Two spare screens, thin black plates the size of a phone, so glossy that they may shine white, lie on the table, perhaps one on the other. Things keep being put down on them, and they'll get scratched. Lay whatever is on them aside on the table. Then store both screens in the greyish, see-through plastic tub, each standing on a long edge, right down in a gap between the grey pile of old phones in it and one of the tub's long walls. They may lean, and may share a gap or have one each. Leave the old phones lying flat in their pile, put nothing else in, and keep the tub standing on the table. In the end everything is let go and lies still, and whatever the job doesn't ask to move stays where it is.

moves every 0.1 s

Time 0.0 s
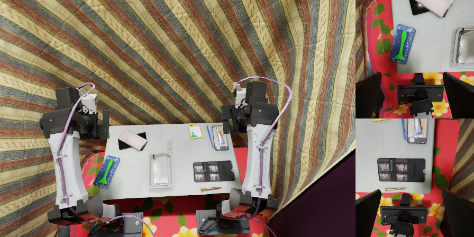C557 R561674354498588548600501504087 L427673349501588547600498500087

L503509506499495500500
L505518511499491499500
L508528517498485499500
L510532518497481499500
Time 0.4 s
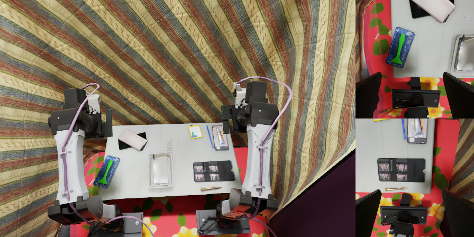C557 R561674354498588548600501504087 L428680354498589546600498508087

L509527514497482499500
L508529515497480499500
L508532519498479499500
L508529517498481499500
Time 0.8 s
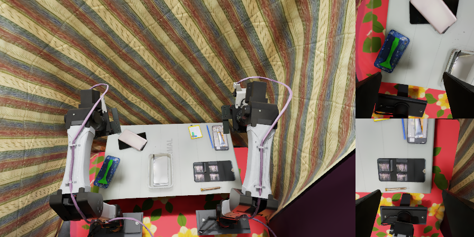C557 R561674354498588548600501504087 L431690360491590543597497525087

L508531516497480499500
L508531519497478499500
L507528517498481499500
L508531518498480499500
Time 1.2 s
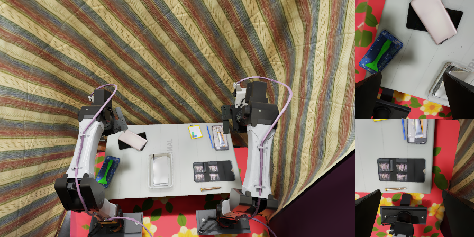C557 R561674354498588548600501504087 L434700366485592537590497543087

L509532519498479500500
L509528517498481500500
L508531517498480500500
L508532520499479500500
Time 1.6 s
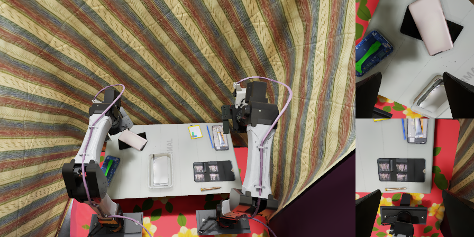C557 R561674354498588548600501504087 L436709371480593530581499558087

L508529518499481500500
L509531518498481500500
L509527520500481500500
L509523522502482500500
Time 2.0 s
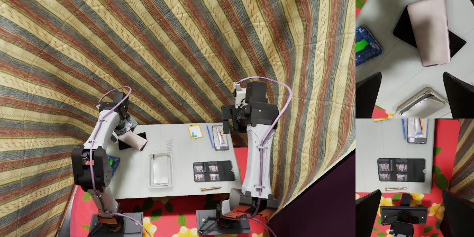C557 R561674354498588548600501504087 L439722375475595520569503572087

L507510520504487500500
L506504519505489501500
L506503520505490501500
L506506519504491501500
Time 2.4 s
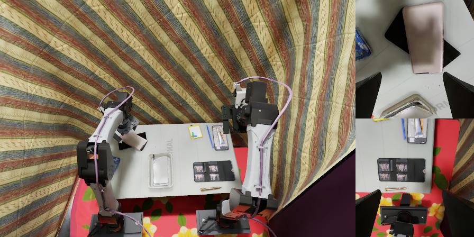C557 R561674354498588548600501504087 L440726379473595517561503579087

L505507516503492501500
L505504515503493501500
L505501515504494501500
L505501514503495501500
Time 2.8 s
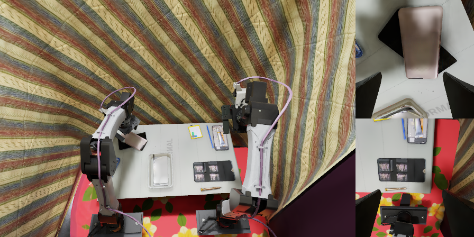C557 R561674354498588548600501504087 L441730381472595515556503583087

L504502513503495501500
L504503512502495501500
L503500510502496501500
L503498509503498501500
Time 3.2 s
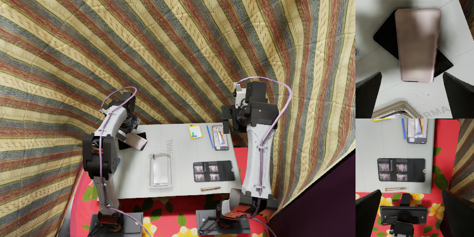C557 R561674354498588548600501504087 L442732382472595513552503585087

L503496508503499501500
L502495507503500501500
L502495507503500501500
L502495507503500501500
L502496507
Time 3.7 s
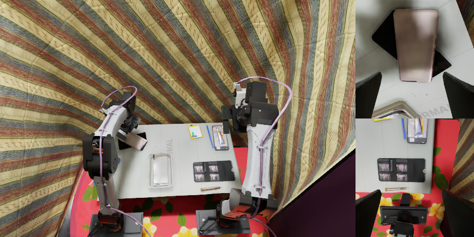C557 R561674354498588548600501504087 L442731383471595514552502586087

L501497505
L500499503
hold
hold
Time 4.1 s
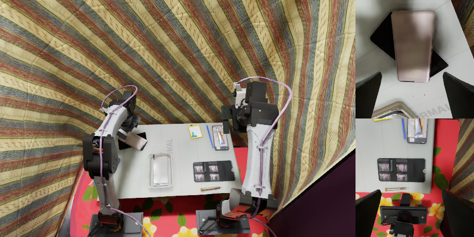C557 R561674354498588548600501504087 L442731384471594516551502586087

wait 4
L501506499498500497500
L502511499495500493500
L504519498492500488500
L505524496489500483500
L503525493488500481500
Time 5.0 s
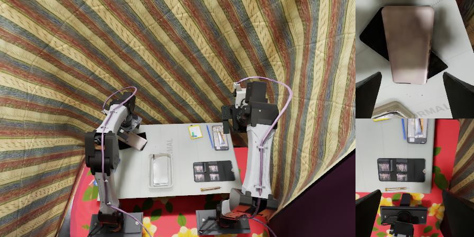C557 R561674354498588548600501504087 L444737385480598509551502586087

L503522493488501481500
L504516494491501483500
L505512496494502487500
L504509496495502490500
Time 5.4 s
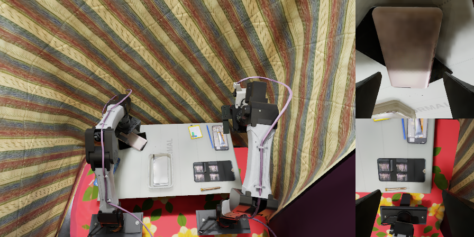C557 R561674354498588548600501504087 L444743384493600502551502586087

L502508496496501492500
L500507496497501493500
L499507496497500494500
L498509496497500495500
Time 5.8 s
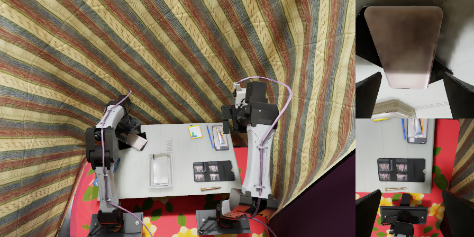C557 R561674354498588548600501504087 L445745384497600500551502586087

L498510496498500496500
L498507496498501497500
L497505493498501497500
L497504492497500497500
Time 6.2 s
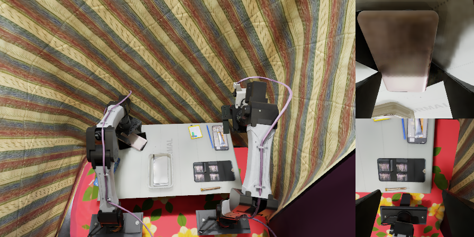C557 R561674354498588548600501504087 L446746385498600501551500586087

L497504492497500497500
L497504491496500497500
L497504491496500497500
L497505492497500498500
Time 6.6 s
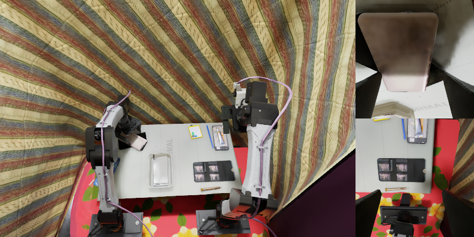C557 R561674354498588548600501504087 L445746385499600501551500586087

L499505493497500499500
L500503494
L500503495
L500503496
L500503497
L500502497
L500502497
L500501498
L500499498
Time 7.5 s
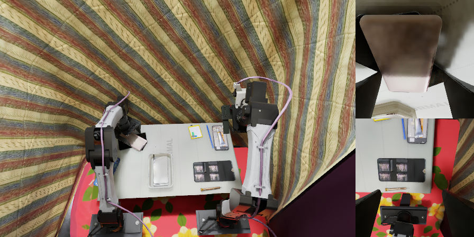C557 R561674354498588548600501504087 L445747384500600499551501586087

L499497497
L498496497
L499496498
L499496499
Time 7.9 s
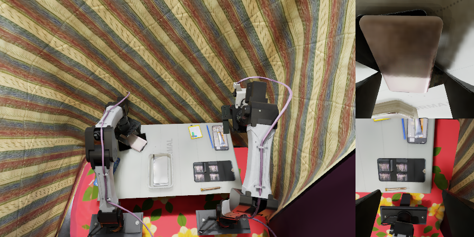C557 R561674354498588548600501504087 L445747383500600497551502586087

L499495500
L499495501
L499495501
L498494501
L499495501
L499495501
L499495501
L499491502
L499487502
L499481504
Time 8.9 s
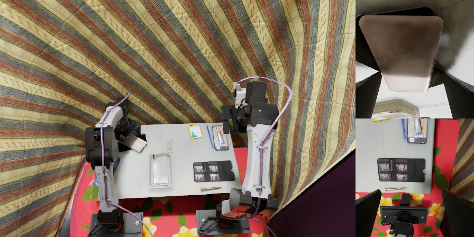C557 R561674354498588548600501504087 L445747381501600495551504586087

L499475507504500500500
L499476511506500500500
L499477516508500500500
L499478516508500500500
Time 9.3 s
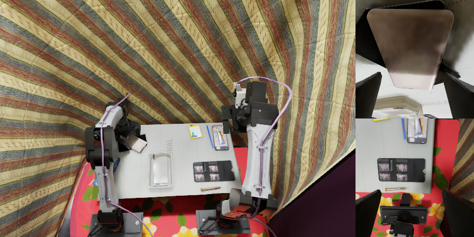C557 R561674354498588548600501504087 L445746379501600491552507585087

L499478516508500500500
L499479516508500500500
L500480516508500500500
L500482513507500500500
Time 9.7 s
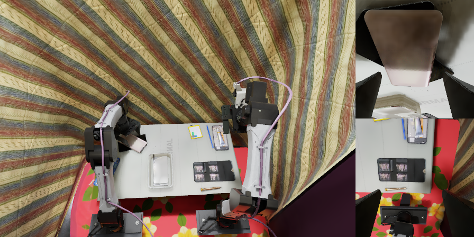C557 R561674354498588548600501504087 L445744382501600495552504585087

L500486508505500500500
L500491505503500500500
L499496502
hold
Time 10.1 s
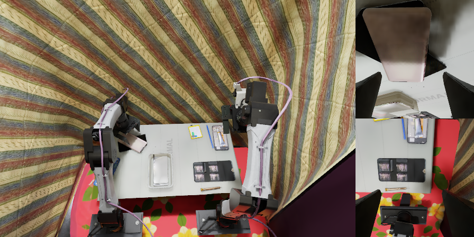C557 R561674354498588548600501504087 L445741383501600499552501586087

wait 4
L500502497
L499503494500499500500
L499505488
L498508482
L499509484498498500500
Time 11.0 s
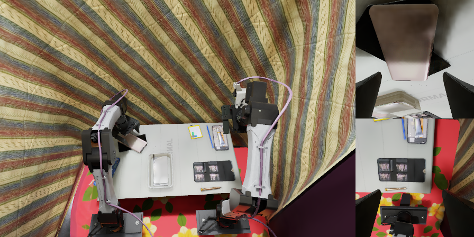C557 R561674354498588548600501504087 L444741381501600500552500586087

L499512488
L500514492
L500513492
L500514492
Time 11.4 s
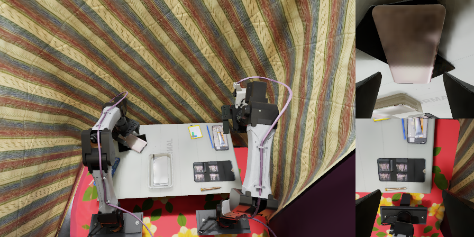C557 R561674354498588548600501504087 L444743380501600500551500586087

L500515493
L500514493
L500515493497499500500
L500516494497499500500
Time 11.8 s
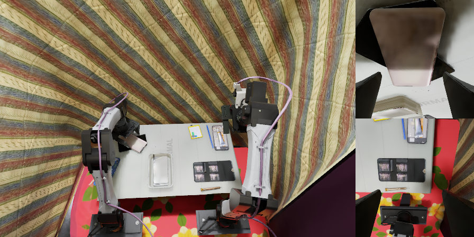C557 R561674354498588548600501504087 L444744380501600501551499586087

L500515494497499500500
L500515492496498500500
L500515491496498500500
L500515491496498500500
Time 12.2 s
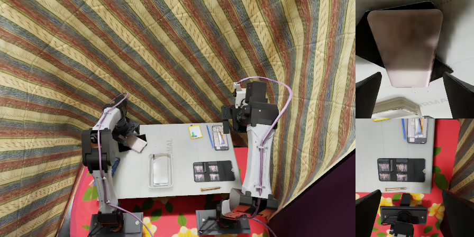C557 R561674354498588548600501504087 L444744381501600502551498586087

L500514491496499500500
L500513492496499500500
L500511493496499500500
L500509496497499500500
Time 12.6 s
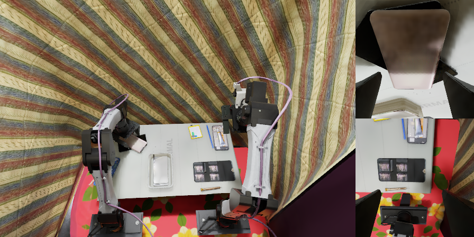C557 R561674354498588548600501504087 L444746379501600500551500586087

L500508497
L500508497
L500506498
L500504499
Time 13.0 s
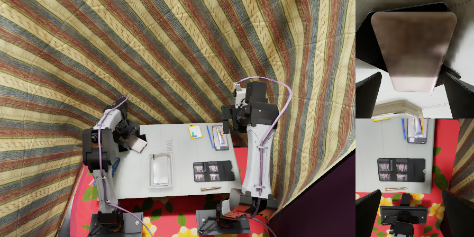C557 R561674354498588548600501504087 L444747379501600498551501586087

hold
hold
hold
hold
L500499500500500500475
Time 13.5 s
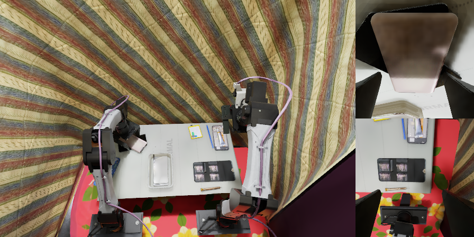C557 R561674354498588548600501504087 L444748379501600498551502586082

L500499501500500500475
L500499501500500500486
L500499501500500500491
L500499501500500500491
L500499501500500500491
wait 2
L500490502
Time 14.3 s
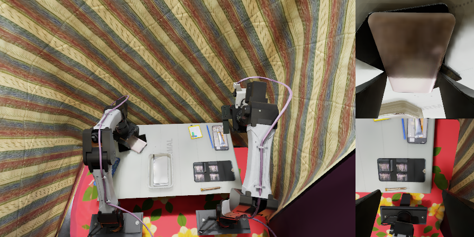C557 R561674354498588548600501504087 L444748378501600497551502586072

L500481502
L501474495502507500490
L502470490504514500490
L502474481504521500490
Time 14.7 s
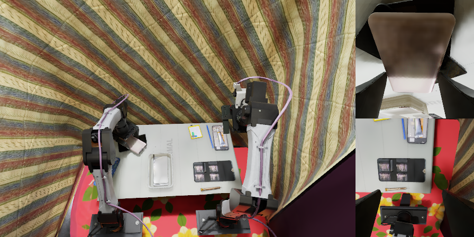C557 R561674354498588548600501504087 L444744376501600495555504584071

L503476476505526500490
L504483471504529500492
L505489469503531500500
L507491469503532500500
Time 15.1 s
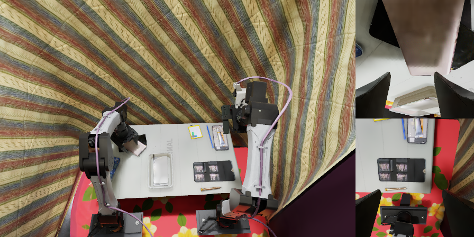C557 R561674354498588548600501504087 L444742367501600495573503568061

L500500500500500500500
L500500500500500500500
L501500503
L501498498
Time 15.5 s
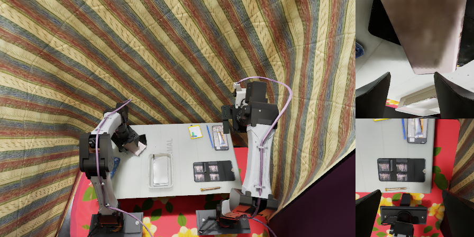C557 R561674354498588548600501504087 L444742366500600494575504566061

L501498498
L501498503502497500513
L501498509503492500513
L500498517504486500519
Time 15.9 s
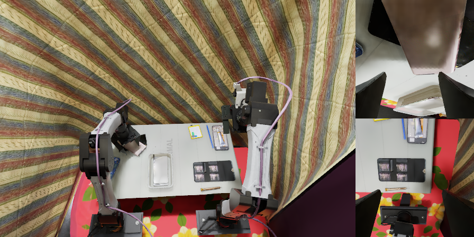C557 R561674354498588548600501504087 L444742367500600494572504569076

L499497523504483500512
L499496522505485500507
L501500517504488500500
L501503513503491500500
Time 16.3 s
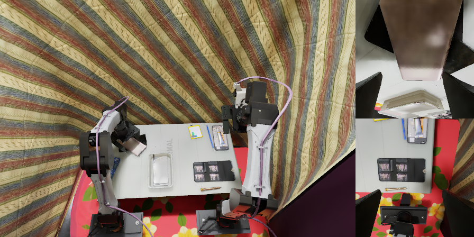C557 R561674354498588548600501504087 L444743372501600496562503578085

L501503510503494500500
L501503508503496500500
L501503506503498500500
L501504503
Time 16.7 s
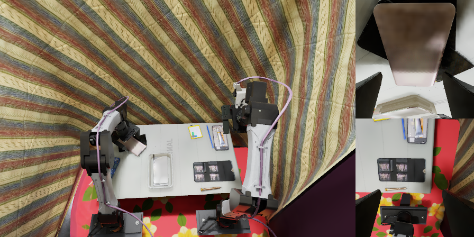C557 R561674354498588548600501504087 L444745375501600499559501581085

L500506501
L500508501
L500507500
L500505498
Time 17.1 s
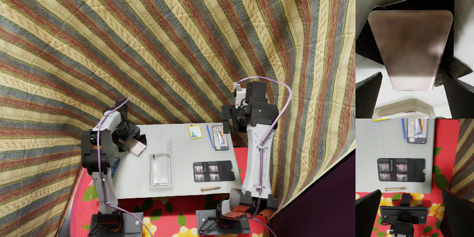C557 R561674354498588548600501504087 L444747375501600499559501581085

L500501498
hold
L500501498
L500501498
L500501497
L500500497
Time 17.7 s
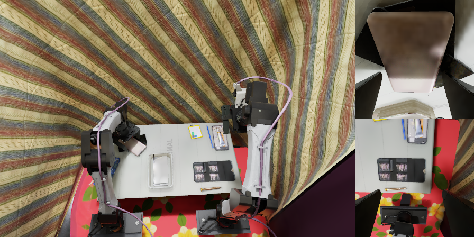C557 R561674354498588548600501504087 L444748375501600499559501581085

hold
L500498500
L500497501
L500497501
L500497501
L500497501
L500497501
L500497501
L500497501
L500497501
L500497501
L500498501
L500498501
L500498501
hold
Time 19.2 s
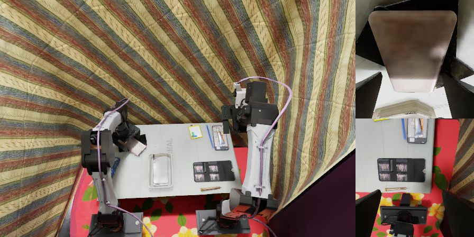C557 R561674354498588548600501504087 L444748375501600499559501581085

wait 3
L500500500
L500501500
L500501500500500500469
L500501500500500500469
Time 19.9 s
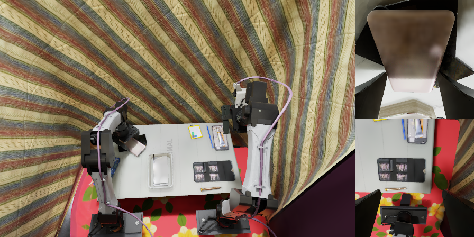C557 R561674354498588548600501504087 L444747375501600499559501581072

L500501500500500500483
L500502500500500500484
L500502500500500500484
L500501499499500500484
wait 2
L500492499
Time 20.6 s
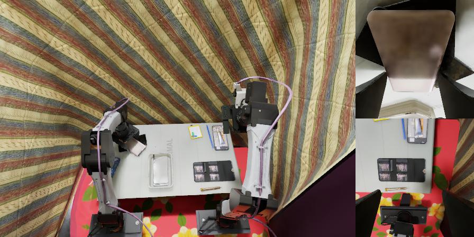C557 R561674354498588548600501504087 L444747375501600499559501581071

L500482499
L501475495501508500490
L502470493504515500490
L503475486505522500490
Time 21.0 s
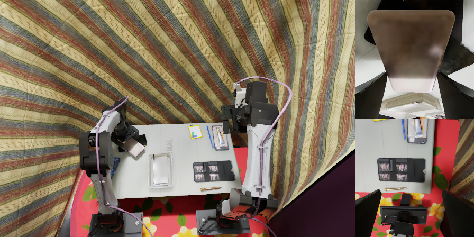C557 R561674354498588548600501504087 L444741372501600498563501578072

L504486478503527500490
L505498470500530501490
L506503469499532501490
L506502470499533501490
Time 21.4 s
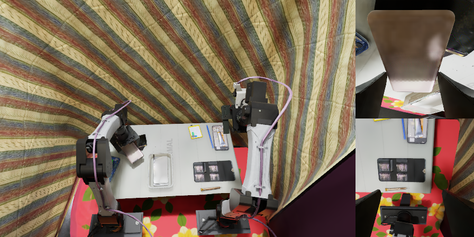C557 R561674354498588548600501504087 L445739362501600498580501560072

L505501471500533501490
L505501472500533501490
L505501471500533501490
L504501472500533501490
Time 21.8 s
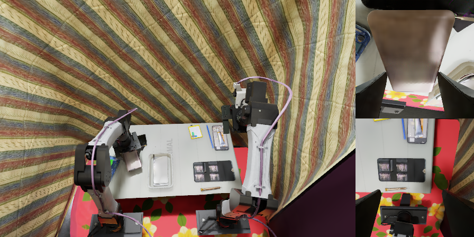C557 R561674354498588548600501504087 L446739353500600498594500534072

L504501472500533501490
L503504472500532501490
L503507474500531501490
L502506481500524501490
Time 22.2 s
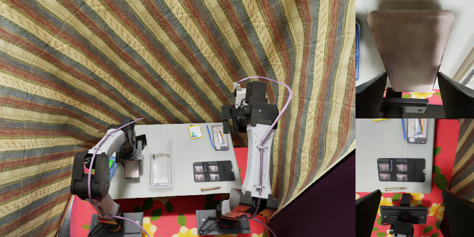C557 R561674354498588548600501504087 L448740344500600498600500507072

L501510489500517501490
L501513495500511500490
L501515496499508501490
L502514495499507501490
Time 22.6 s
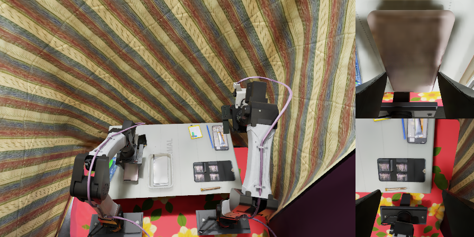C557 R561674354498588548600501504087 L447743343500600500600500498072

L502513495498506501490
L502512494498506501490
L502512496498505501490
L502513496497505501490
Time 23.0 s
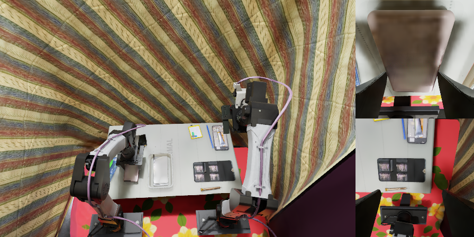C557 R561674354498588548600501504087 L447745342500600501600500497072

L502514496497504501490
L502514495497504501490
L501512494496504501490
L501509494496504501490
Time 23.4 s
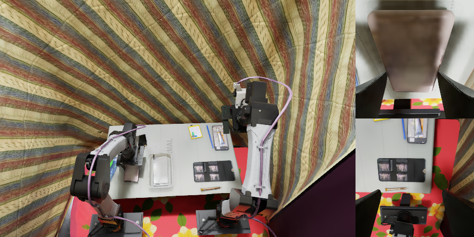C557 R561674354498588548600501504087 L447746343500600501600500496072

L502509495496504501490
L502509495496504501490
L502509495496504501490
L502506496497503501490
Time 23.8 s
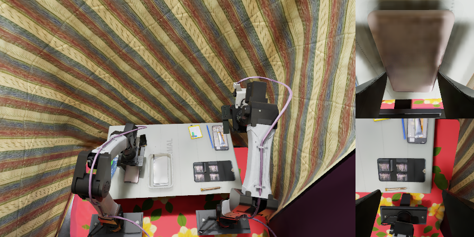C557 R561674354498588548600501504087 L448748342500600499600500494072

L501503498
hold
hold
hold
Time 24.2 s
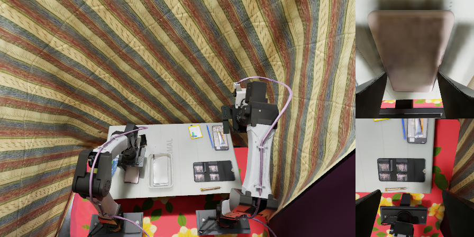C557 R561674354498588548600501504087 L448749341500600498600500493072

hold
hold
L500500500500500500516
L500500500500500500516
L500500500500500500513
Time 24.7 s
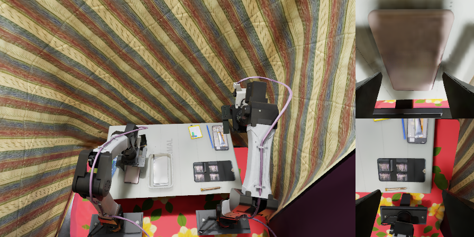C557 R561674354498588548600501504087 L448749341500600498600500493086

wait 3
L500498500
L500495500
L500485500
L500475501
L500467514504507499500
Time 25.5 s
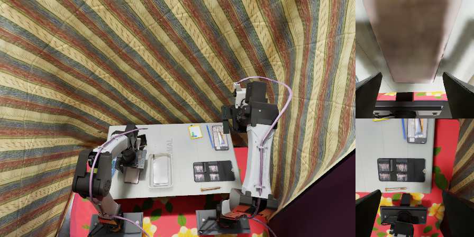C557 R561674354498588548600501504087 L447747338499600492600501492086

L500460528508513497500
L499467535509520496500
L496477535509524496500
L495486533507526496500
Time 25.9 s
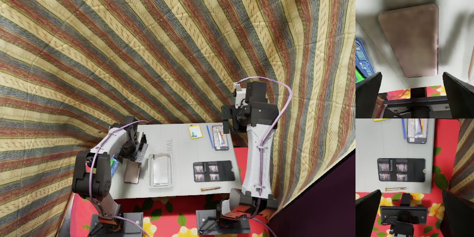C557 R561674354498588548600501504087 L447739346500600498596500473086

L494492531504527497500
L492495530503527497500
L492495531503527497500
L492494531503528496500
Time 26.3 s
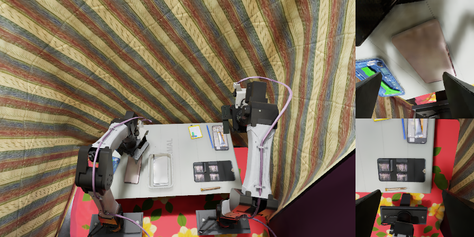C557 R561674354498588548600501504087 L445739354500600500585500448086

L493494532503528495500
L493495531503528495500
L494495532503528495500
L494494531503528495500
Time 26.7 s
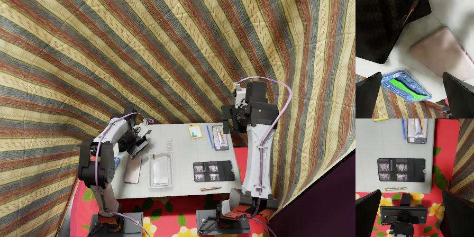C557 R561674354498588548600501504087 L442740362502600500567499426086

L494495532504528495500
L496494524503520495500
L496494522503518495500
L496494521503517495500
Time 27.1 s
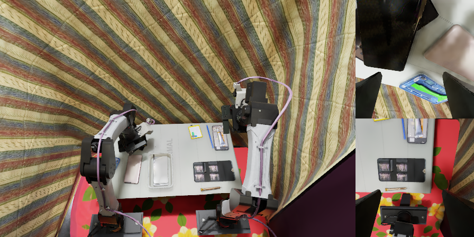C557 R561674354498588548600501504087 L441740368504600500548498412086

L496495522503516495500
L497495517502511496500
L498495516502510496500
L498494516502509496500
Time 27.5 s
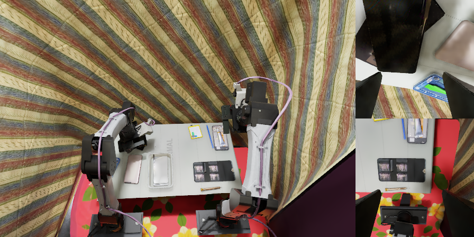C557 R561674354498588548600501504087 L440740371505600500536498407086

L498494516503509496500
L497494516503509496500
L497495516502509495500
L498495515502507495500
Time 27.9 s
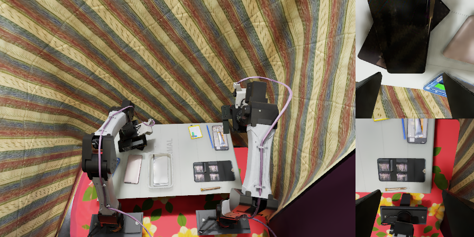C557 R561674354498588548600501504087 L439740374505600500526498403086

L499495512502504496500
L500494509502502496500
L500493508502500496500
L500494507502499496500
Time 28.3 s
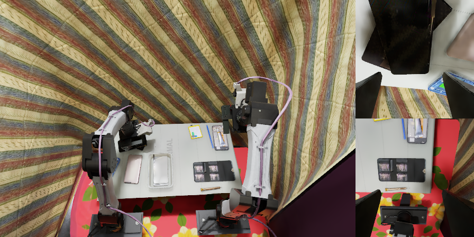C557 R561674354498588548600501504087 L439740375506600500522498403086

L500494507502499496500
L500494507502498496500
L499495505501498497500
L500497503
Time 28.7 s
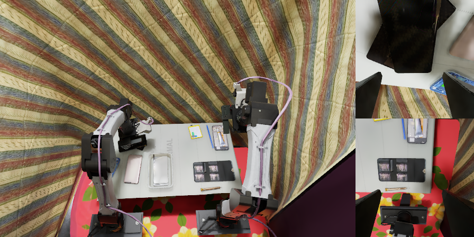C557 R561674354498588548600501504087 L438739377508600501524499403086

hold
hold
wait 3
L499505499500500503500
L499511499499499505500
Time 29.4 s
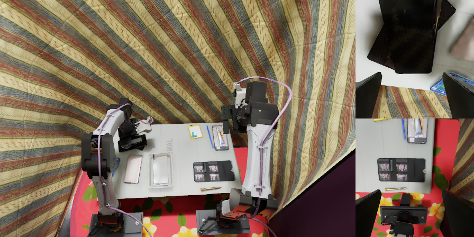C557 R561674354498588548600501504087 L439739377509600501524499403086

L498517496498499508500
L498519496498499509500
L498519494497499509500
L500516491497500508500
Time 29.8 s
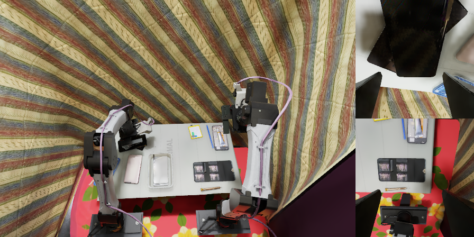C557 R561674354498588548600501504087 L437743378504600500525500403086

L500516491497500506500
L500514491498500505500
L500514492498500504500
L501515491497500504500
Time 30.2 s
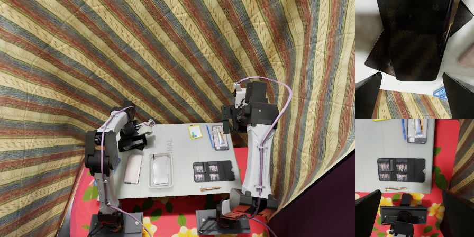C557 R561674354498588548600501504087 L437745378501600500526500403086

L501516492497500503500
L502513492498501503500
L502510491498501503500
L502507491498501503500
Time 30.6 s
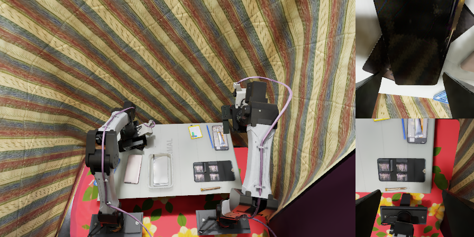C557 R561674354498588548600501504087 L437747378501600500526500403086

L502506492498501503500
L502506492498501503500
L502506492498501503500
L501505494
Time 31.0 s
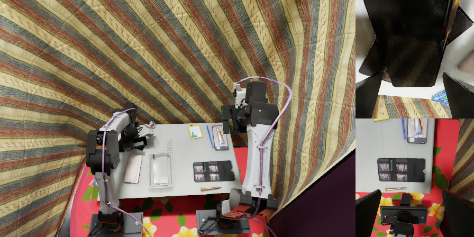C557 R561674354498588548600501504087 L438748377500600498525499403086

L500503496
L499501498
hold
hold
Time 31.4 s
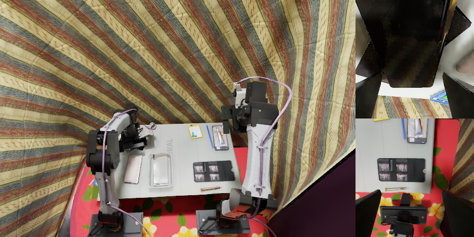C557 R561674354498588548600501504087 L437749376498600498525498403086

hold
L501500500
L500501500
L500502501
L500503500
L500502500
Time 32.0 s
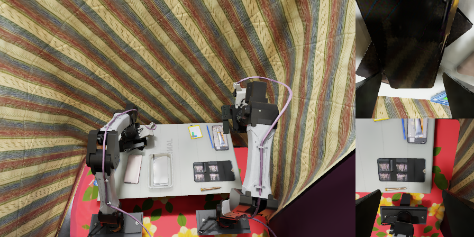C557 R561674354498588548600501504087 L437749376498600498525499403086

L500502499
hold
hold
R494503502499499502488 L500502500
R489506504498499504488 L500504500
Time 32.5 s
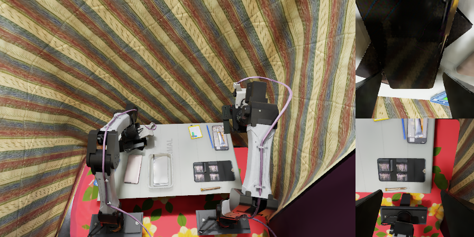C557 R561674354497588548600501504079 L437749376498600499525499403086

R480510507497498507481 L500504500
R473515510496497510487 L500503499
R469518511495497512477 L500503498499500500460
R467519511494497513484 L500503498499500500460
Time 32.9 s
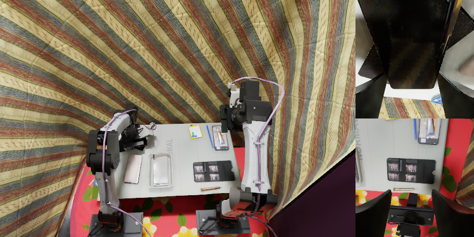C557 R554677356490589544599508507053 L437749377498600499525500403071

R466518511494497513487 L500492498499500500460
R466518511494497514500 L500481498499500500460
R467517510494497513500 L505468499499497497460
R468517509494497513500 L511455503501494495490
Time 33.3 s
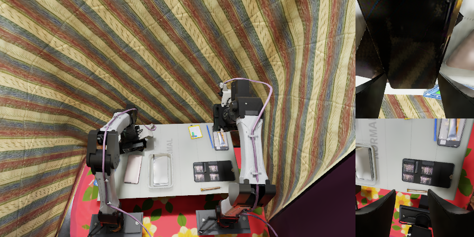C557 R545682359478589539598520509045 L437747372498600491526492404071

R474513507495498510500 L514454512505493494490
R474514507495498511500 L522458511505488491490
R471515508495497511500 L529461505504484488490
R467517509494496513500 L535465502502480486490
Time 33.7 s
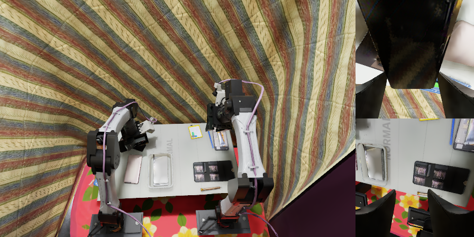C557 R538686362469588535595529511045 L442739372505599489537488408071

R465518509493496513500 L538468500501478484490
R465518508493496513500 L539470500501477484490
R465518507493496514500 L539471498500476483490
R465518507492496514500 L540470497499476483490
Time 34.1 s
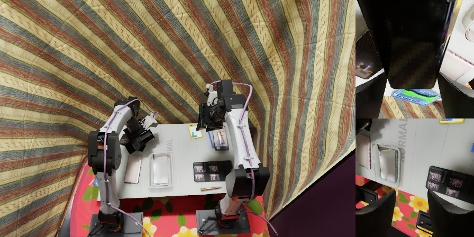C557 R529690365458586529591540513045 L452736369519597487554478419071

R465517507492497514500 L540467497499476483490
R464517507492496514500 L541465497499476483490
R464517505492496514500 L541463497500476483490
R464517505492496513500 L541461496500476482490
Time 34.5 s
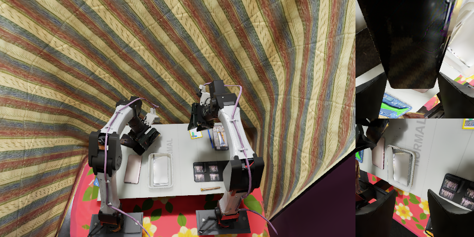C557 R520695368448582523585551514045 L463733367534593487568466435071

R464517505492496513500 L540462493499476482490
R465516505492496514500 L539465490497476482490
R466517504491496514500 L539467489496476482490
R466517503491496513500 L539466488495476482490
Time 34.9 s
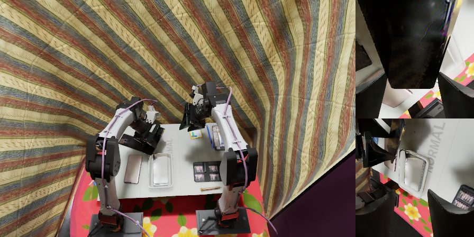C557 R510700371438576517578561514045 L473729365549587495576455454071

R467517503492496512500 L538464487495477482490
R470516501493497510500 L538463487494477482490
R474516499494498508500 L537463487494477482490
R478515497494499505500 L535465488494478483490
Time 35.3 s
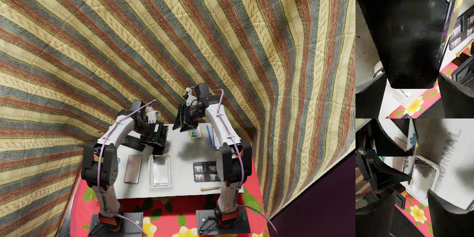C557 R503704373432572514573567514045 L484725363560580504578443474071

R482513496495499503500 L530466488493481484490
R486512497495499503500 L525468489494483486490
R490510497496499502500 L517472492496489490490
R489512497496499502500 L510474494498493493490
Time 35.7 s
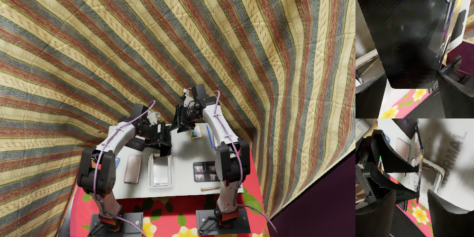C557 R500706374431571513572568513045 L490723361566574509575435491071

R488513497496499502500 L506477498501497494490
R487514496496499501500 L504478499503499495490
R490513496496499501500 L504478500505500495490
R490512496496499501500 L504478500505501495490
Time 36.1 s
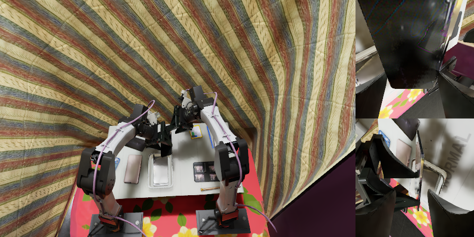C557 R498708374430571512572568513045 L491721360567573510574433493071

R490513497497499501500 L503481500505501496490
R489514497496499501500 L502489500503501497490
R490514497496499500500 L501495501
R492512497496500500500 L501499501
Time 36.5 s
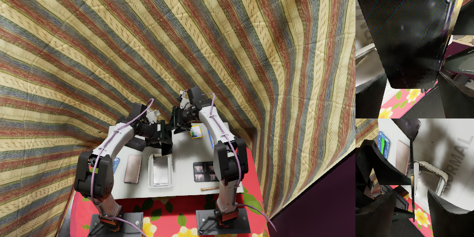C557 R496709374430570512571569513045 L492717360570571512572431491071

R494510496497500500500 L500499502
R496509496497500500500
R496508496
R496506497
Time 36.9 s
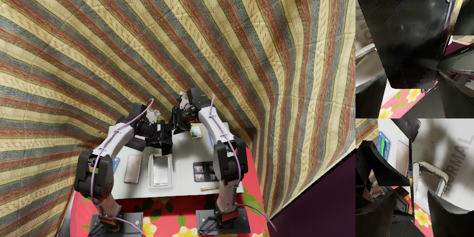C557 R495710374430570512571569512045 L492717360570571512572431491071

R496506497
R497506497
R498505498
R499504499
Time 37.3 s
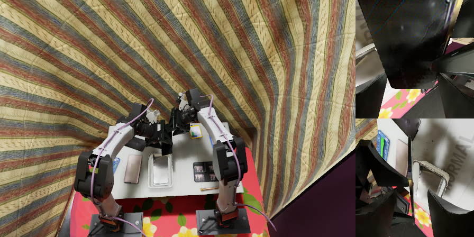C557 R494711373430571510571569511045 L492717360570571512572431491071

hold
hold
hold
hold
R500500500500499500475
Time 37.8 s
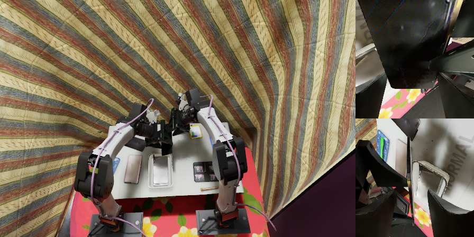C557 R494712373430571510571569511040 L492717360570571512572431490071

R500500500500499500475
R500499500500500500466
R500497500500500500480
R500497500500500500493
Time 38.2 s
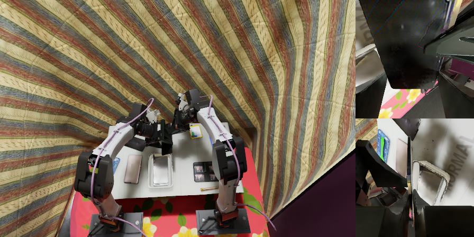C557 R494712373430570510571570511004 L492717360570571512572431490071

R501498501
R501498501
R501498501
R501498501 L500501500500500501517
R500498502 L500501500500500501517
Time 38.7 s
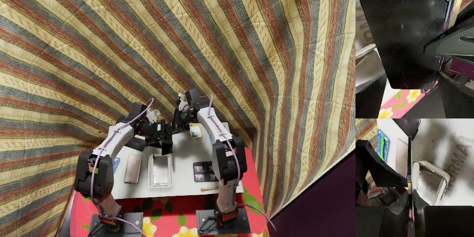C557 R494712373430571509572569510004 L492716361570571512572431490079

R500497502 L500501500500500500514
R499496503 L499503499
R498495502 L499503499
R498496502 L499503498
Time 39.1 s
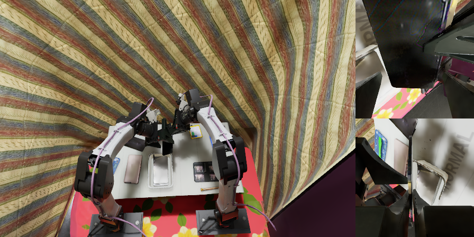C557 R495712373431572510573568510004 L492716361570570513572431489086

R498497501 L499503498
R498497500 L490493497
R498498500 L480484495
R498501494499499497497 L469480500498494503500
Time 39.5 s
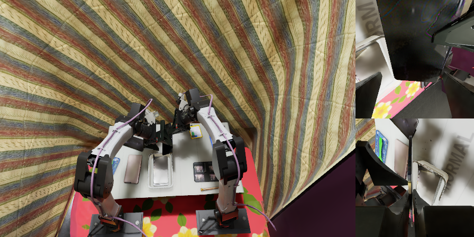C557 R495712373431572510572568510004 L488716358568573508573432494086

R498504489498500492497 L463476510501489505500
R499509481497501484497 L467485514500484507500
R502512477497502479497 L471497516498481510500
R505512475497503475497 L475508515494479512500
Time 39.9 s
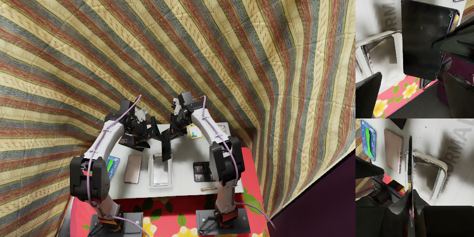C557 R492716365442581503581558508004 L479713361562577515577437505086

R507510476499504473497 L475512515492476513500
R509508477500505473497 L475515515492475513500
R510506479501505473497 L474518516491474513500
R511505479501506473497 L474521516490474513500
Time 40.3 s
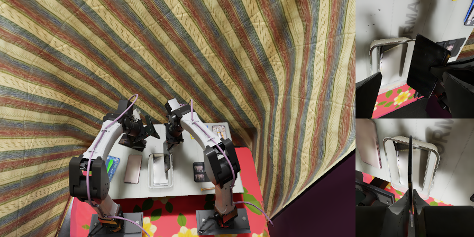C557 R492721355466594497594534507004 L473717364549585521581447526086

R510504480502506472497 L473524515489473514500
R510505481502506472497 L473526516489473514500
R510508482501506472497 L473524516489473514500
R511509492502505479497 L472523517490473514500
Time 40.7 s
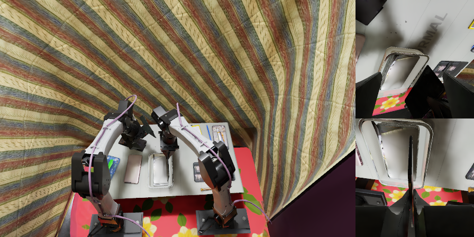C557 R492722346490599495599511506004 L467723368534592521578460548086

R511509501503505486497 L472522517490472514500
R511505505503504492497 L472522517490472514500
R510502504503503494497 L472522516491472515500
R509501503502502495497 L471522516491473515500
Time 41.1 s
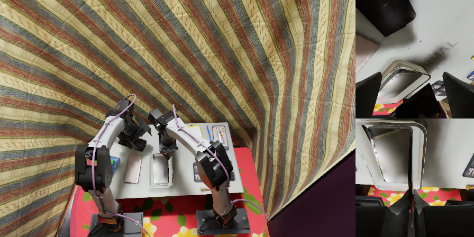C557 R493724346496600497600504503004 L462729371518597517568475568086

R508501503502502496497 L471521515491473515500
R507501502501501497497 L476515513494479511500
R505501501 L478515511495480511500
R504500500 L478514510495481511500
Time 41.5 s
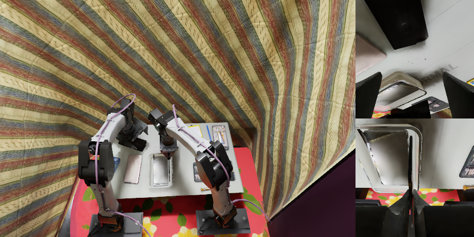C557 R494724347498600499600502502004 L457733374506599513557486581086

R503500500 L479515510494482511500
L482512507495486508500
L483510507497487508500
L483508507497488507500
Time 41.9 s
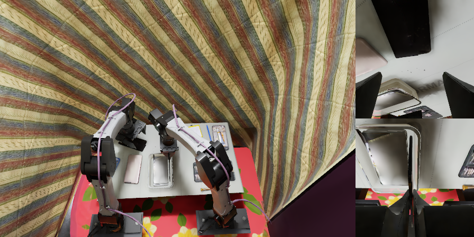C557 R494724347499600499600501502004 L454736376500600508549493587086

L483510506496488508500
L483511506496488508500
L484511506496488508500
L484510505497488507500
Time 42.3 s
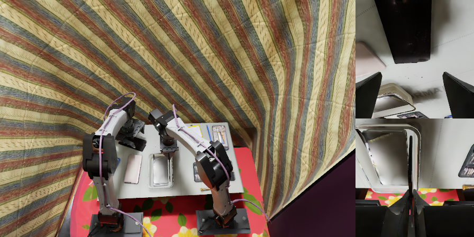C557 R494724347499600499600501502004 L452738378495600505542497591086

L485509504498491506500
L487507503498493505500
L489506502498495505500
L490505501498495504500
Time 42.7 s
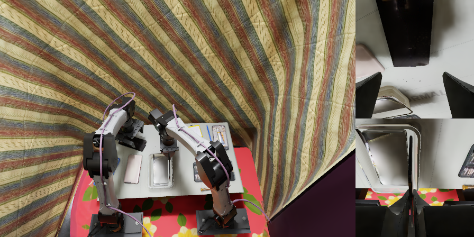C557 R494724347499600499600501502004 L451739378494600505539498592086

L490505501498495504500
L490505501499496504500
L492504501499497503500
L494503500499498502500
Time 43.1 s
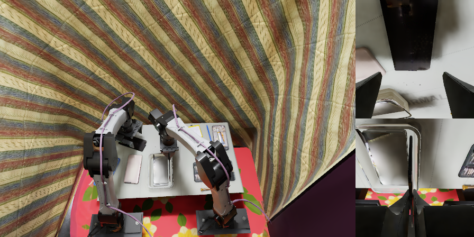C557 R494724347499600499600501502004 L449739378491600503536500593086

L497502500
hold
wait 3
R500502497
R501503494500499499497
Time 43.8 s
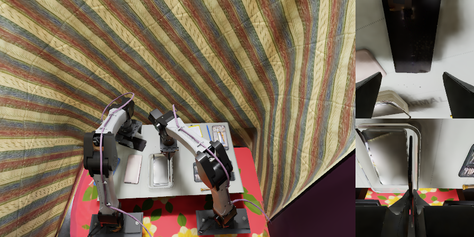C557 R494725346499600498600501502004 L448740378490599503535501594086

R501503494
R501503497
R499504499
R499503500
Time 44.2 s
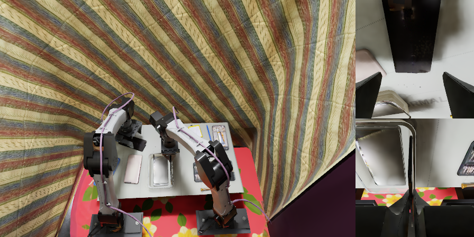C557 R496727345501600495600499502004 L448740378490599503535501594086

R498502501503499502497
R498503501503499502497
R498502501503499501497
R498502501
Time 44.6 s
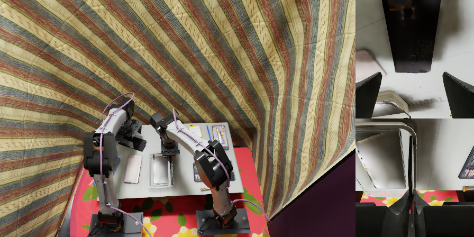C557 R496729344501600496600499502004 L448740378490599503535501594086

R498503501
R498502501
R498503501
R498504501502499501497
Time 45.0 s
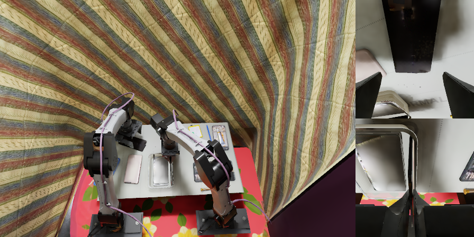C557 R495731344500600496600500502004 L448740378490599503535501594086

R498504501
R499505501502499502497
R499507501
R499505500
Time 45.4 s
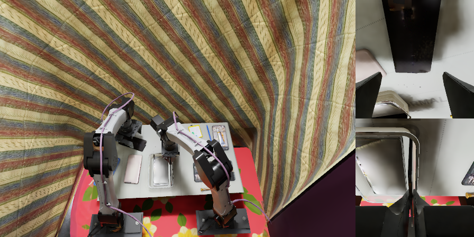C557 R495734344499600496600501503004 L448740378490599503535501594086

R499504501
R499505502502500502497
R500505502
R500505501
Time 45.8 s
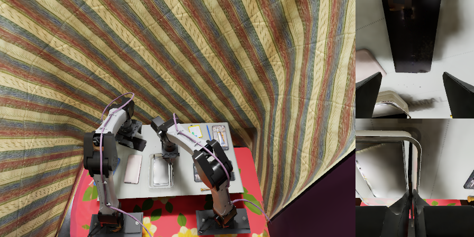C557 R495736344498600496600502503004 L448740378490599503535501594086

R500505501502499502497
R500505501
R500503500
R500502500
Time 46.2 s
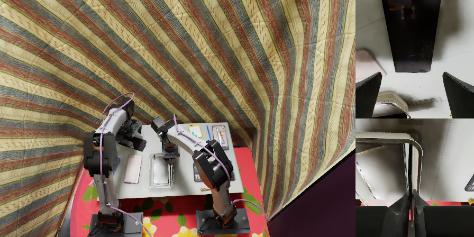C557 R495736344497600497600503503004 L448740378490599503535501594086

R500500500500500500497
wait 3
R499500502501500500521
R499500501501500500521
R499500501500500500516
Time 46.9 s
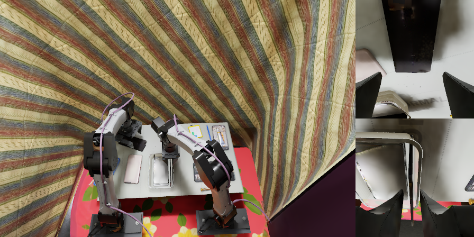C557 R495736344497600497600503503024 L448740378490599503535501594086

hold
hold
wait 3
R500492501500500500512 L500505500499500498500
R500484501500500500512 L500511499499500496500
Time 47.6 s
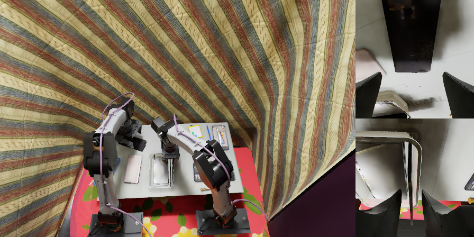C557 R495736344498600496600502503032 L448740378491600503535500594086

R500471504501500502516 L499520498497500494500
R498461507503500503509 L499528496495500492500
R502456514505499509505 L500531491493501493500
R506453522508499515500 L502528488494502495500
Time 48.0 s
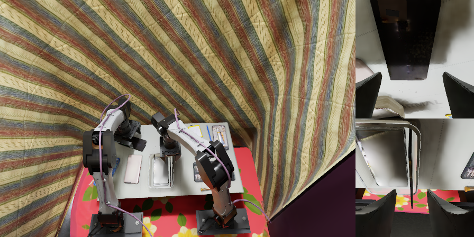C557 R496727345495600495600505502043 L447745380498600502533499595086

R507461519507499514500 L503520489495502497500
R507463519507498517500 L503517489496502499500
R507466520507496520500 L502518490497502499500
R509465522508496522500 L501517490496502500500
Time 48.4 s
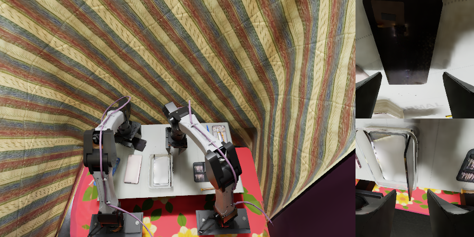C557 R500720351481598498598519500043 L448747380500600502533498594086

R507465523509496521500 L501515489496502500500
R503466519509495520500 L501513489496502500500
R498473512508495515500 L501511490496502500500
R498475510508496513500 L501511490496502500500
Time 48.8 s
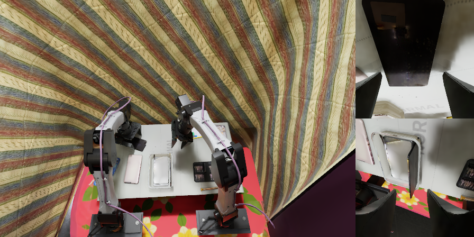C557 R502715357465594500594535502043 L448748380500600501533499594086

R499476510508496511500 L501511490497502500500
R501475512508497511500 L501509491497501500500
R501476512508498510500 L501505494
R500477510507498509500 L501504496
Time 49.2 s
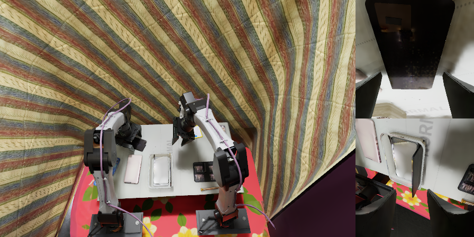C557 R503712359458591502591542504043 L448750379500600500534500594086

R500478510507498509500 L501504496
R501478510507498509500 L501504496
R501480508507498508500 L501504496
R499483507506498506500 L501504496
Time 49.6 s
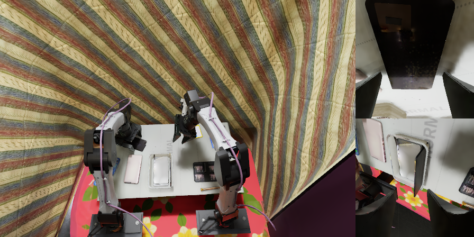C557 R504710361453588503588547504043 L448750379500600500534500594086

R498484505506498504500 L501504496
R498485505506499503500 L501504496
R499487504505499503500 L501504496
R499487504505499503500 L501503496
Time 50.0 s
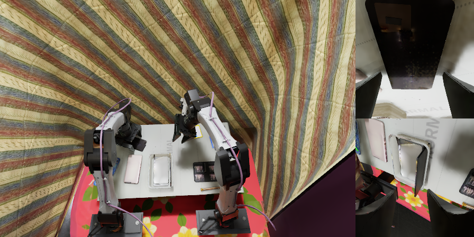C557 R504709361452588503587548505043 L448750379500600500534500594086

R499487504505499503500 L501504496
R499488503505500502500 L501504496
R500491502504500502500 L501503496
R500493501 L501504496
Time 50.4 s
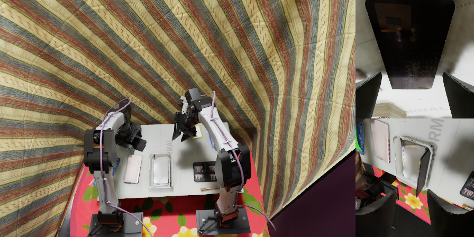C557 R503706362450586506586550508043 L448750379500600500534500594086

R500498501 L501504496
L501504496
L501504496
L501504496
L501504496499501500460
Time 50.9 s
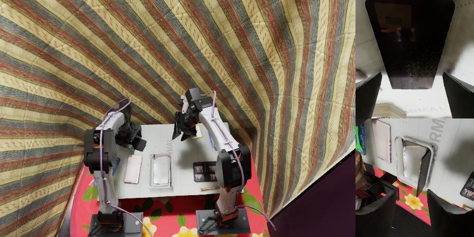C557 R503706362449586507586550508043 L448750379500600500534500594078

L501504496499501500460
L500503495498501500460
L500503495498501501460
L500503495498501501460
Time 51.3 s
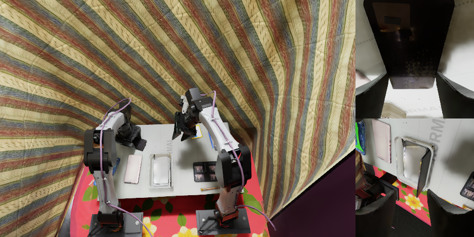C557 R503706362449586507586550508043 L448750379500600500534499594066

L500503496498500501460
L499492496
L499481497
L504468497501504499490
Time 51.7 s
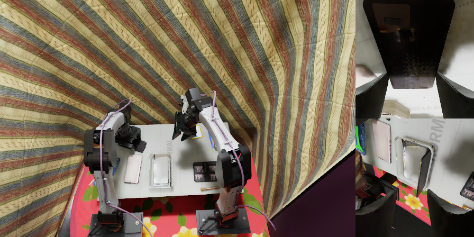C557 R503706362449586507586550508043 L448750375501600494535505594066

L508455505507507497490
L509453513511507496490
L517449515517511493490
L525450514520516490490
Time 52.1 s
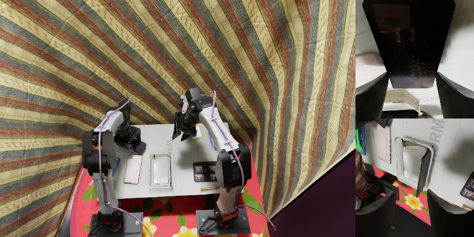C557 R503706362449586507586550508043 L449743373503600496542503591066

L530454507519520488490
L532461500517522487490
L532467496515522487490
L532467496516522487490
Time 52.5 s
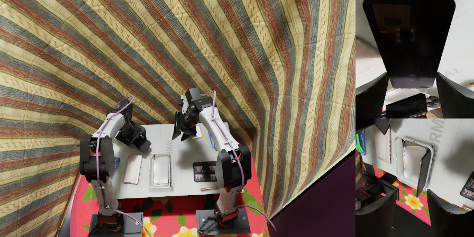C557 R503706362449586507586550508043 L457738372514599507559487580066

L533466496516523486490
L533464496517523486490
L533464496517523486490
L533464495517523485490
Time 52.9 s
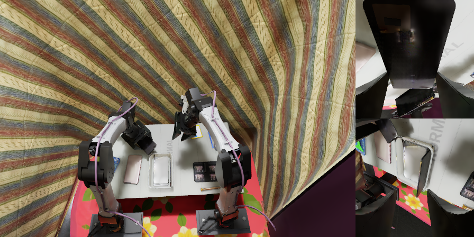C557 R503706362449586507586550508043 L466734370527595513572471563066

L533464495517523485490
L533464494516524485490
L534464494516524485490
L534464494517524485490
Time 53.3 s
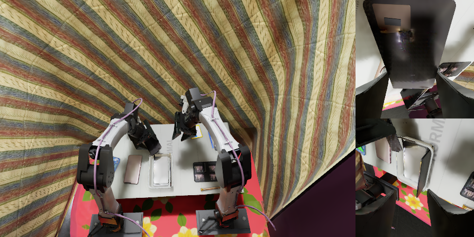C557 R503706362449586507586550508043 L474730367541590515579457542066

L534463493517524485490
L534462492517524484490
R499500506500500504500 L534462492518523484490
R497498512502499508500 L533463492517523484490
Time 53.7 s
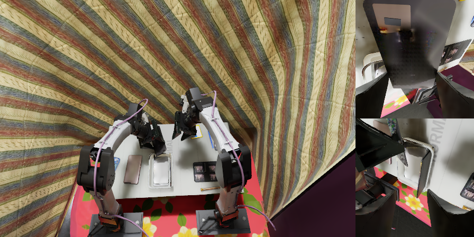C557 R503705363448585508585552508043 L482726365554583514581444519066

R494498520503498515500 L533462490517524484490
R490498525503497520500 L533462491517524483490
R485504520502497517500 L525465495515518486490
R481507512500497513500 L517468498511511489490
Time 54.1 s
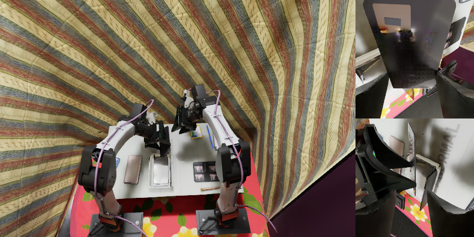C557 R501705373435575513576564512043 L489724362565576509576435499066

R480509504499497509500 L511471501509506492490
R485511499496498506500 L509472503508504494490
R486515495494498504500 L509472503508503494490
R486516494494499502500 L509472504508502494490
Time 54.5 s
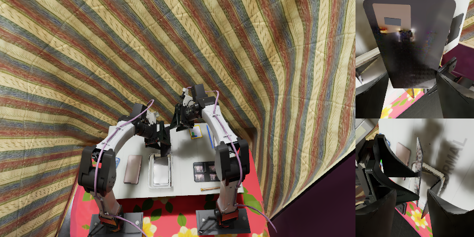C557 R499706376430570515572568515043 L490722362567574509575434495066

R485516493494499502500 L508474504507502495490
R486516492494499501500 L506481504506501496490
R487516492494499501500 L503489504503500498490
R487516492494499500500 L501496502
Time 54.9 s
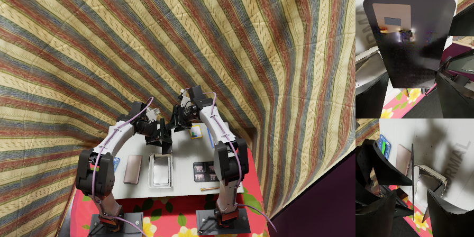C557 R496708376430569515571569515043 L492717362570571512572431490066

R488516493494499500500 L501498502
R490514493494499500500
R493513492494499500500
R494511492495499500500
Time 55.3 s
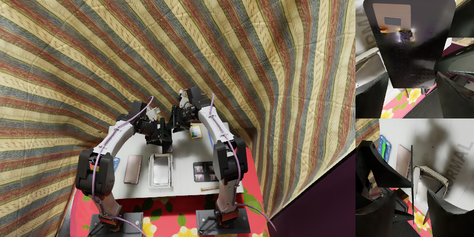C557 R495709376429569514571569514043 L492716363570571513572431490066

R494511492495499500500
R494510493495499500500
R494510493495499500500
R495508494496499500500 L499502500
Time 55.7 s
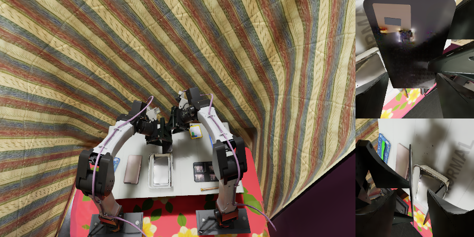C557 R494711375430570512571569513043 L492716363570571513572431490066

R497505495 L499502500
R498502497
L499502500
hold
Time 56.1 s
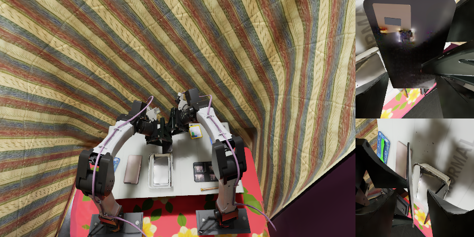C557 R493712374430570510571569512043 L492716363570571513572431490066

L499502500
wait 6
R499499500500500500477
R499498500500500500477
R499498501500500500466
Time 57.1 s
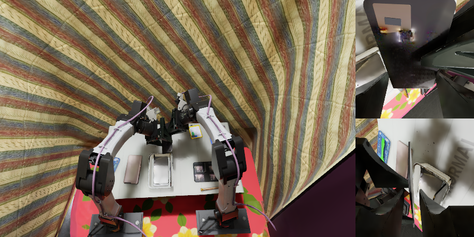C557 R493712373429570510571570512015 L492716363569571513572431490066

R500498501500500500479
R500498501500500500492
R500497501
R500498501
R500498501
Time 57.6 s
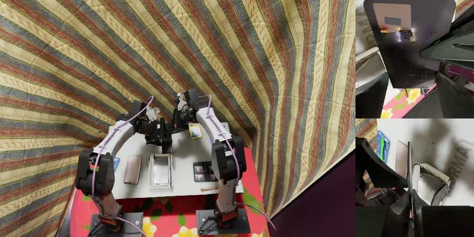C557 R493712373430570510571569512003 L492716363569571513572431491066

R500497501 L500501500500500500522
R500498501 L500501500500500500522
R500497501 L500501500500500500518
R500496503
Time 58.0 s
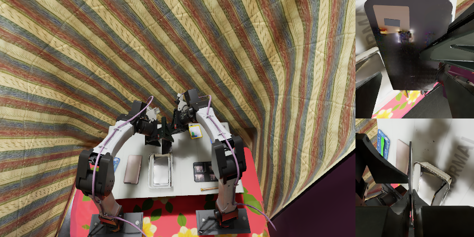C557 R493712373430570509571570511002 L492716363569571513572431491086

R500496503
R500496503
R500498502
R501499502 L491492498
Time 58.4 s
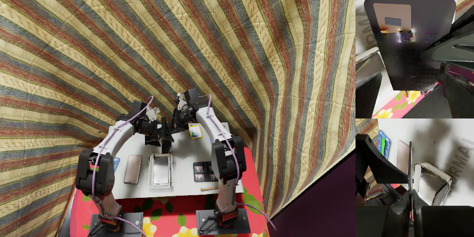C557 R493712373429570509571570511002 L492716363569571512572431491086

L482483497
L472476496502500502500
L465467502508499503500
L465464503511500503500
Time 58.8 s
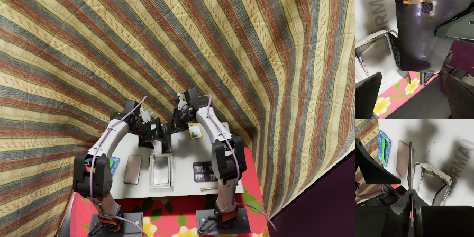C557 R493712374429570510571570512002 L483713359566574509575434496086

R497503496500501495499 L462469503514499508500
R492505490499501491499 L458478502514498513500
R491506489499501491499 L464484501512498513500
R487508483498502486499 L460487502512497515500
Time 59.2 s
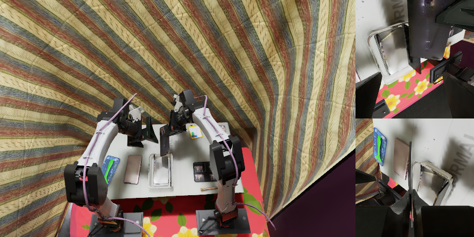C557 R490714371434575508575565511002 L473707357558580517581442493086

R486510479497503481499 L456488501512496518500
R489507482498503483499 L463489501511497515500
R488506484500503482499 L461489500511496516500
R489508484500505480499 L456490498510496518500
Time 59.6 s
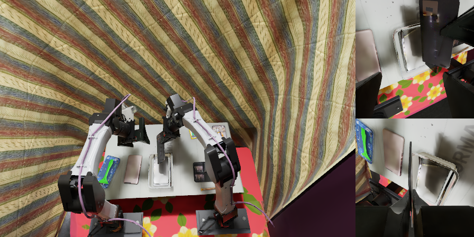C557 R485717363448585504585552509002 L462705356545586525589455493086

R492508487501504483499 L462492497508496515500
R489511485500504481499 L460493496509496517500
R490514484499505478499 L456494494508495518500
R491514488499505482499 L462496493506496516500
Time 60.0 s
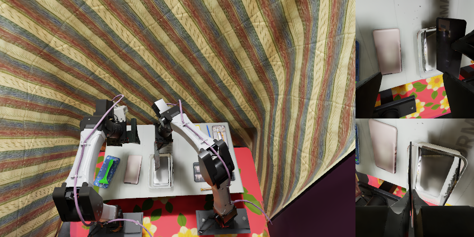C557 R479719355464593502593536509002 L451702356530589535595470494086

R491515488500505482499 L461498492505496516500
R493513489500505481499 L462500491504496516500
R492512489500504481499 L461500490504495516500
R495510494502504487499 L471500492503497512500
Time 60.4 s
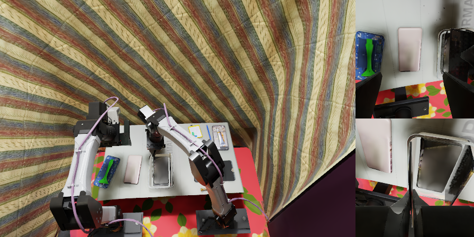C557 R474722349479598499598521507002 L442701354517590540599483497086

R498509497502504489499 L475500493502497510500
R500507497502504489499 L477501494502497510500
R498508495501503489499 L477500494502497509500
R497509495501502490499 L479499495503498509500
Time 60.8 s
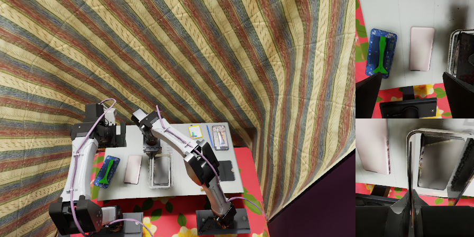C557 R473724347488599499599512505002 L437701353509590542600491498086

R499508497501502491499 L481499495502498508500
R500507498502502492499 L483500494502498507500
R500506497502501492499 L483500495501498507500
R499505496501501492499 L483500495501498506500
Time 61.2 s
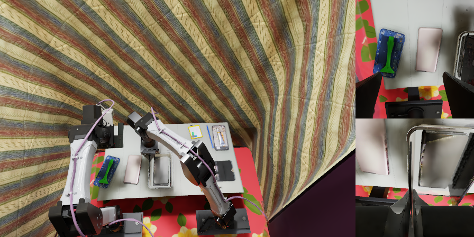C557 R471725345493600499600507504002 L434700353504590544600495499086

R500505498501501493499 L485500495501498506500
R502505500502501494499 L488500495501498505500
R504505501502501495499 L491500495501499504500
R504503501502501496499 L492501496
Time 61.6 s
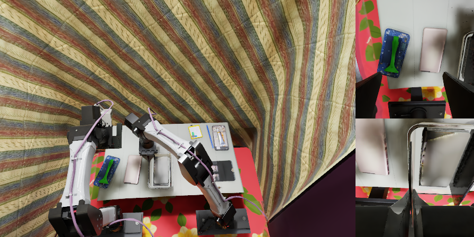C557 R471725345496600498600505503002 L432700352502589545600498500086

R504503501502500496499 L493501496
R504503501502500496499 L493501496
R503503501502500497499 L493501496
R502502501 L495501497
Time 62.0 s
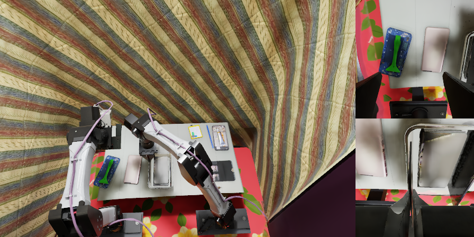C557 R471726345498600500600502503002 L431700352500589545600499500086

R502502501 L497500498
hold
hold
hold
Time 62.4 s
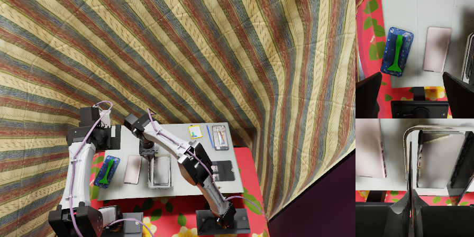C557 R472726345499600501600501503002 L430700351499589545600500500086

hold
R500501498
R500501498
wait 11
R501502498
R502504496499501500499
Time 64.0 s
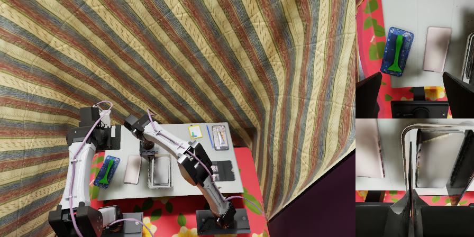C557 R472727344500600499600500503002 L430700351499589545600500500086

R502503497
R499501500
R498502501
hold
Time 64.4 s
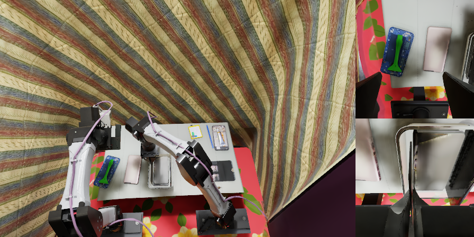C557 R473730343502600498600498503002 L430700351499589545600500500086

R498499500
R497500501
R498499501
R498499501
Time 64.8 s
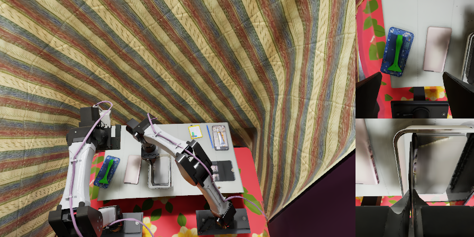C557 R474733343502600498600498502002 L430700351499589545600500500086

R497499502
R498498502
R498498502
R498499502
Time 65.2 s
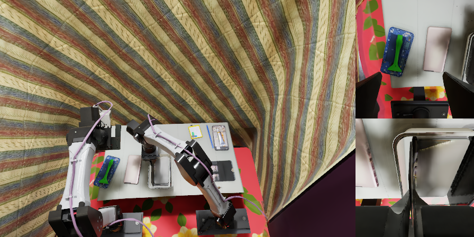C557 R473735343502600498600498502002 L430700351499589545600500500086

R498499502
R498499502
R499500502
R498499502
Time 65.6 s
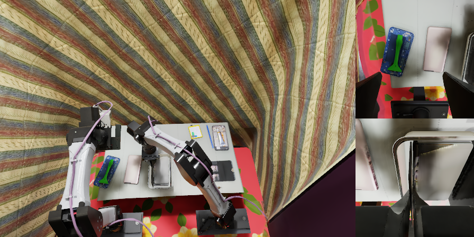C557 R473737343501600498600499502002 L430700351499589545600500500086

R499500502
R499501502
R499500502
R500500500500500500499
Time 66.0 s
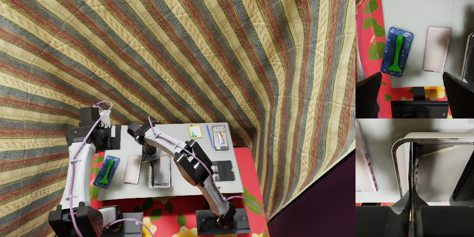C557 R473738343501600498600499502002 L430700351499589545600500500086

hold
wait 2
R499500501500500501523
R499500501500500500523
R500500500500500500517
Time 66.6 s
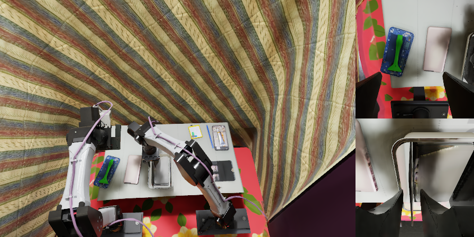C557 R473738343501600498600499502024 L430700351499589545600500500086

hold
hold
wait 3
R500492500500500500512
R500483500500500500512
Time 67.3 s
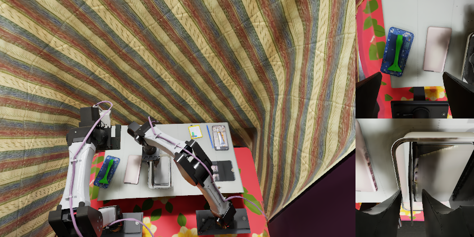C557 R474738342502600497600498502032 L430700351499589545600500500086

R498469502502500501515
R495457507504500503509
R498447510510500504517
R502441512516500504513
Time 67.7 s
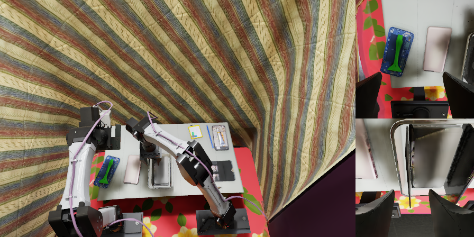C557 R475729342504600497600496502052 L430700351499589545600500500086

R508435513523500503521
R511426516529500504515
R509439515524500504509
R507458512516501503500
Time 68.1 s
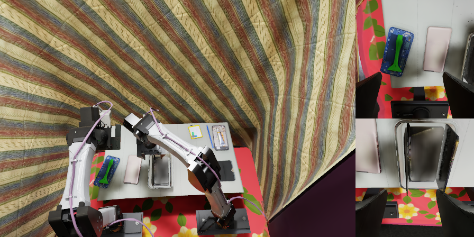C557 R476714344501599516600499503069 L430700351499589545600500500086

R505477509510501501500
R504484506506501501500
R503484505506501502500
R502484504505501502500
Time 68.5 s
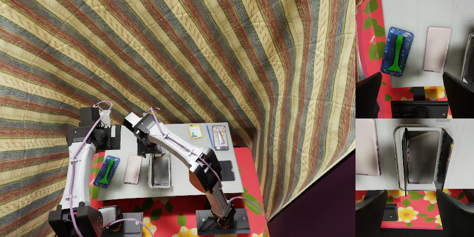C557 R477713346502598519600497503069 L430700351499589545600500500086

R502484503505501502500
R501486503504500502500
R500489502503500502500
R500495501
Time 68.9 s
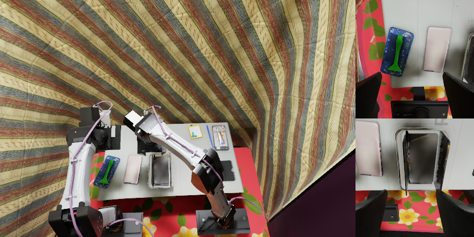C557 R478709346500597523600499502069 L430700351499589545600500500086

hold
hold
hold
hold
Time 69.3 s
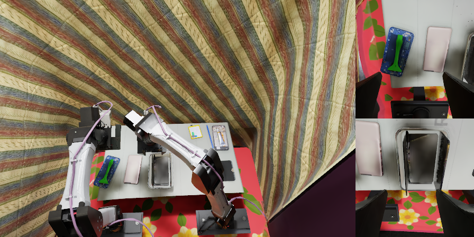C557 R478709346500597523600499502069 L430700351499589545600500500086

hold
hold
hold
hold
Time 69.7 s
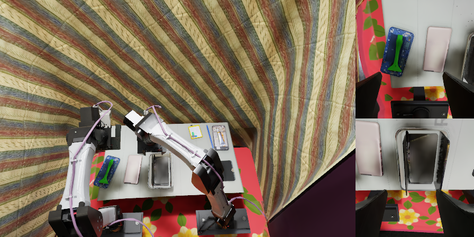C557 R478709346500597523600499502069 L430700351499589545600500500086

hold
hold
hold
hold
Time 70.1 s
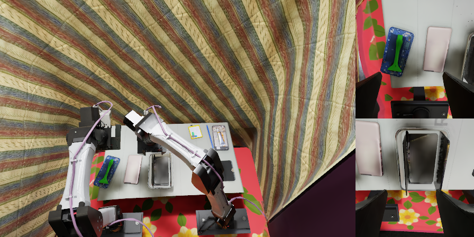C557 R478709346500597523600499502069 L430700351499589545600500500086

done
